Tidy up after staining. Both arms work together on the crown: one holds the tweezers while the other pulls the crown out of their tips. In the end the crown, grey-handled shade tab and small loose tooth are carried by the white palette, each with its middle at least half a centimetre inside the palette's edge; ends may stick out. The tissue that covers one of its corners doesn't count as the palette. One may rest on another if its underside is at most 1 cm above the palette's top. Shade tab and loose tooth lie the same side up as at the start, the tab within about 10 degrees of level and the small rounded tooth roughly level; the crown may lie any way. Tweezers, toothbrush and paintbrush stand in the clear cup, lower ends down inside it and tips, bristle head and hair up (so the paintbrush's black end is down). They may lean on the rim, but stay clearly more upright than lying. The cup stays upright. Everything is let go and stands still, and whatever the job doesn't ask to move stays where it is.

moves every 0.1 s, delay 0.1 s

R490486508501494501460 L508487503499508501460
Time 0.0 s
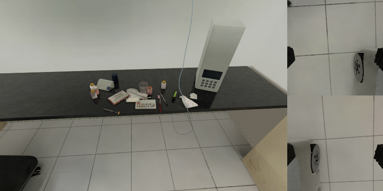C540 R602743253498595530600503499082e608633154 L393741257500595532600500498083e386633156 E500540

R482472518503488502460 L515476503497515502460
R481468521504487502460 L516472504497516503460
R481468520504487502464 L515472504498516503464
R480467520504486502478 L516472504498517503477
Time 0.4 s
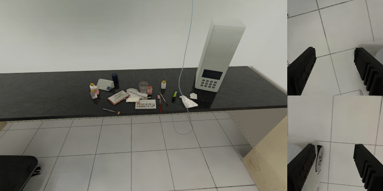C540 R593732259489594533599506515033e614633155 L400731260504595530597504477033e381632158 E500540

R480468520503486502490 L516472504497517503490
R480467521504487502500 L517472505497517503500
R480467522504487502500 L515472505497516503500
R480468521504486502500 L515472505497516503500
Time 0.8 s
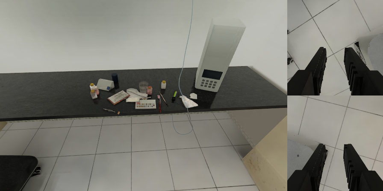C540 R582716268477591534592509538018e623634162 L408716263507597524585507448018e374633164 E500540

R481468521504486502500 L515472506498517503500
R480468521503487502500 L516472507498517503500
R480467522504487502500 L516471506497516503500
R480467522504487502500 L516471507497516503500
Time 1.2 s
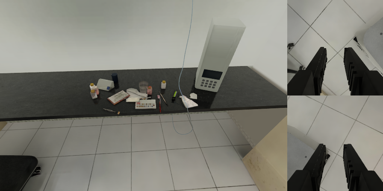C540 R573702276467589532581510557017e630636173 L416702266508598519568509427017e370635175 E500540

R480468521504487502500 L516472507498517503500
R480467522504487502500 L516471507498517502500
R480467522504487502500 L516471507498516503500
R479467522504487503500 L516471508498516503500
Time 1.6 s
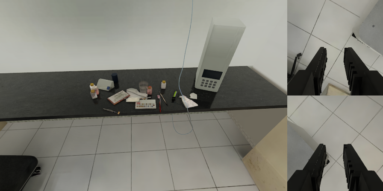C540 R563688284457586529568509573017e633638187 L423689269508599514545509411017e370638189 E500540

R479467522504487503500 L516471509497517503500
R479467522504487502500 L516471508498517503500
R480467522504487502500 L517470508498516503500
R479466522504487502500 L517470508498516503500
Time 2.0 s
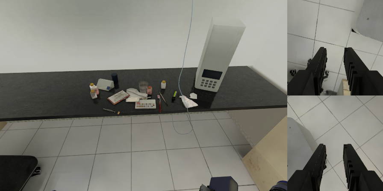C540 R553673292448583523550507586017e633638204 L430676271506599509520508402017e373640206 E500540

R479466522504487502500 L517470509498517502500
R479466523504487503500 L517470509498517503500
R479467522503487503500 L518470509498517503500
R479466522504487502500 L517470509498517503500
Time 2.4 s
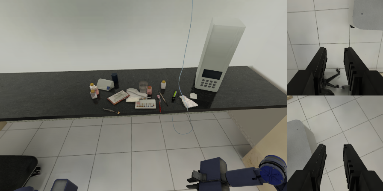C540 R544660300441580515531505595017e629636223 L438663275504600505492505400017e380638224 E500540

R479465523504487502500 L517470508498517503500e511486549
R479466523504487503500 L518469509498517502500e509481552
R478466522504487503500 L516469510498517503500
R488480513502493501500 L509482506499508502500
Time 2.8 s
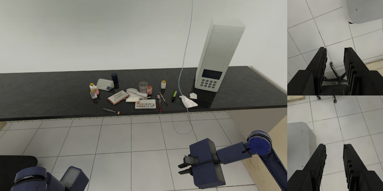C540 R534646308436577506510501600017e624632238 L445650278501600501465501406017e385634241 E500540

R498494505 L503496502e500496508
R501500502 Le496498503
R501500503
R500500503
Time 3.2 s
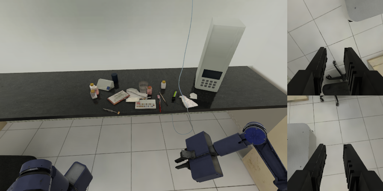C540 R533644309436576505508500600017e622631243 L446648278500600501464501407017e387631246 E500540

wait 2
B505500501
B510500501
B515500500
B518500500
B518500500
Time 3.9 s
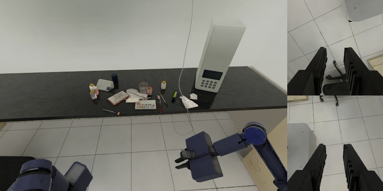C540 R533644310436576505508500600017e622631244 L446648279500600501464501407017e387631247 E500540

B518500500
B518500500
B519500500
B519500500
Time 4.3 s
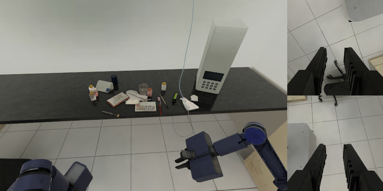C540 R534642311436576505508500600017e623628245 L447646280500600501464501407017e388629248 E500540

B519500500
B519501500
B519501500
B519501500
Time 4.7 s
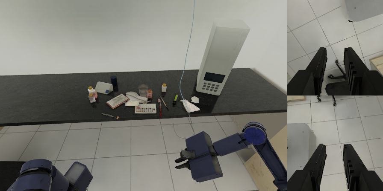C540 R534640310436576505508500600017e623627244 L446645279500600501464501407017e388628247 E500540

B518501500
B518501500
B518501500
B518501500
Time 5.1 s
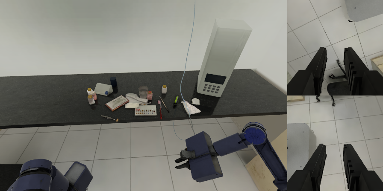C539 R529640314436576505508500600017e618627248 L442645282500600501464501407017e383627250 E500540

B519501500
B519501500
B519501500
B519501500
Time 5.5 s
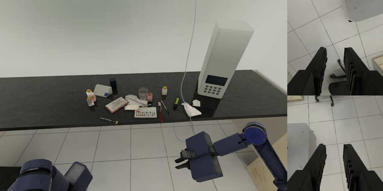C540 R532643310436576505508500600017e621630244 L445648279500600501464501407017e386631247 E500540

B519501500
B519501500
B518501500
B518501500
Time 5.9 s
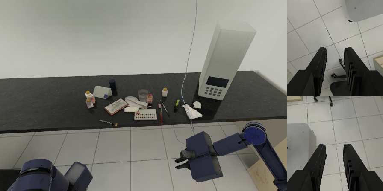C540 R533643313436576505509500600017e621630247 L445648283500600501464501407017e386630251 E500540

B518502500
B518502500
B519502500
B519501500
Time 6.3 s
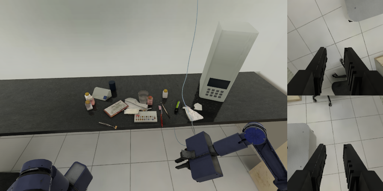C540 R535644309436576506509500600017e623631242 L447649279500600501463501407017e388632248 E500540

B519501500
B519501500
B519501500
B518501500
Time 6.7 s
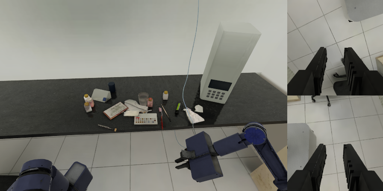C540 R533641313436576505509500600017e621628246 L445646282500600501464501407017e386629250 E500540

B518501500
B518501500
B519501500
B519501500
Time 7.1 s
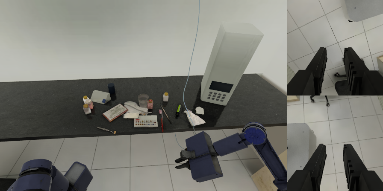C540 R536642310436576505508500600017e625629244 L448647279500600501464501407017e390629247 E500540

B519501500
B519502500
B518502500
B518502500
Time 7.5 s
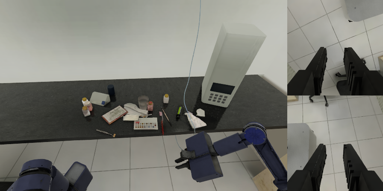C540 R533643313436576504507500600017e622629248 L445647281500600501465501406017e387630249 E500540

B518501500
B519501500
B519501500
B519501500
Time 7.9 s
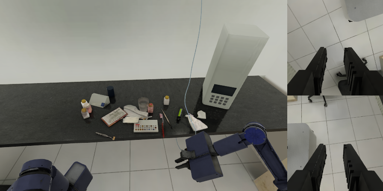C540 R533643312436576505508500600017e623629246 L446647281500600501465501406017e388630248 E500540

B519501500
B518501500
B518501500
B518501500
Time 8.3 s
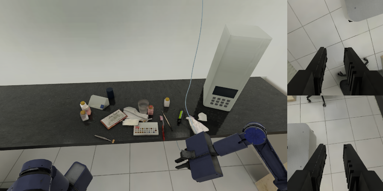C540 R534646311436576505508500600017e623633245 L447651280500600501464501407017e388634248 E500540

B519501500
B519501500
B519502500
B519502500
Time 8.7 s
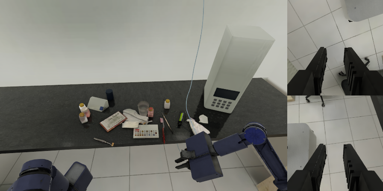C540 R532640311436576505508500600017e621627245 L444645280500600501464501407017e386628247 E500540

B519502500
B519501500
B518501500
B518501500
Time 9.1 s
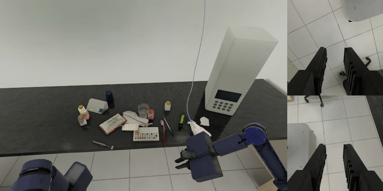C540 R534646310436576505509500600017e623633243 L446650279500600501463501407017e388633248 E500540

B518501500
B519501500
B519501500
B519501500
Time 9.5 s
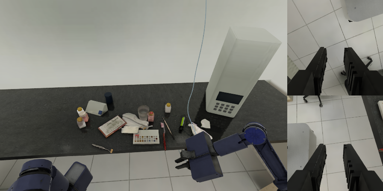C540 R534644311436576505508500600017e622630245 L446648281500600501464501407017e388631248 E500540

B519501500
B518501500
B518501500
B518502500
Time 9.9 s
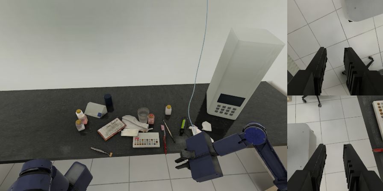C540 R534643313436576504507500600017e624629248 L447647281500600501465501406017e389630249 E500540

B518502500
B519502500
B519501500
B519501500
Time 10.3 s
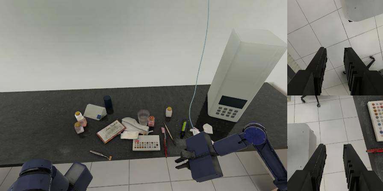C540 R535644312436576505508500600017e624630246 L447648280500600501464501407017e389631248 E500540

B519501500
B518501500
B518501500
B518501501
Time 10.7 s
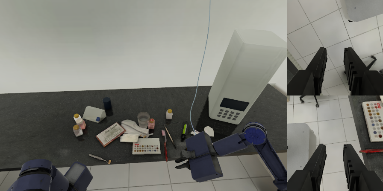C540 R535641310436576504507500600017e625628245 L448646279500600501465501406017e390629246 E500540

B519501500
B519501500
B519501500
B519502500
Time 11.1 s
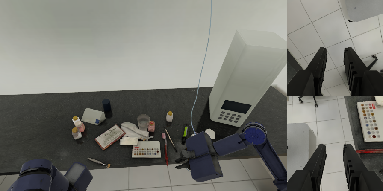C541 R533642312436576505508500600017e622629246 L445647281500600501464501407017e387630249 E500540

B518502500
B518502500
B518501500
B519501500
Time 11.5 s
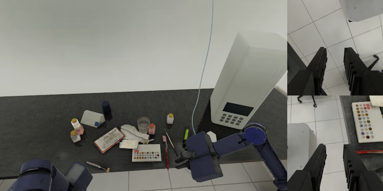C540 R535642309436576505508500600017e625629243 L448647278500600501464501407017e390630245 E500540

B519501500
B519501500
B519501500
B519501500
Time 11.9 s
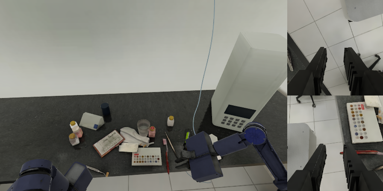C540 R535641313436576505508500600017e624628246 L448646282500600501464501407017e389629250 E500540

B519501500
B518501500
B518501500
B518501500
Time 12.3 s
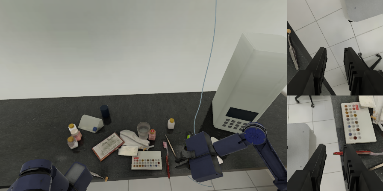C540 R534642311436576505508500600017e623628244 L447646280500600501464501407017e388629248 E500540

B519502500
B519502500
B519502500
B519501500
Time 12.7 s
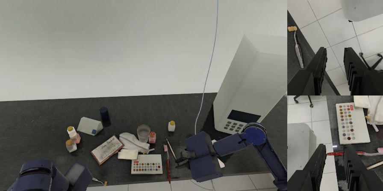C540 R534643312436576505508500600017e623630246 L446648281500600501464501407017e388631249 E500540

B518501500
B518501500
B518501500
B519501500
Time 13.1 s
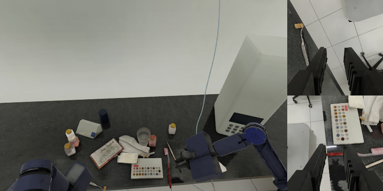C541 R533643309436576505509500600017e621630242 L445648278500600501464501407017e386631246 E500540

B519501500
B519501500
B519501500
B518501500
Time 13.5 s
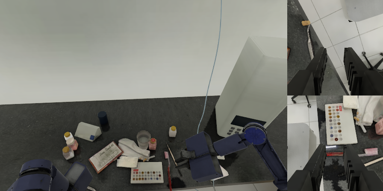C540 R535641313436576504507500600017e625628247 L448646281500600501465501406017e390629248 E500540

B518501500
B518502500
B519502500
B519502500
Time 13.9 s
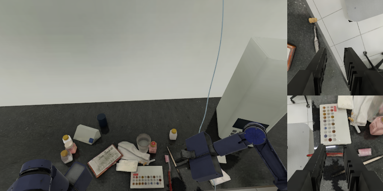C540 R532642312436576504507500600017e622629247 L445646280500600501465501406017e387629248 E500540

B519501500
B519501500
B519501500
B514501500
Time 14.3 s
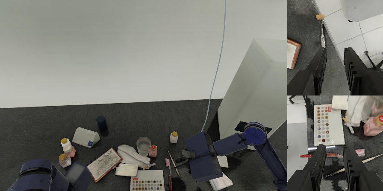C540 R534643312436576504507500600017e624629247 L447647281500600501465501406017e389630248 E500540

B509501500
hold
hold
hold
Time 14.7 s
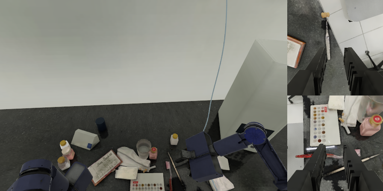C540 R532641312436576505508500600017e621628246 L445646281500600501464501407017e386629249 E500540

hold
R500501501e500501499
R496505504499497502500e497500502
R492510507498494503500e495498506
R489514510498493504500e492497509
R486517512498491506500e489496511
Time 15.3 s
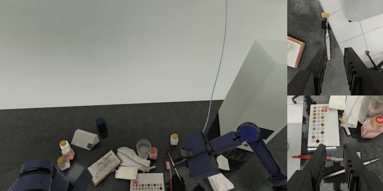C540 R530646311434575500502502600017e619629245 L445647277500600501464501407017e386630245 E500540

R484520513498490507500e487495514
R482522512498490507500e486493515
R482523511498490507500e485492516
R483525511499491508500e484492516
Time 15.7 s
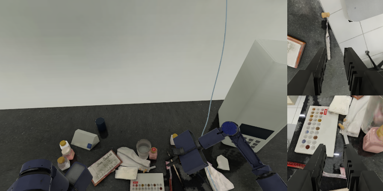C540 R523655316427568487486504599017e614626250 L445647277500600501464501407017e386630245 E500540

R485524510499492508500e485492514
R487522507499494506500e486492514
R488519506500495506500e488492512
R491517504500496505500e490493510
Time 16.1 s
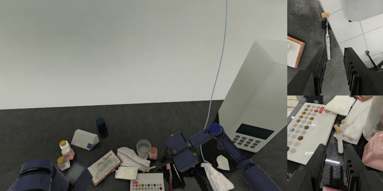C540 R517666320422558477473502596017e608623257 L445647277500600501464501407017e386630245 E500540

R493512503500498503500e492495507
R497508502e495497504
R499503501e498498502
hold
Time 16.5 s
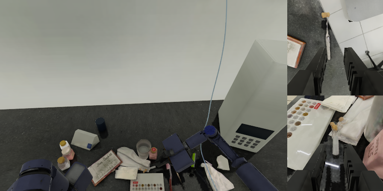C540 R515670321421556476471501596017e606621259 L445647277500600501464501407017e386630245 E500540

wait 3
R499501499
R498502499
R498502499
R499502499
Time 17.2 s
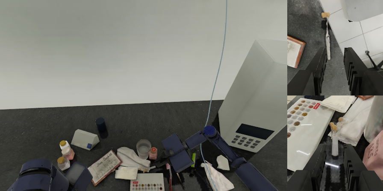C540 R515670321421556476471501596017e605621259 L445647277500600501464501407017e386630245 E500540

R499503499
R499503499
R498502499
R498502499
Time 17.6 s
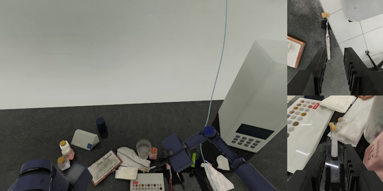C540 R514670321421556476471500596017e605621259 L445647277500600501464501407017e386630245 E500540

R499503499
R499503499
R498502499
R498502499
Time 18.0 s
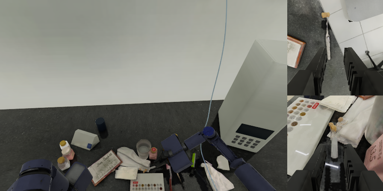C540 R513671321420556476471500596017e605621259 L445647277500600501464501407017e386630245 E500540

R499503499
R499503499
R499502500
R499502500
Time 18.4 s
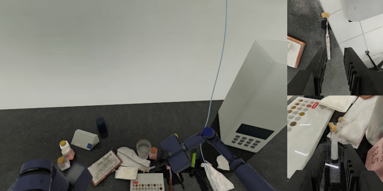C540 R513672321420555476471500596017e604621259 L445647277500600501464501407017e386630245 E500540

R499502499
R499502499
R499503499
R499503500
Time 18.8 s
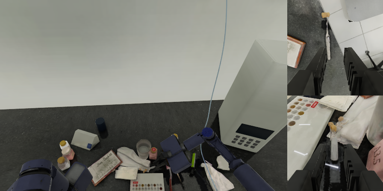C540 R512672320420555476471500596017e604622259 L445647277500600501464501407017e386630245 E500540

R499503500
R499502499
R499502499
R499503499
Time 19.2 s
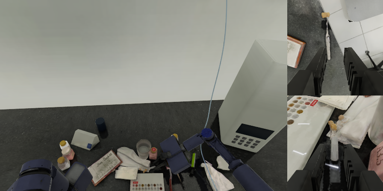C540 R512673320420555476471500596017e603622259 L445647277500600501464501407017e386630245 E500540

R499503499
R499503499
R499503500
R499503500
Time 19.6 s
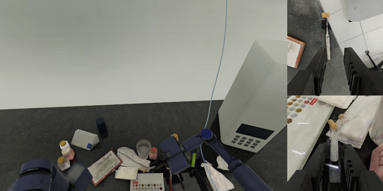C540 R512674320420555476471500596017e603622259 L445647277500600501464501407017e386630245 E500540

R499502499
R500502499
R500502500
R500502500
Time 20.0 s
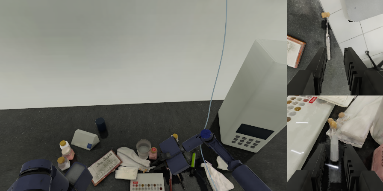C540 R512675320420555476471500596017e603622259 L445647277500600501464501407017e386630245 E500540

R500503500
R500500500
R500500500
hold
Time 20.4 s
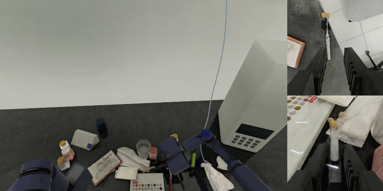C540 R512675320420555476471500596017e602622259 L445647277500600501464501407017e386630245 E500540

R500500499
R501500500
hold
hold
R500500499500500500484
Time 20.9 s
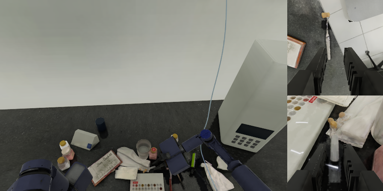C540 R511675320420555476471500596017e602622259 L445647277500600501464501407017e386630245 E500540

R500500500500500500484
R500501500500500500493
R500500500500500500493
R500500500500500500493
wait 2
R500491499
R501481499
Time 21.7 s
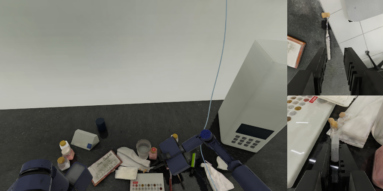C540 R512674320421556476471500596008e603622258 L445647277500600501464501407017e386630245 E500540

R503487496
R505495493
R504499495
R504501495
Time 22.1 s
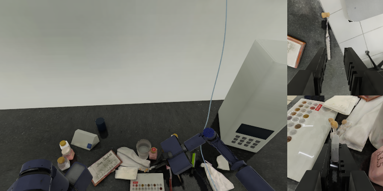C540 R513670319421556476471499596008e606623257 L445647277500600501464501407017e386630245 E500540

R504501494
R504501494
R504501494
R504500495
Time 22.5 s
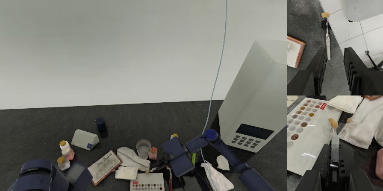C540 R515671317421556476471499596008e608624255 L445647277500600501464501407017e386630245 E500540

R503501496
R503501496
R503500496
R502500496
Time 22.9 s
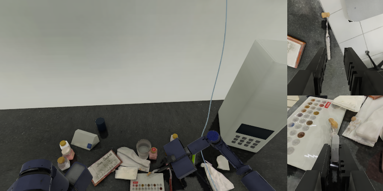C540 R516671315421556476471499596008e610625253 L445647277500600501464501407017e386630245 E500540

R502501496
R502501497
R502500498
R502500498
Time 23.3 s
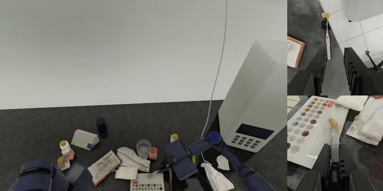C540 R517671314421556476471499596008e611626252 L445647277500600501464501407017e386630245 E500540

R501501498
R500502498
R500503499
R501503499
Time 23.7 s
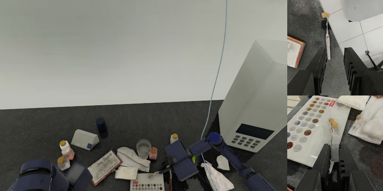C540 R517671313421556476471500596008e611626252 L445647277500600501464501407017e386630245 E500540

R501502499
R500502499
R500502499
R501502499
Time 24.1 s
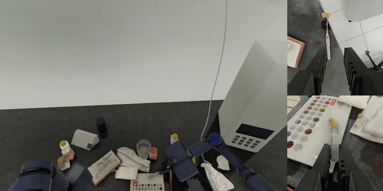C540 R518672312421556476471500596008e611626251 L445647277500600501464501407017e386630245 E500540

R501502499
hold
R500501499
hold
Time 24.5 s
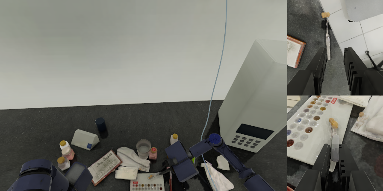C540 R518673312421556476471500596008e611626251 L445647277500600501464501407017e386630245 E500540

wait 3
R499500500500500500514
R499501500500500500513
R500501500500500500507
hold
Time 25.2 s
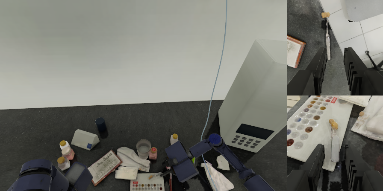C540 R518673312421556476471500596020e612626251 L445647277500600501464501407017e386630245 E500540

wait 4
R503494501
R506488502
R504488499504496495500
R501490496508492490500
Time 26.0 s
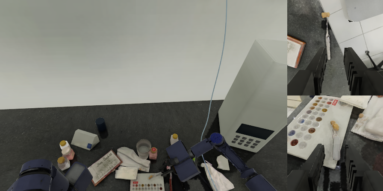C540 R519669312423558475469499595020e613625252 L445647277500600501464501407017e386630245 E500540

R500491496509491488500
R499490496509491488500
R499490495509490488500
R500490496509490488500
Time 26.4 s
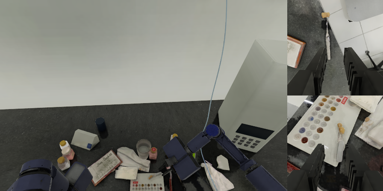C540 R519665310439575474455493589020e614620258 L445647277500600501464501407017e386630245 E500540

R500490496509491488500
R499490496509491488500
R499490496509491489500
R499489496509491489500
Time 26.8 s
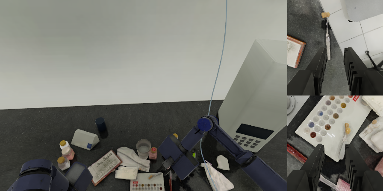C540 R519661308457587478441491580020e611614265 L445647277500600501464501407017e386630245 E500540

R499490496509491488500
R499490496509491488500
R500489496509490488500
R500489496509490488500
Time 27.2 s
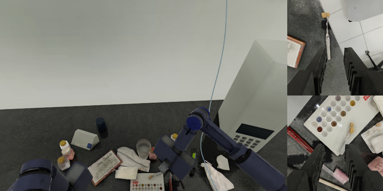C540 R519657306476596486429493570020e607608271 L445647277500600501464501407017e386630245 E500540

R499490496509491488500
R499489497509491489500
R499490496509491489500
R499490496509491488500
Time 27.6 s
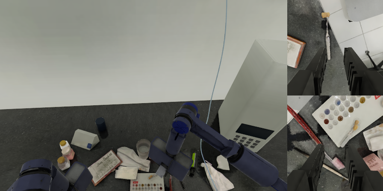C540 R519653304495600497419497558020e601602275 L445647277500600501464501407017e386630245 E500540

R499494498505495493500
R499498500
hold
hold
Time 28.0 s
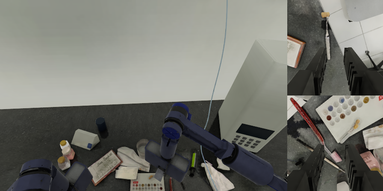C540 R519651304501600502416500554020e597599277 L445647277500600501464501407017e386630245 E500540

hold
R496502502e497500500
R487509507e489499501
R476516514499500501500e479498501
R469522518e471496500
R465526519500501501500e466494500
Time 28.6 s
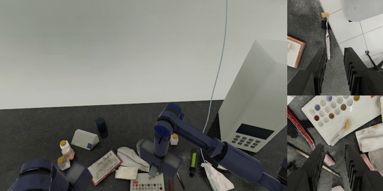C540 R510657309501600501417500555020e589598278 L445647277500600501464501407017e386630245 E500540

R466528519e464493498
R471527517e465493497
R477525513500499499500e469493496
R482519509e474493497
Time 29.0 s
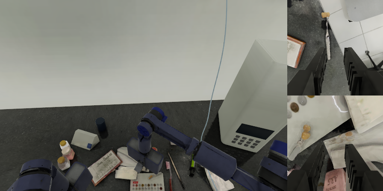C540 R498669317501600501417500555020e576595277 L445647277500600501464501407017e386630245 E500540

R489511504501500499500e485496498
R496504501e495499499
hold
hold
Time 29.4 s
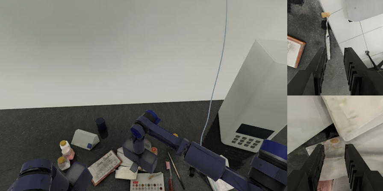C540 R495672318502600502417500555020e571594276 L445647277500600501464501407017e386630245 E500540

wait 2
R500502500
R501503500
R501503499
R501503499
R501503500
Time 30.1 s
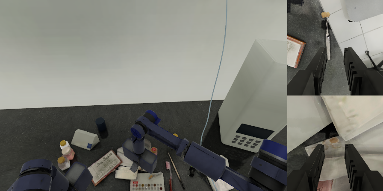C540 R495672318501600502417500555020e571594276 L445647277500600501464501407017e386630245 E500540

R500503500
R500503500
R501503500
R501502500
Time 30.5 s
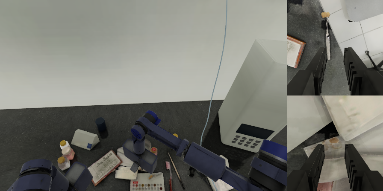C540 R496673319501600503417500555020e571594276 L445647277500600501464501407017e386630245 E500540

R501503499
R500503499
R500503500
R500502500
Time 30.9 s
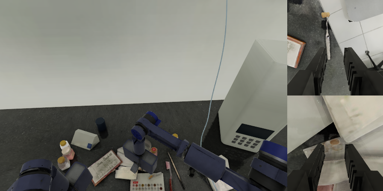C540 R496674319501600503417500555020e571595276 L445647277500600501464501407017e386630245 E500540

R501502499
R500503499
R500503500
R500503500
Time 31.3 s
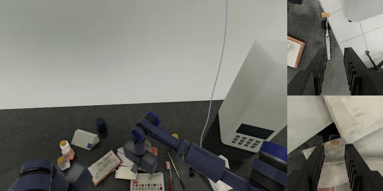C540 R496675319501600503417500555020e571595276 L445647277500600501464501407017e386630245 E500540

R500503500
R500503499
R500503499
R500503500
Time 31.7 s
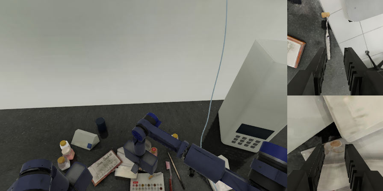C540 R496676319501600503417500556020e571595275 L445647277500600501464501407017e386630245 E500540

R500503500
R500503499
R500503499
R500500500
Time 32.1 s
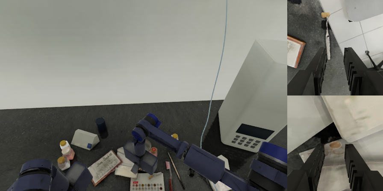C540 R496677319501600503417500556020e571595275 L445647277500600501464501407017e386630245 E500540

R500500500
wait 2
R500499500
R500497500
R501497500501503499500
R502499500502506498500
R502500500502505498500
R502500500502505498500
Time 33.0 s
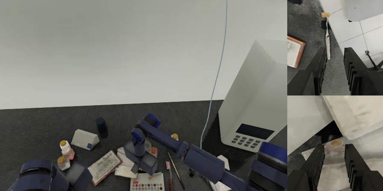C540 R497676319503600504420500560020e571595275 L445647277500600501464501407017e386630245 E500540

R502500500503507498500
R501500500503506499500
hold
hold
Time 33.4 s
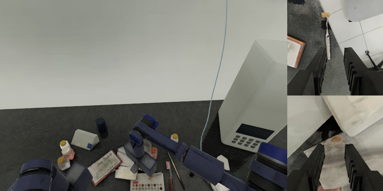C540 R497675319506600508425499566020e570595275 L445647277500600501464501407017e386630245 E500540

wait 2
R500502499
R499502498
R498502498
R499502499
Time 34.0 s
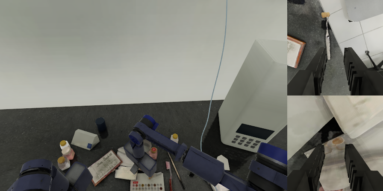C540 R497676319506599508425499566020e570596275 L445647277500600501464501407017e386630245 E500540

R499502499
R499502499
R499503499
R500503500
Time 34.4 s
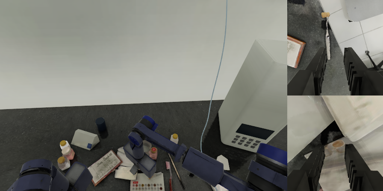C540 R497677318506599508425500566020e570596274 L445647277500600501464501407017e386630245 E500540

R500503500
R500503500
R500503500
R500500500
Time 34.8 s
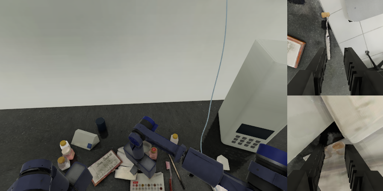C540 R497677319506599508425499566020e570596274 L445647277500600501464501407017e386630245 E500540

R500500500
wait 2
R500501500500500500488
R500501500500500500488
R500500499500500500494
hold
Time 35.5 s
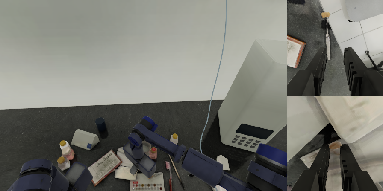C540 R496677319506599509425499566010e570596274 L445647277500600501464501407017e386630245 E500540

hold
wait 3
R500492499
R500484498
R501489496
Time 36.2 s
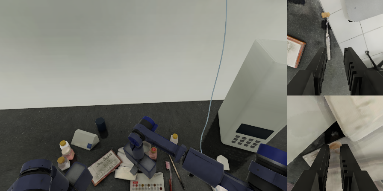C540 R497675318507599508425499566010e571596275 L445647277500600501464501407017e386630245 E500540

R501495494
R501498495
R501500495
R501501493
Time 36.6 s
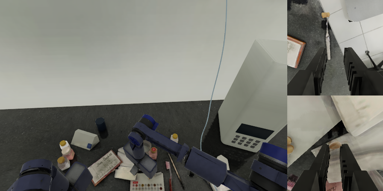C540 R498673316506599509425499566010e572596275 L445647277500600501464501407017e386630245 E500540

R501501493
R501501495
R501501495
R501501495
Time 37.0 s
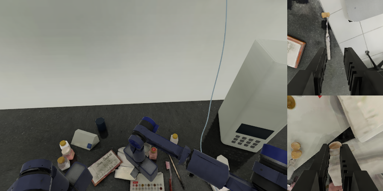C540 R498673314506599509425499566010e574598275 L445647277500600501464501407017e386630245 E500540

R501501496
R500500496
R500500497
R500500497
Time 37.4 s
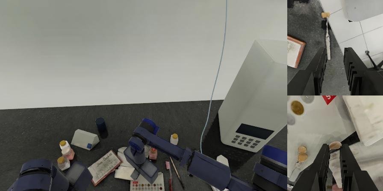C540 R498673312506599509425499566010e575598275 L445647277500600501464501407017e386630245 E500540

R500501497
R500501498
R500501499
R500502499
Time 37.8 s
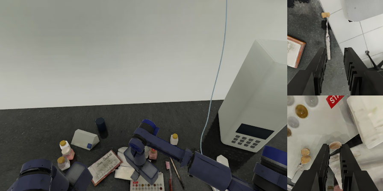C540 R499673311506599509425499566010e575599274 L445647277500600501464501407017e386630245 E500540

R500502499
R500502499
R500503499
R500503499
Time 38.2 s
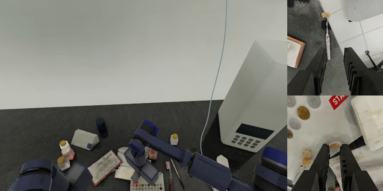C540 R499674311507599508425500566010e575599274 L445647277500600501464501407017e386630245 E500540

R500502499
R499502498
R499502499
hold
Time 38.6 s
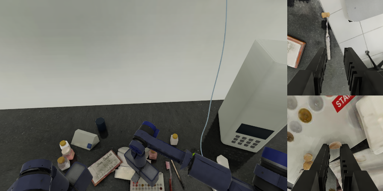C540 R499675310507599508425500566010e575600274 L445647277500600501464501407017e386630245 E500540

R500501500
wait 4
R500501500500500500511
R500501499500500500511
R500500500500500500505
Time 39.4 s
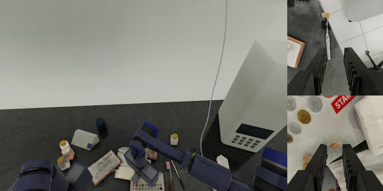C540 R499675310506599508425499566020e575600274 L445647277500600501464501407017e386630245 E500540

hold
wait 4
R500494499
R500487499
R515474498
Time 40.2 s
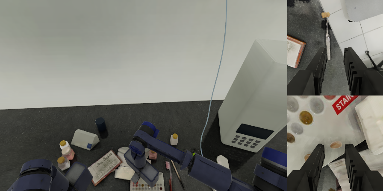C540 R499673310507599509425499566020e578599275 L445647277500600501464501407017e386630245 E500540

R530464496
R519479498
R505497501
hold
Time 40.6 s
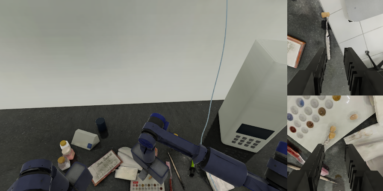C540 R507663309507599508425499566020e584598277 L445647277500600501464501407017e386630245 E500540

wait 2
L503505501e498499502
L509517504501500503500e495494508
L512531506502500507500e492490514
L511542507503499509500e490487517
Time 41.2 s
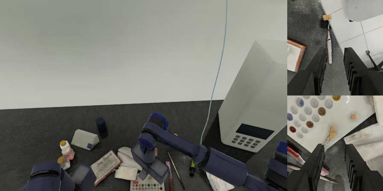C540 R507663309507599508425499566020e584598277 L448655279495600503464501407017e384628248 E500540

L505547508503498509500e489486517
L499543506502499508500e490488514
L496527504502499505500e493492509
L498510502e497497503
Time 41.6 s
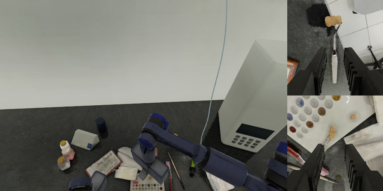C540 R507663309507599508425499566020e584598277 L450670281485599506466500406017e381624253 E500540

L499502500
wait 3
L500502500
L500503500
L500502500
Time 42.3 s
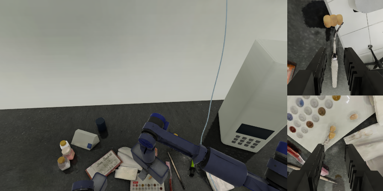C540 R507663309507599508425499566020e584598277 L449672281484599506467501406017e380623254 E500540

L500502500
L500503500
L500503500
L500503500
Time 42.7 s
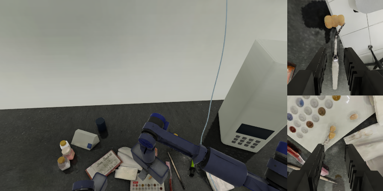C540 R507663309507599508425499566020e584598277 L449673281484599506467501406017e380623254 E500540

L500503500
L499503500
L499503500
L500503499
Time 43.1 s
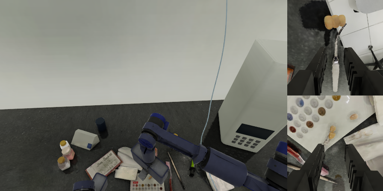C540 R507663309507599508425499566020e584598277 L449674282484599506467501406017e380623254 E500540

L500502499
L500502500
L500503500
L500503500
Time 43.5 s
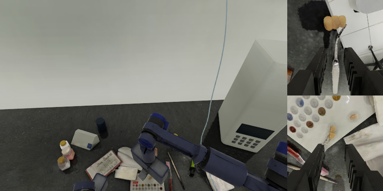C540 R507663309507599508425499566020e584598277 L449675281484599506467501406017e380623253 E500540

L500502500
L500502500
L500503499
L500503499
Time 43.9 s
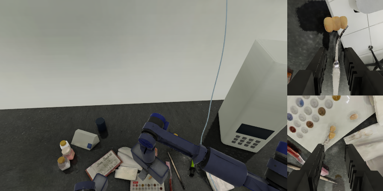C540 R507663309507599508425499566020e584598277 L449676281484599506467501406017e380623253 E500540

L500503500
L500503500
L500503500
L500502500
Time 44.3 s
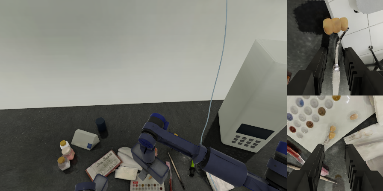C540 R507663309507599508425499566020e584598277 L450677282484599506467501406017e380624253 E500540

L500500500
hold
L500500500
L499499499
hold
R496496500498506500500 L500500500500500500484
R492491500497513501500 L500500500500500500484
R494493500498509501500
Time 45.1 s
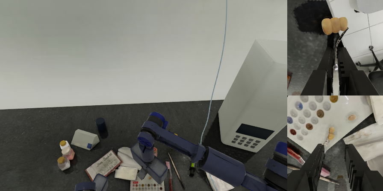C540 R505662309507600506432500573020e582597277 L449677282484599506467501406002e380624253 E500540

R494494500498508501500
R491491500497513501500
R494494500497509501500
R494493501497509501500 L500493499
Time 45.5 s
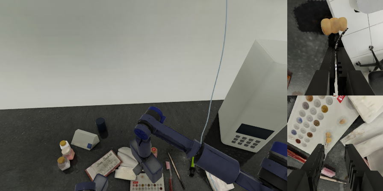C540 R502659309506600502442502581020e578596277 L449677282484599506467501406002e380624253 E500540

R491490501497514501500 L500486499
R489489500497515501500 L504485505501495494499
R489490500496514501500 L509487510503490487499
R489489501496515501500 L510488511503489485499
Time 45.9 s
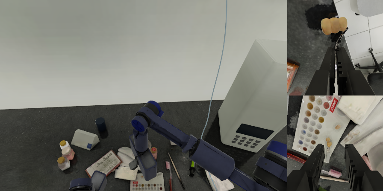C540 R499655309504600496459506591020e574595277 L451671283490599507472504404002e379623253 E500540

R490489501496515501500 L510488510503489485499
R489489500496515501500 L509488510503489485499
R489489500496515501500 L509488510503489486499
R489489501496515501500 L509488511503489486499
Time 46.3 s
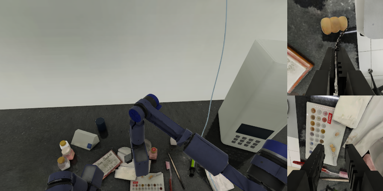C540 R493650310500599488485512598020e568592276 L455665288514598512493513401002e372626246 E500540

R490489501497515501500 L510488511503490485499
R490489501497515501500 L509488510503489485499
R489489501496515502500 L509488510503489485499
R489489500496515502500 L509488510503489486499
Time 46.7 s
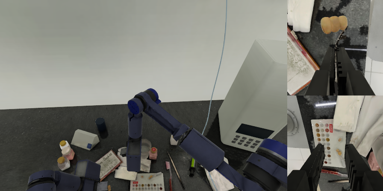C540 R490646310496599484505516599020e565590276 L459660293531593520510517402002e368628239 E500540

R490490500496515501500 L509488510503489486499
R490489501496515501500 L510488510503490485499
R489489501496515501500 L509488510503489485499
R489489501497515501500 L509488510503489485499
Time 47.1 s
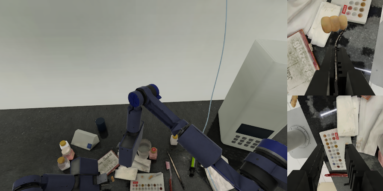C540 R485641311489597480528523593020e562588276 L464654297547583531531517406002e366632230 E500540

R490489501497514501500 L510488510503489485499
R490490501496514501500 L509487510502489486499
R489489501496515501500 L510488509502490486499
R489489501496515502500 L510488510503489485499
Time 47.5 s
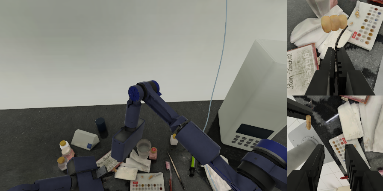C540 R481636311483596477548528583020e559587276 L467649302557570543549512414002e368636218 E500540

R490489501497515502500 L509488510503489485499
R490489501497515501500 L509488510503489485499
R489489501496515501500 L509487510503489485499
R494494500498508501500 L506493504502494492499
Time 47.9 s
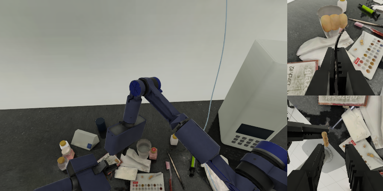C540 R476630312476594477568534565020e558586275 L472641308564551558567501425002e373639206 E500540

L502500500
hold
hold
hold
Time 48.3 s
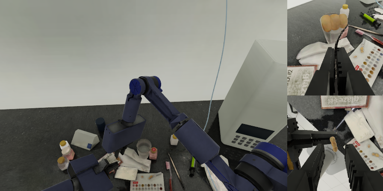C540 R475630312475594477569534564020e557587275 L473641308564550559568501426002e376640203 E500540

hold
R499503499502492502500
R498504498504485504500
R499503499502491502500
R499503499501497501500
R499504499501497501500
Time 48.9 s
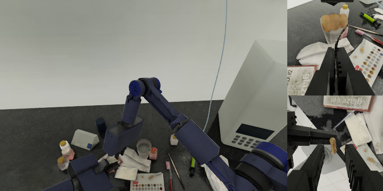C540 R475631312475594478558533574020e557587275 L473641308564550559568501426002e376640203 E500540

R498504499501496501500
R499504499501497500500
R499503498501498500500
R499503499501498501500
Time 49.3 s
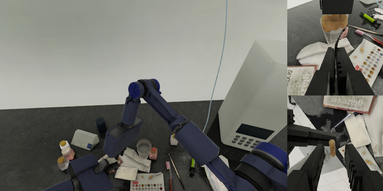C540 R475633311475594478555532577020e558587275 L473641308564550559568501426002e376640203 E500540

R499503499500498501500
R499503499500498500500
R499503499501498500500
R500503500501498501500
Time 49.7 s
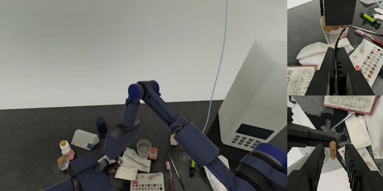C540 R474634311475594478552532579020e558588274 L473641308564550559568501426002e376640203 E500540

R500502499
R499502499500498500500
R499503499
R500503500
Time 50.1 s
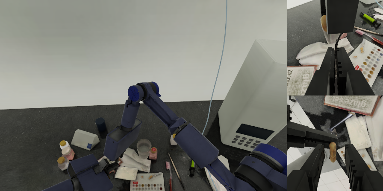C540 R474635311475594478550532581020e558588274 L473641308564550559568501426002e376640203 E500540

R499502500
R499502499
R499502499
R500502500
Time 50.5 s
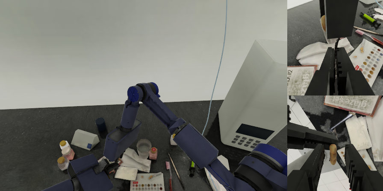C540 R474635311475594478549532581020e558588274 L473641308564550559568501426002e376640203 E500540

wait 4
R500500500500500500480
R500500500500500500480
R500501500500500500492
R500501500500500500495
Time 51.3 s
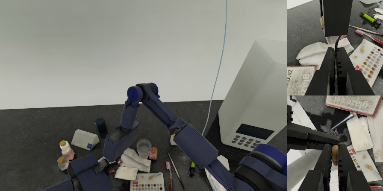C540 R473635310474594477549533581006e557588274 L473641308564550559568501426002e376640203 E500540

R500500500500500500496
R500500500500500500496
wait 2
R500498500
R500497500
R501493502
R503490503
R504486503
R505482504
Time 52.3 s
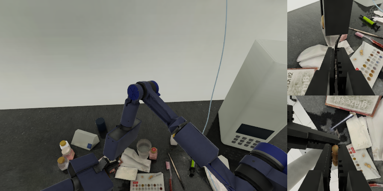C540 R474632311475594477549533581006e558587275 L473639309564548560568501426002e376640203 E500540

R503488504500506498496 L498504499
R501497501499511495496
R500500500499512494496
R499500500499512495496
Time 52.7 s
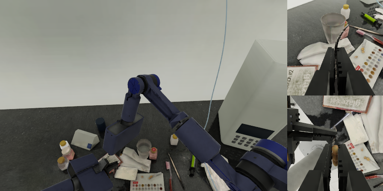C540 R475628312477595480561530573006e557585275 L472641309563550559568501427002e376640203 E500540

R500500500499506497496
hold
hold
hold
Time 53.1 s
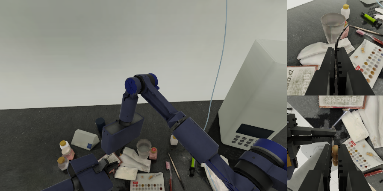C540 R475628312479596480566529569006e557585275 L472641309563550559568501427002e376640203 E500540

hold
R503504500500502499496e503504500
R511513502499507497496e509511500
R522525503499513495496e517518500
R531536502498518492496e524525499
R538544500497521490496e527528496
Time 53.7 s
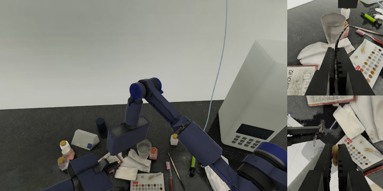C540 R482635313482597482577525558006e561590275 L472641309563550559568501427002e376640203 E500540

R543548496498523489496e532532494
R546550491498524489496e535533491
R545549486498522489496e535531489
R542545483499520489496e531527489
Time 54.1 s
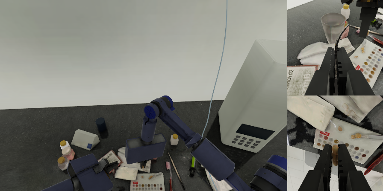C540 R500656310492598483596513526006e574602272 L472641308563550559568501427002e376640203 E500540

R536538483499517491496e527523489
R528529486499512494496e521517490
R516517491499507496496e512509494
R506507496e504503498
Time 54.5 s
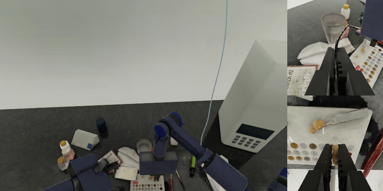C540 R515671304500598482600500502006e585611268 L472641309563550559568501427002e376640203 E500540

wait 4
R500501500
R500503500
R500503500
R500503500
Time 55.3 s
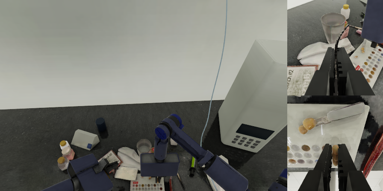C540 R515671303500598483600500502006e585612267 L472641308563550559568501427002e376640203 E500540

R500503500
R500503500
R500503500
R500503500
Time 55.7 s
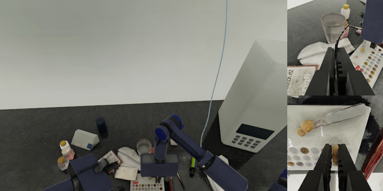C540 R515672304500598483600500502006e585612267 L472641308563550559568501427002e376640203 E500540

R500503500
R500503499
R500503500
R500503500
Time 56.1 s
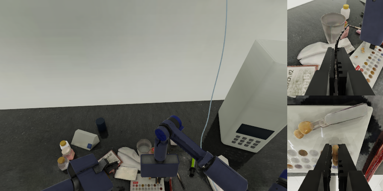C540 R515674304500598483600500501006e585612267 L472641308563550559568501427002e376640203 E500540

R500503500
R500502500
hold
hold
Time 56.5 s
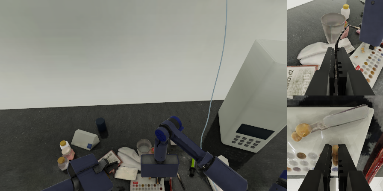C540 R515674304501598483600500501006e585612267 L472641308563550559568501427002e376640203 E500540

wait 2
R500501500500500500517
R500501500500500500517
R500500500500500500509
hold
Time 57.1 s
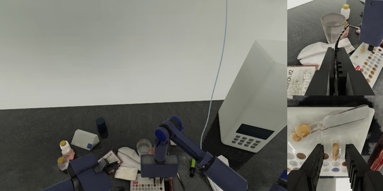C540 R515674304500598483600500501021e585612267 L472641308563550559568501427002e376640203 E500540

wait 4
R500487500
R500475500
R500484500
R500496500
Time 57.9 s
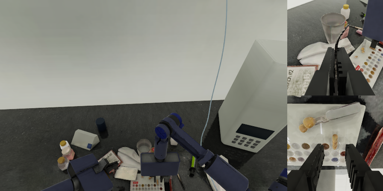C540 R515668304501599483600500502021e586611268 L472641308563550559568501427002e376640203 E500540

hold
hold
R515505503500503500500e518501502
R545513506500509500500e552500504
R552514504500509500500e558499503
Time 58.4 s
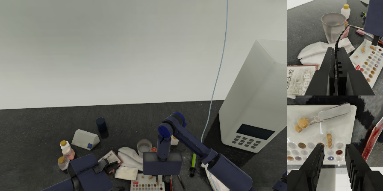C540 R520670304500598483600500498021e590611268 L472641308563550559568501427002e376640203 E500540

R529507502500504500500e530499501
R507501500
hold
hold
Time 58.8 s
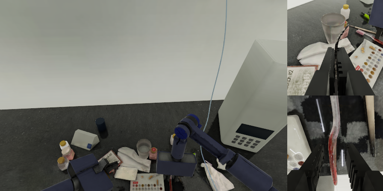C540 R531673305499598483600500492021e603611269 L472641308563550559568501427002e377640205 E500540

hold
L512485512
L525469524
L529460530501499500499
L529461529500498500499
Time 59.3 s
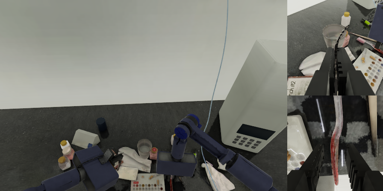C540 R531673305499598483600500492021e603611269 L479633315563550560568501427002e384640214 E500540

L530460528
L529460529501499500499
L529461529
L529461529501499499499
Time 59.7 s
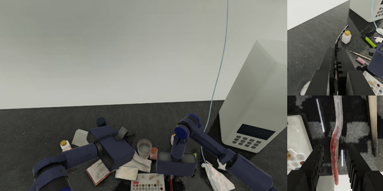C540 R531673305499598483600500492021e603611269 L491617327562550561570501428002e399636235 E500540

L529461529501498499499
L529460528
L517476516
L504492504
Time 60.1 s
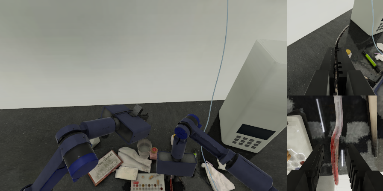C540 R531673305499598483600500492021e603611269 L503602338561549562571501430002e411627250 E500540

L500500500
hold
hold
L501504502500499500499e498500501
L503517505e490501500
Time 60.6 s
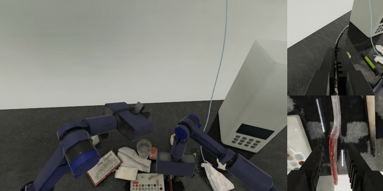C540 R531673305499598483600500492021e603611269 L503601339561549562571501430002e411626252 E500540

L505534509501498500499e480503498
L506550510501497500499e472505496
L504564508e467505495
L500572503e465504493
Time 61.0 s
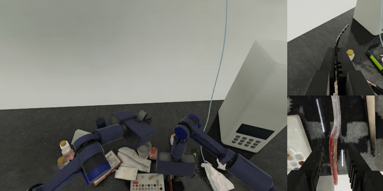C540 R531673305499598483600500492021e603611269 L507621343560548565573500432002e401628250 E500540

L496574497500501501499e466503492
L492571492499502501499e469502492
L491558490499503501499e475501493
L493536493e485501496
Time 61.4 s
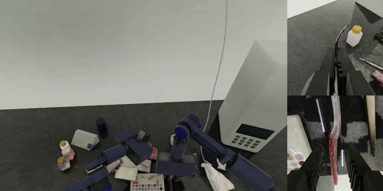C540 R531673305499598483600500492021e603611269 L505650340561549562572500430002e389629248 E500540

L496514497e495500498
L499503499
hold
hold
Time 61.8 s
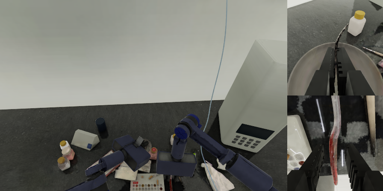C540 R531673305499598483600500492021e603611269 L503654339561549562571501430002e386629247 E500540

hold
L500500500499500500514
L500500500499500500512
L500500500500500500505
hold
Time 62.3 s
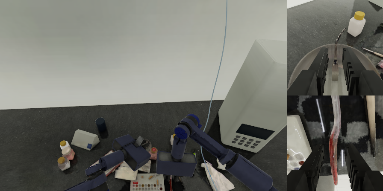C540 R531673305499598483600500492021e603611269 L504654340561549562571500430014e386629247 E500540

hold
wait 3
L493490492
L485480484
L479474478
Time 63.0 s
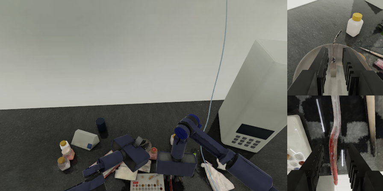C540 R531673305499598483600500492021e603611269 L502650337561549562571500430014e384629247 E500540

L476469475
L475467475
L474467475
L474467475
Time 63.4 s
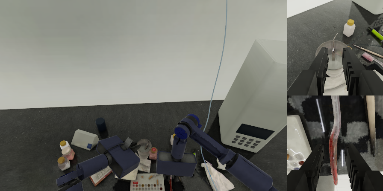C540 R531673305499598483600500492021e603611269 L490635325561549562571500430014e373628243 E500540

L475467475
L486482486
L496497497
hold
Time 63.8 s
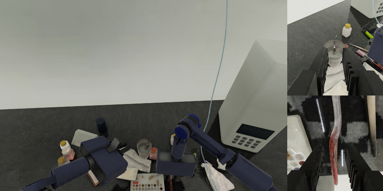C540 R531673305499598483600500492021e603611269 L484626319561549562571500430014e366626242 E500540

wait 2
R500501500
R500502501
R500503501
R499503500500501500500
R499503500
R500503501
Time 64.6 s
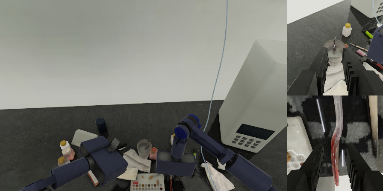C540 R530673305498598483600500491021e603611269 L484626319561549562571500430014e366626242 E500540

R500503500
R500502500
R499502501
R499503500500501500500
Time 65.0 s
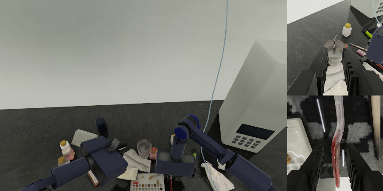C540 R530674305498598483600500491021e603611269 L484626319561549562571500430014e366626242 E500540

R500503500
R500503501
hold
R500501500
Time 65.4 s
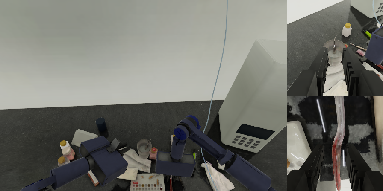C540 R530675306498598483599500490021e603611268 L484626319561549562571500430014e366626242 E500540

R500502500
R500503499
R500503499
R500503500
R500503500
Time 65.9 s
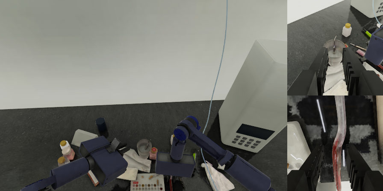C540 R530676306498598483599500490021e602612268 L484626319561549562571500430014e366626242 E500540

R500503500
R500503500
R500503500
R500503500
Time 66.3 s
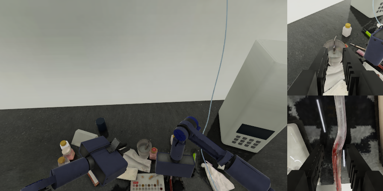C540 R530677306498598483599500489021e602612268 L484626319561549562571500430014e366626242 E500540

R500503500
R500503500
R500503500
R500503500
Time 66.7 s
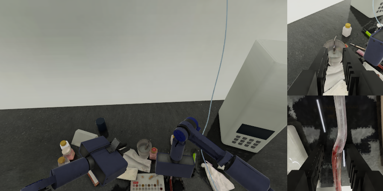C540 R530677306498598483599500489022e602612268 L484626319561549562571500430014e366626242 E500540

R500500500
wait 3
R500501500500500500479
R500501500500500500479
R500500500500500500491
R500498500500500500492
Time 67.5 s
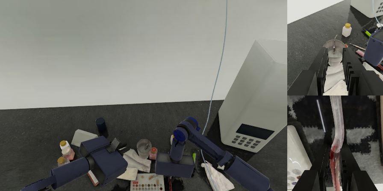C540 R530677306498598483599500489010e602612268 L483626319561549562571500430014e366626242 E500540

R500499500500500500492
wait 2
R500487500
R500473500
R494473507508498501492
R487479514515496502492
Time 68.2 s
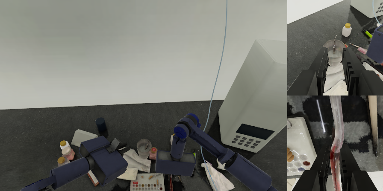C540 R529669306498599487600501491010e603610269 L483626319561549562571500430014e366626242 E500540

R485480515517495502492
R486480515517495502492
R485480515517494503492
R485479515517494502492
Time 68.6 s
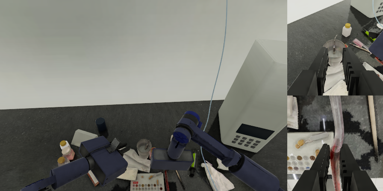C540 R522660313494599513600506500010e605608271 L483626319561549562571500430014e366626242 E500540

R486480515517495502492
R485480516517495503492
R485479515517495502492
R485479515518495502492
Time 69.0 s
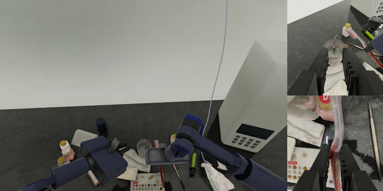C540 R516652320489592537599508510010e606607272 L483626319561549562571500430014e366626242 E500540

R485479515518495502492
R486480515517495502492
R485480515517495503492
R485479515517495503492
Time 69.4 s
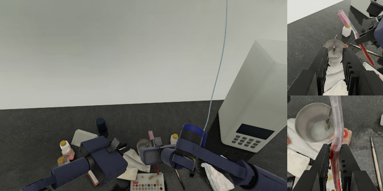C540 R510643326483580557598508518010e607605273 L483626319561549562571500430014e366626242 E500540

R485479514517495502492
R486479515517495502492
R485480514517495502492
R485479515517495502492
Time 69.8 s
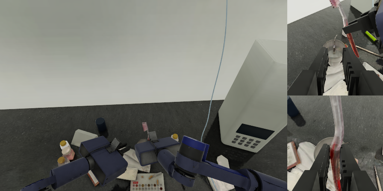C540 R503633334475560576596504528010e608605273 L483626319561549562571500430014e366626242 E500540

R485479514517495502492
R485479514517495502492
R491488508510497501492
R498498501
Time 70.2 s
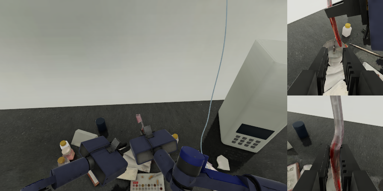C540 R497625339468541585594500535010e608605273 L483626319561549562571500430014e366626242 E500540

R500500500
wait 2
L492489491
L483477482
L480474480
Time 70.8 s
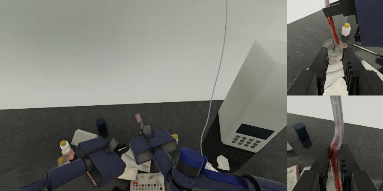C540 R497625339468541585594500535010e608605273 L481623316561550562571500430014e365626241 E500540

L480474480
L488485489
L497497498
hold
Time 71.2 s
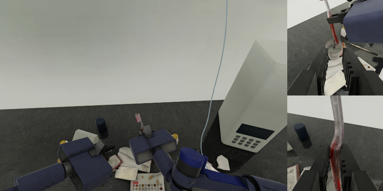C540 R497625339468541585594500535010e608605272 L475614310561549562571500430014e360624240 E500540

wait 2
R500517502e501505496
R500553503500501501492e500514489
R501579500e500519485
R501566495500499499492e499515487
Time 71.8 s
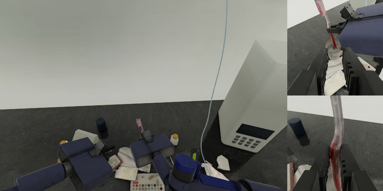C540 R498644340468540586594501534010e608608270 L475614310561549562571500430014e360624240 E500540

R500529496e500507494
R500506499
hold
hold
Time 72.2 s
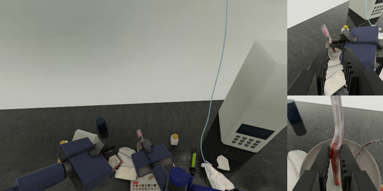C540 R498652339468540586594500535010e608611268 L475614310561549562571500430014e360624240 E500540

hold
R500500500500500500514
R500500500500500500509
hold
hold
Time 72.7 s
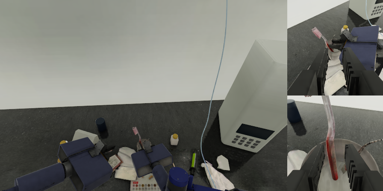C540 R498652339468540586594500535019e608611268 L475614310561549562571500430014e360624240 E500540

hold
hold
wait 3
R504489488
R509477476
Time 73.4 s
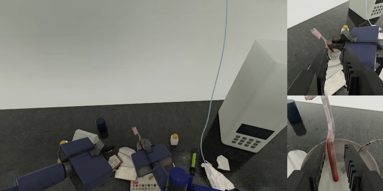C540 R498650338468540586594500535019e608611268 L475614310561549562571500430014e360624240 E500540

R507483482492500497500
R504493491485500495500
R503494494484501495500
R503495493484501495500
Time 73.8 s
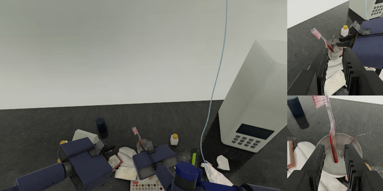C540 R501645331472556578594500534019e609605272 L475614310561549562571500430014e360624240 E500540

R502494493484501495500
R502494493484501495500
R502494493484501495500
R502494493483501495500
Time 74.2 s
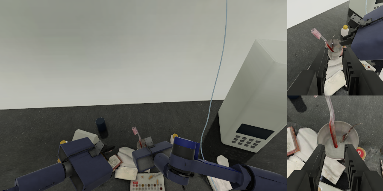C540 R502643327478576561594501533019e605599277 L475614310561549562571500430014e360624240 E500540

R502494493483501495500
R502494493484501494500
R501497496491501497500
hold
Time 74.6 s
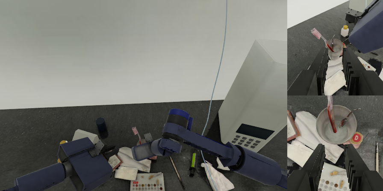C540 R503640325484588545595501531019e600594280 L475614310561549562571500430014e360624240 E500540

hold
hold
R504505501498500498500e500500500
R515518505493500495500e500500500
R528533508487501491500e502501500
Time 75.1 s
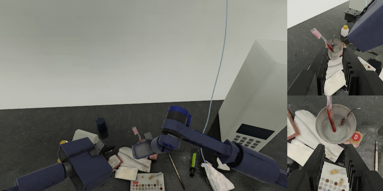C540 R505643326487590541595499532019e599594281 L475614310561549562571500430014e360624240 E500540

R540543508482503489500e501501500
R545546503478503490500e502501500
R547545497476502492500e502501500
R545540492476503494500e502501500
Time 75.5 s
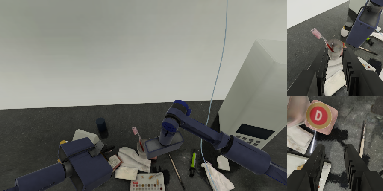C540 R524663328502599510595495530019e600594281 L475614310561549562571500430014e360624240 E500540

R538531490478503497500e501500500
R527522490483502499500e500500500
R516513494490502500500e500501500
R506505498496501500500e500501500
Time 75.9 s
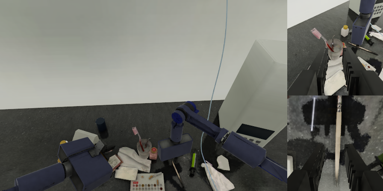C540 R537673324505599485596499528019e600594280 L475614310561549562571500430014e360624240 E500540

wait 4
R500501499
R500502499
R500503500
R500503500
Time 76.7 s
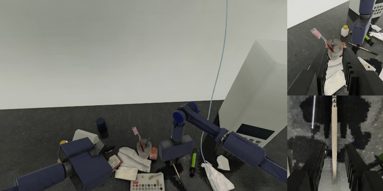C540 R537674324505599484596499528019e600594280 L475614310561549562571500430014e360624240 E500540

R500503500
R499503500
R500502499
R500502499
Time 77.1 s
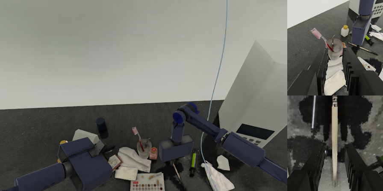C540 R537674323505598483596500528019e600595280 L475614310561549562571500430014e360624240 E500540

R500503500
R500503500
R500503500
R500503500
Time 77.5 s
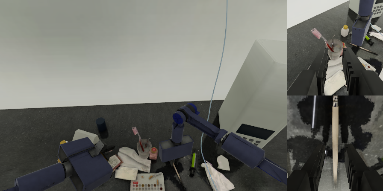C540 R537675323505598483596500528019e600595280 L475614310561549562571500430014e360624240 E500540

R500503499
R500503499
R500503500
R500503500
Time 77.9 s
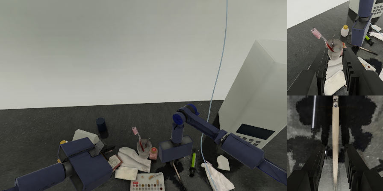C540 R537676323505598483596500527019e600595280 L475614310561549562571500430014e360624240 E500540

R500503500
R500503500
R500503499
R500502499
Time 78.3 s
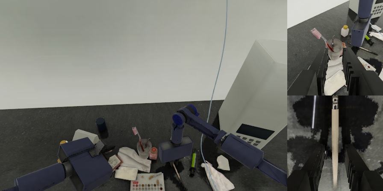C540 R537677323505598483596500527019e599595280 L475614310561549562571500430014e360624240 E500540

R500502500
R500503500
R500500500
hold
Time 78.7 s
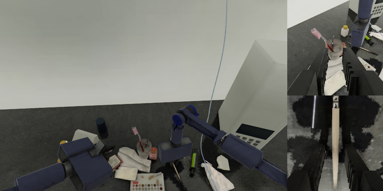C540 R537677323505598483596500528019e599596280 L475614310561549562571500430014e360624240 E500540

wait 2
R500501500500500500482
R500501500500500500482
R500501499500500500494
hold
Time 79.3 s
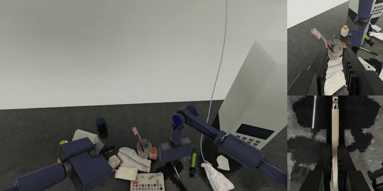C540 R537677323505599484596500528005e599595280 L475614310561549562571500430014e360624240 E500540

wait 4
R500492500
R500484500
R493480503508500503496
R486477506516499505496
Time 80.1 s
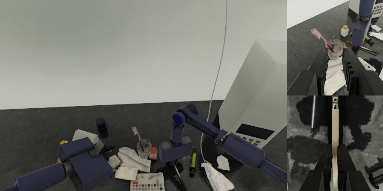C540 R536674324504599486596500528005e601595280 L475614310561549562571500430014e360624240 E500540

R484476506518498506496
R486477507518499506496
R486476507518499506496
R485476506518499506496
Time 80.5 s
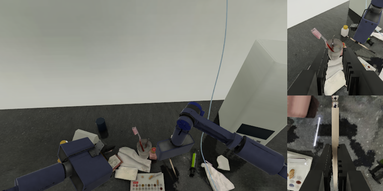C540 R528661327494599516596501529005e611595279 L475614310561549562571500430014e360624240 E500540

R485476507518499506496
R485476507518498506496
R485476506518498506496
R485476506518499506496
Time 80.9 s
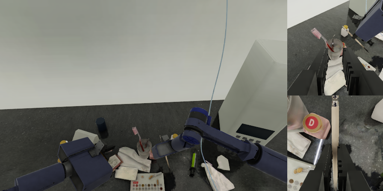C540 R522651330485589542595501531005e617595278 L475614310561549562571500430014e360624240 E500540

R485476506518499506496
R484475506518499506496
R485476506517499506496
R484475506518499506496
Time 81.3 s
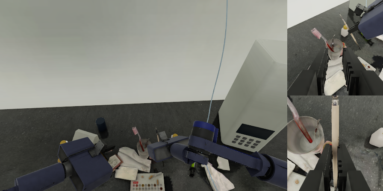C540 R515640333477573564595501533005e618597276 L475614310561549562571500430014e360624240 E500540

R484475506518499506496
R484475505518499506496
R484475505518499506496
R485475506518499506496
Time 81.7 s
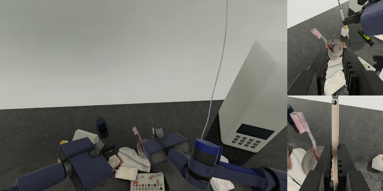C540 R509629336471550582594501534005e617600274 L475614310561549562571500430014e360624240 E500540

R484476505518499506496
R484476505518499506496
R491486502510499503496
R498498500
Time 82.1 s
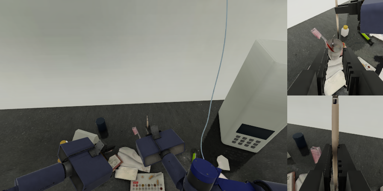C540 R503620338466528590594500535005e615604272 L475614310561549562571500430014e360624240 E500540

hold
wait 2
R500517502e499505497
R500556504500501501496e498515489
R501583500e495522483
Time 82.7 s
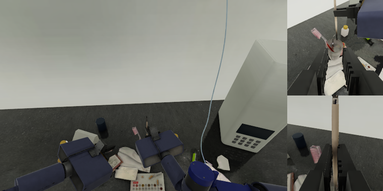C540 R503626339466527590594500535005e615605271 L475614310561549562571500430014e360624240 E500540

R501570495500499499496e496518486
R500530496e499508494
R500505499
hold
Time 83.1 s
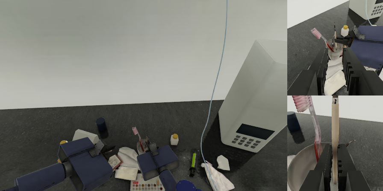C540 R503649338466528590594500535005e614611266 L475614310561549562571500430014e360624240 E500540

hold
hold
R500501500500500500514
R500500500500500500511
hold
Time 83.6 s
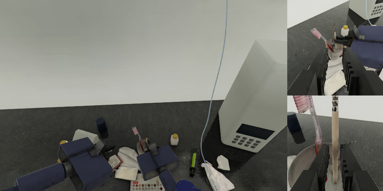C540 R503649338466527590594500535017e614611266 L475614310561549562571500430014e360624240 E500540

hold
hold
hold
hold
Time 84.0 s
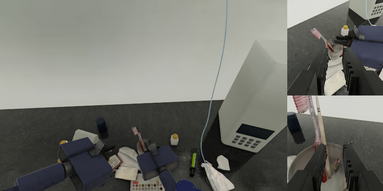C540 R503649338466527590594500535016e614611266 L475614310561549562571500430014e360624240 E500540

hold
R504489487
R509477475
R522471482
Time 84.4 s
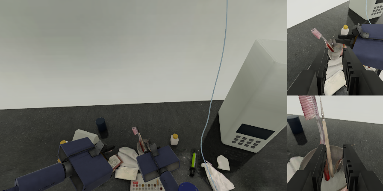C540 R504643332466527590594501535016e618610267 L475614310561549562571500430014e360624240 E500540

R534467491
R538466495
R538465494
R522481497
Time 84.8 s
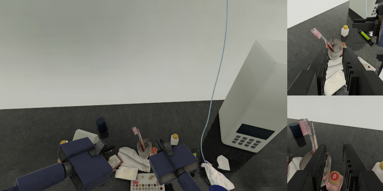C540 R519628328466527590593501536016e629603268 L475614310561549562571500430014e360624240 E500540

R506496500
hold
hold
hold
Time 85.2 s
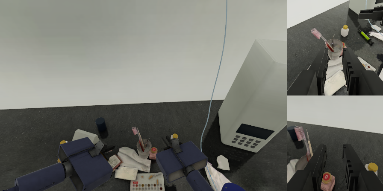C540 R521626329466526590594501535016e633601268 L475614310561549562571500430014e360624240 E500540

hold
hold
hold
hold
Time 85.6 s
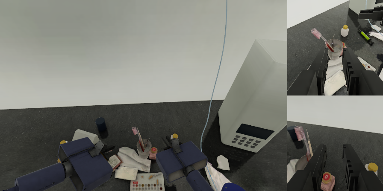C540 R521626329466526590594501535016e633601268 L475614310561549562571500430014e360624240 E500540

hold
hold
hold
hold
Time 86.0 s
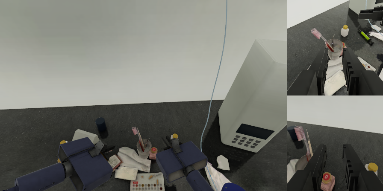C540 R521626329466526590594501535016e633601268 L475614310561549562571500430014e360624240 E500540

hold
hold
hold
hold
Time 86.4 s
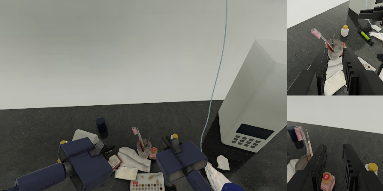C540 R521626329466526590594501535016e633601268 L475614310561549562571500430014e360624240 E500540

done
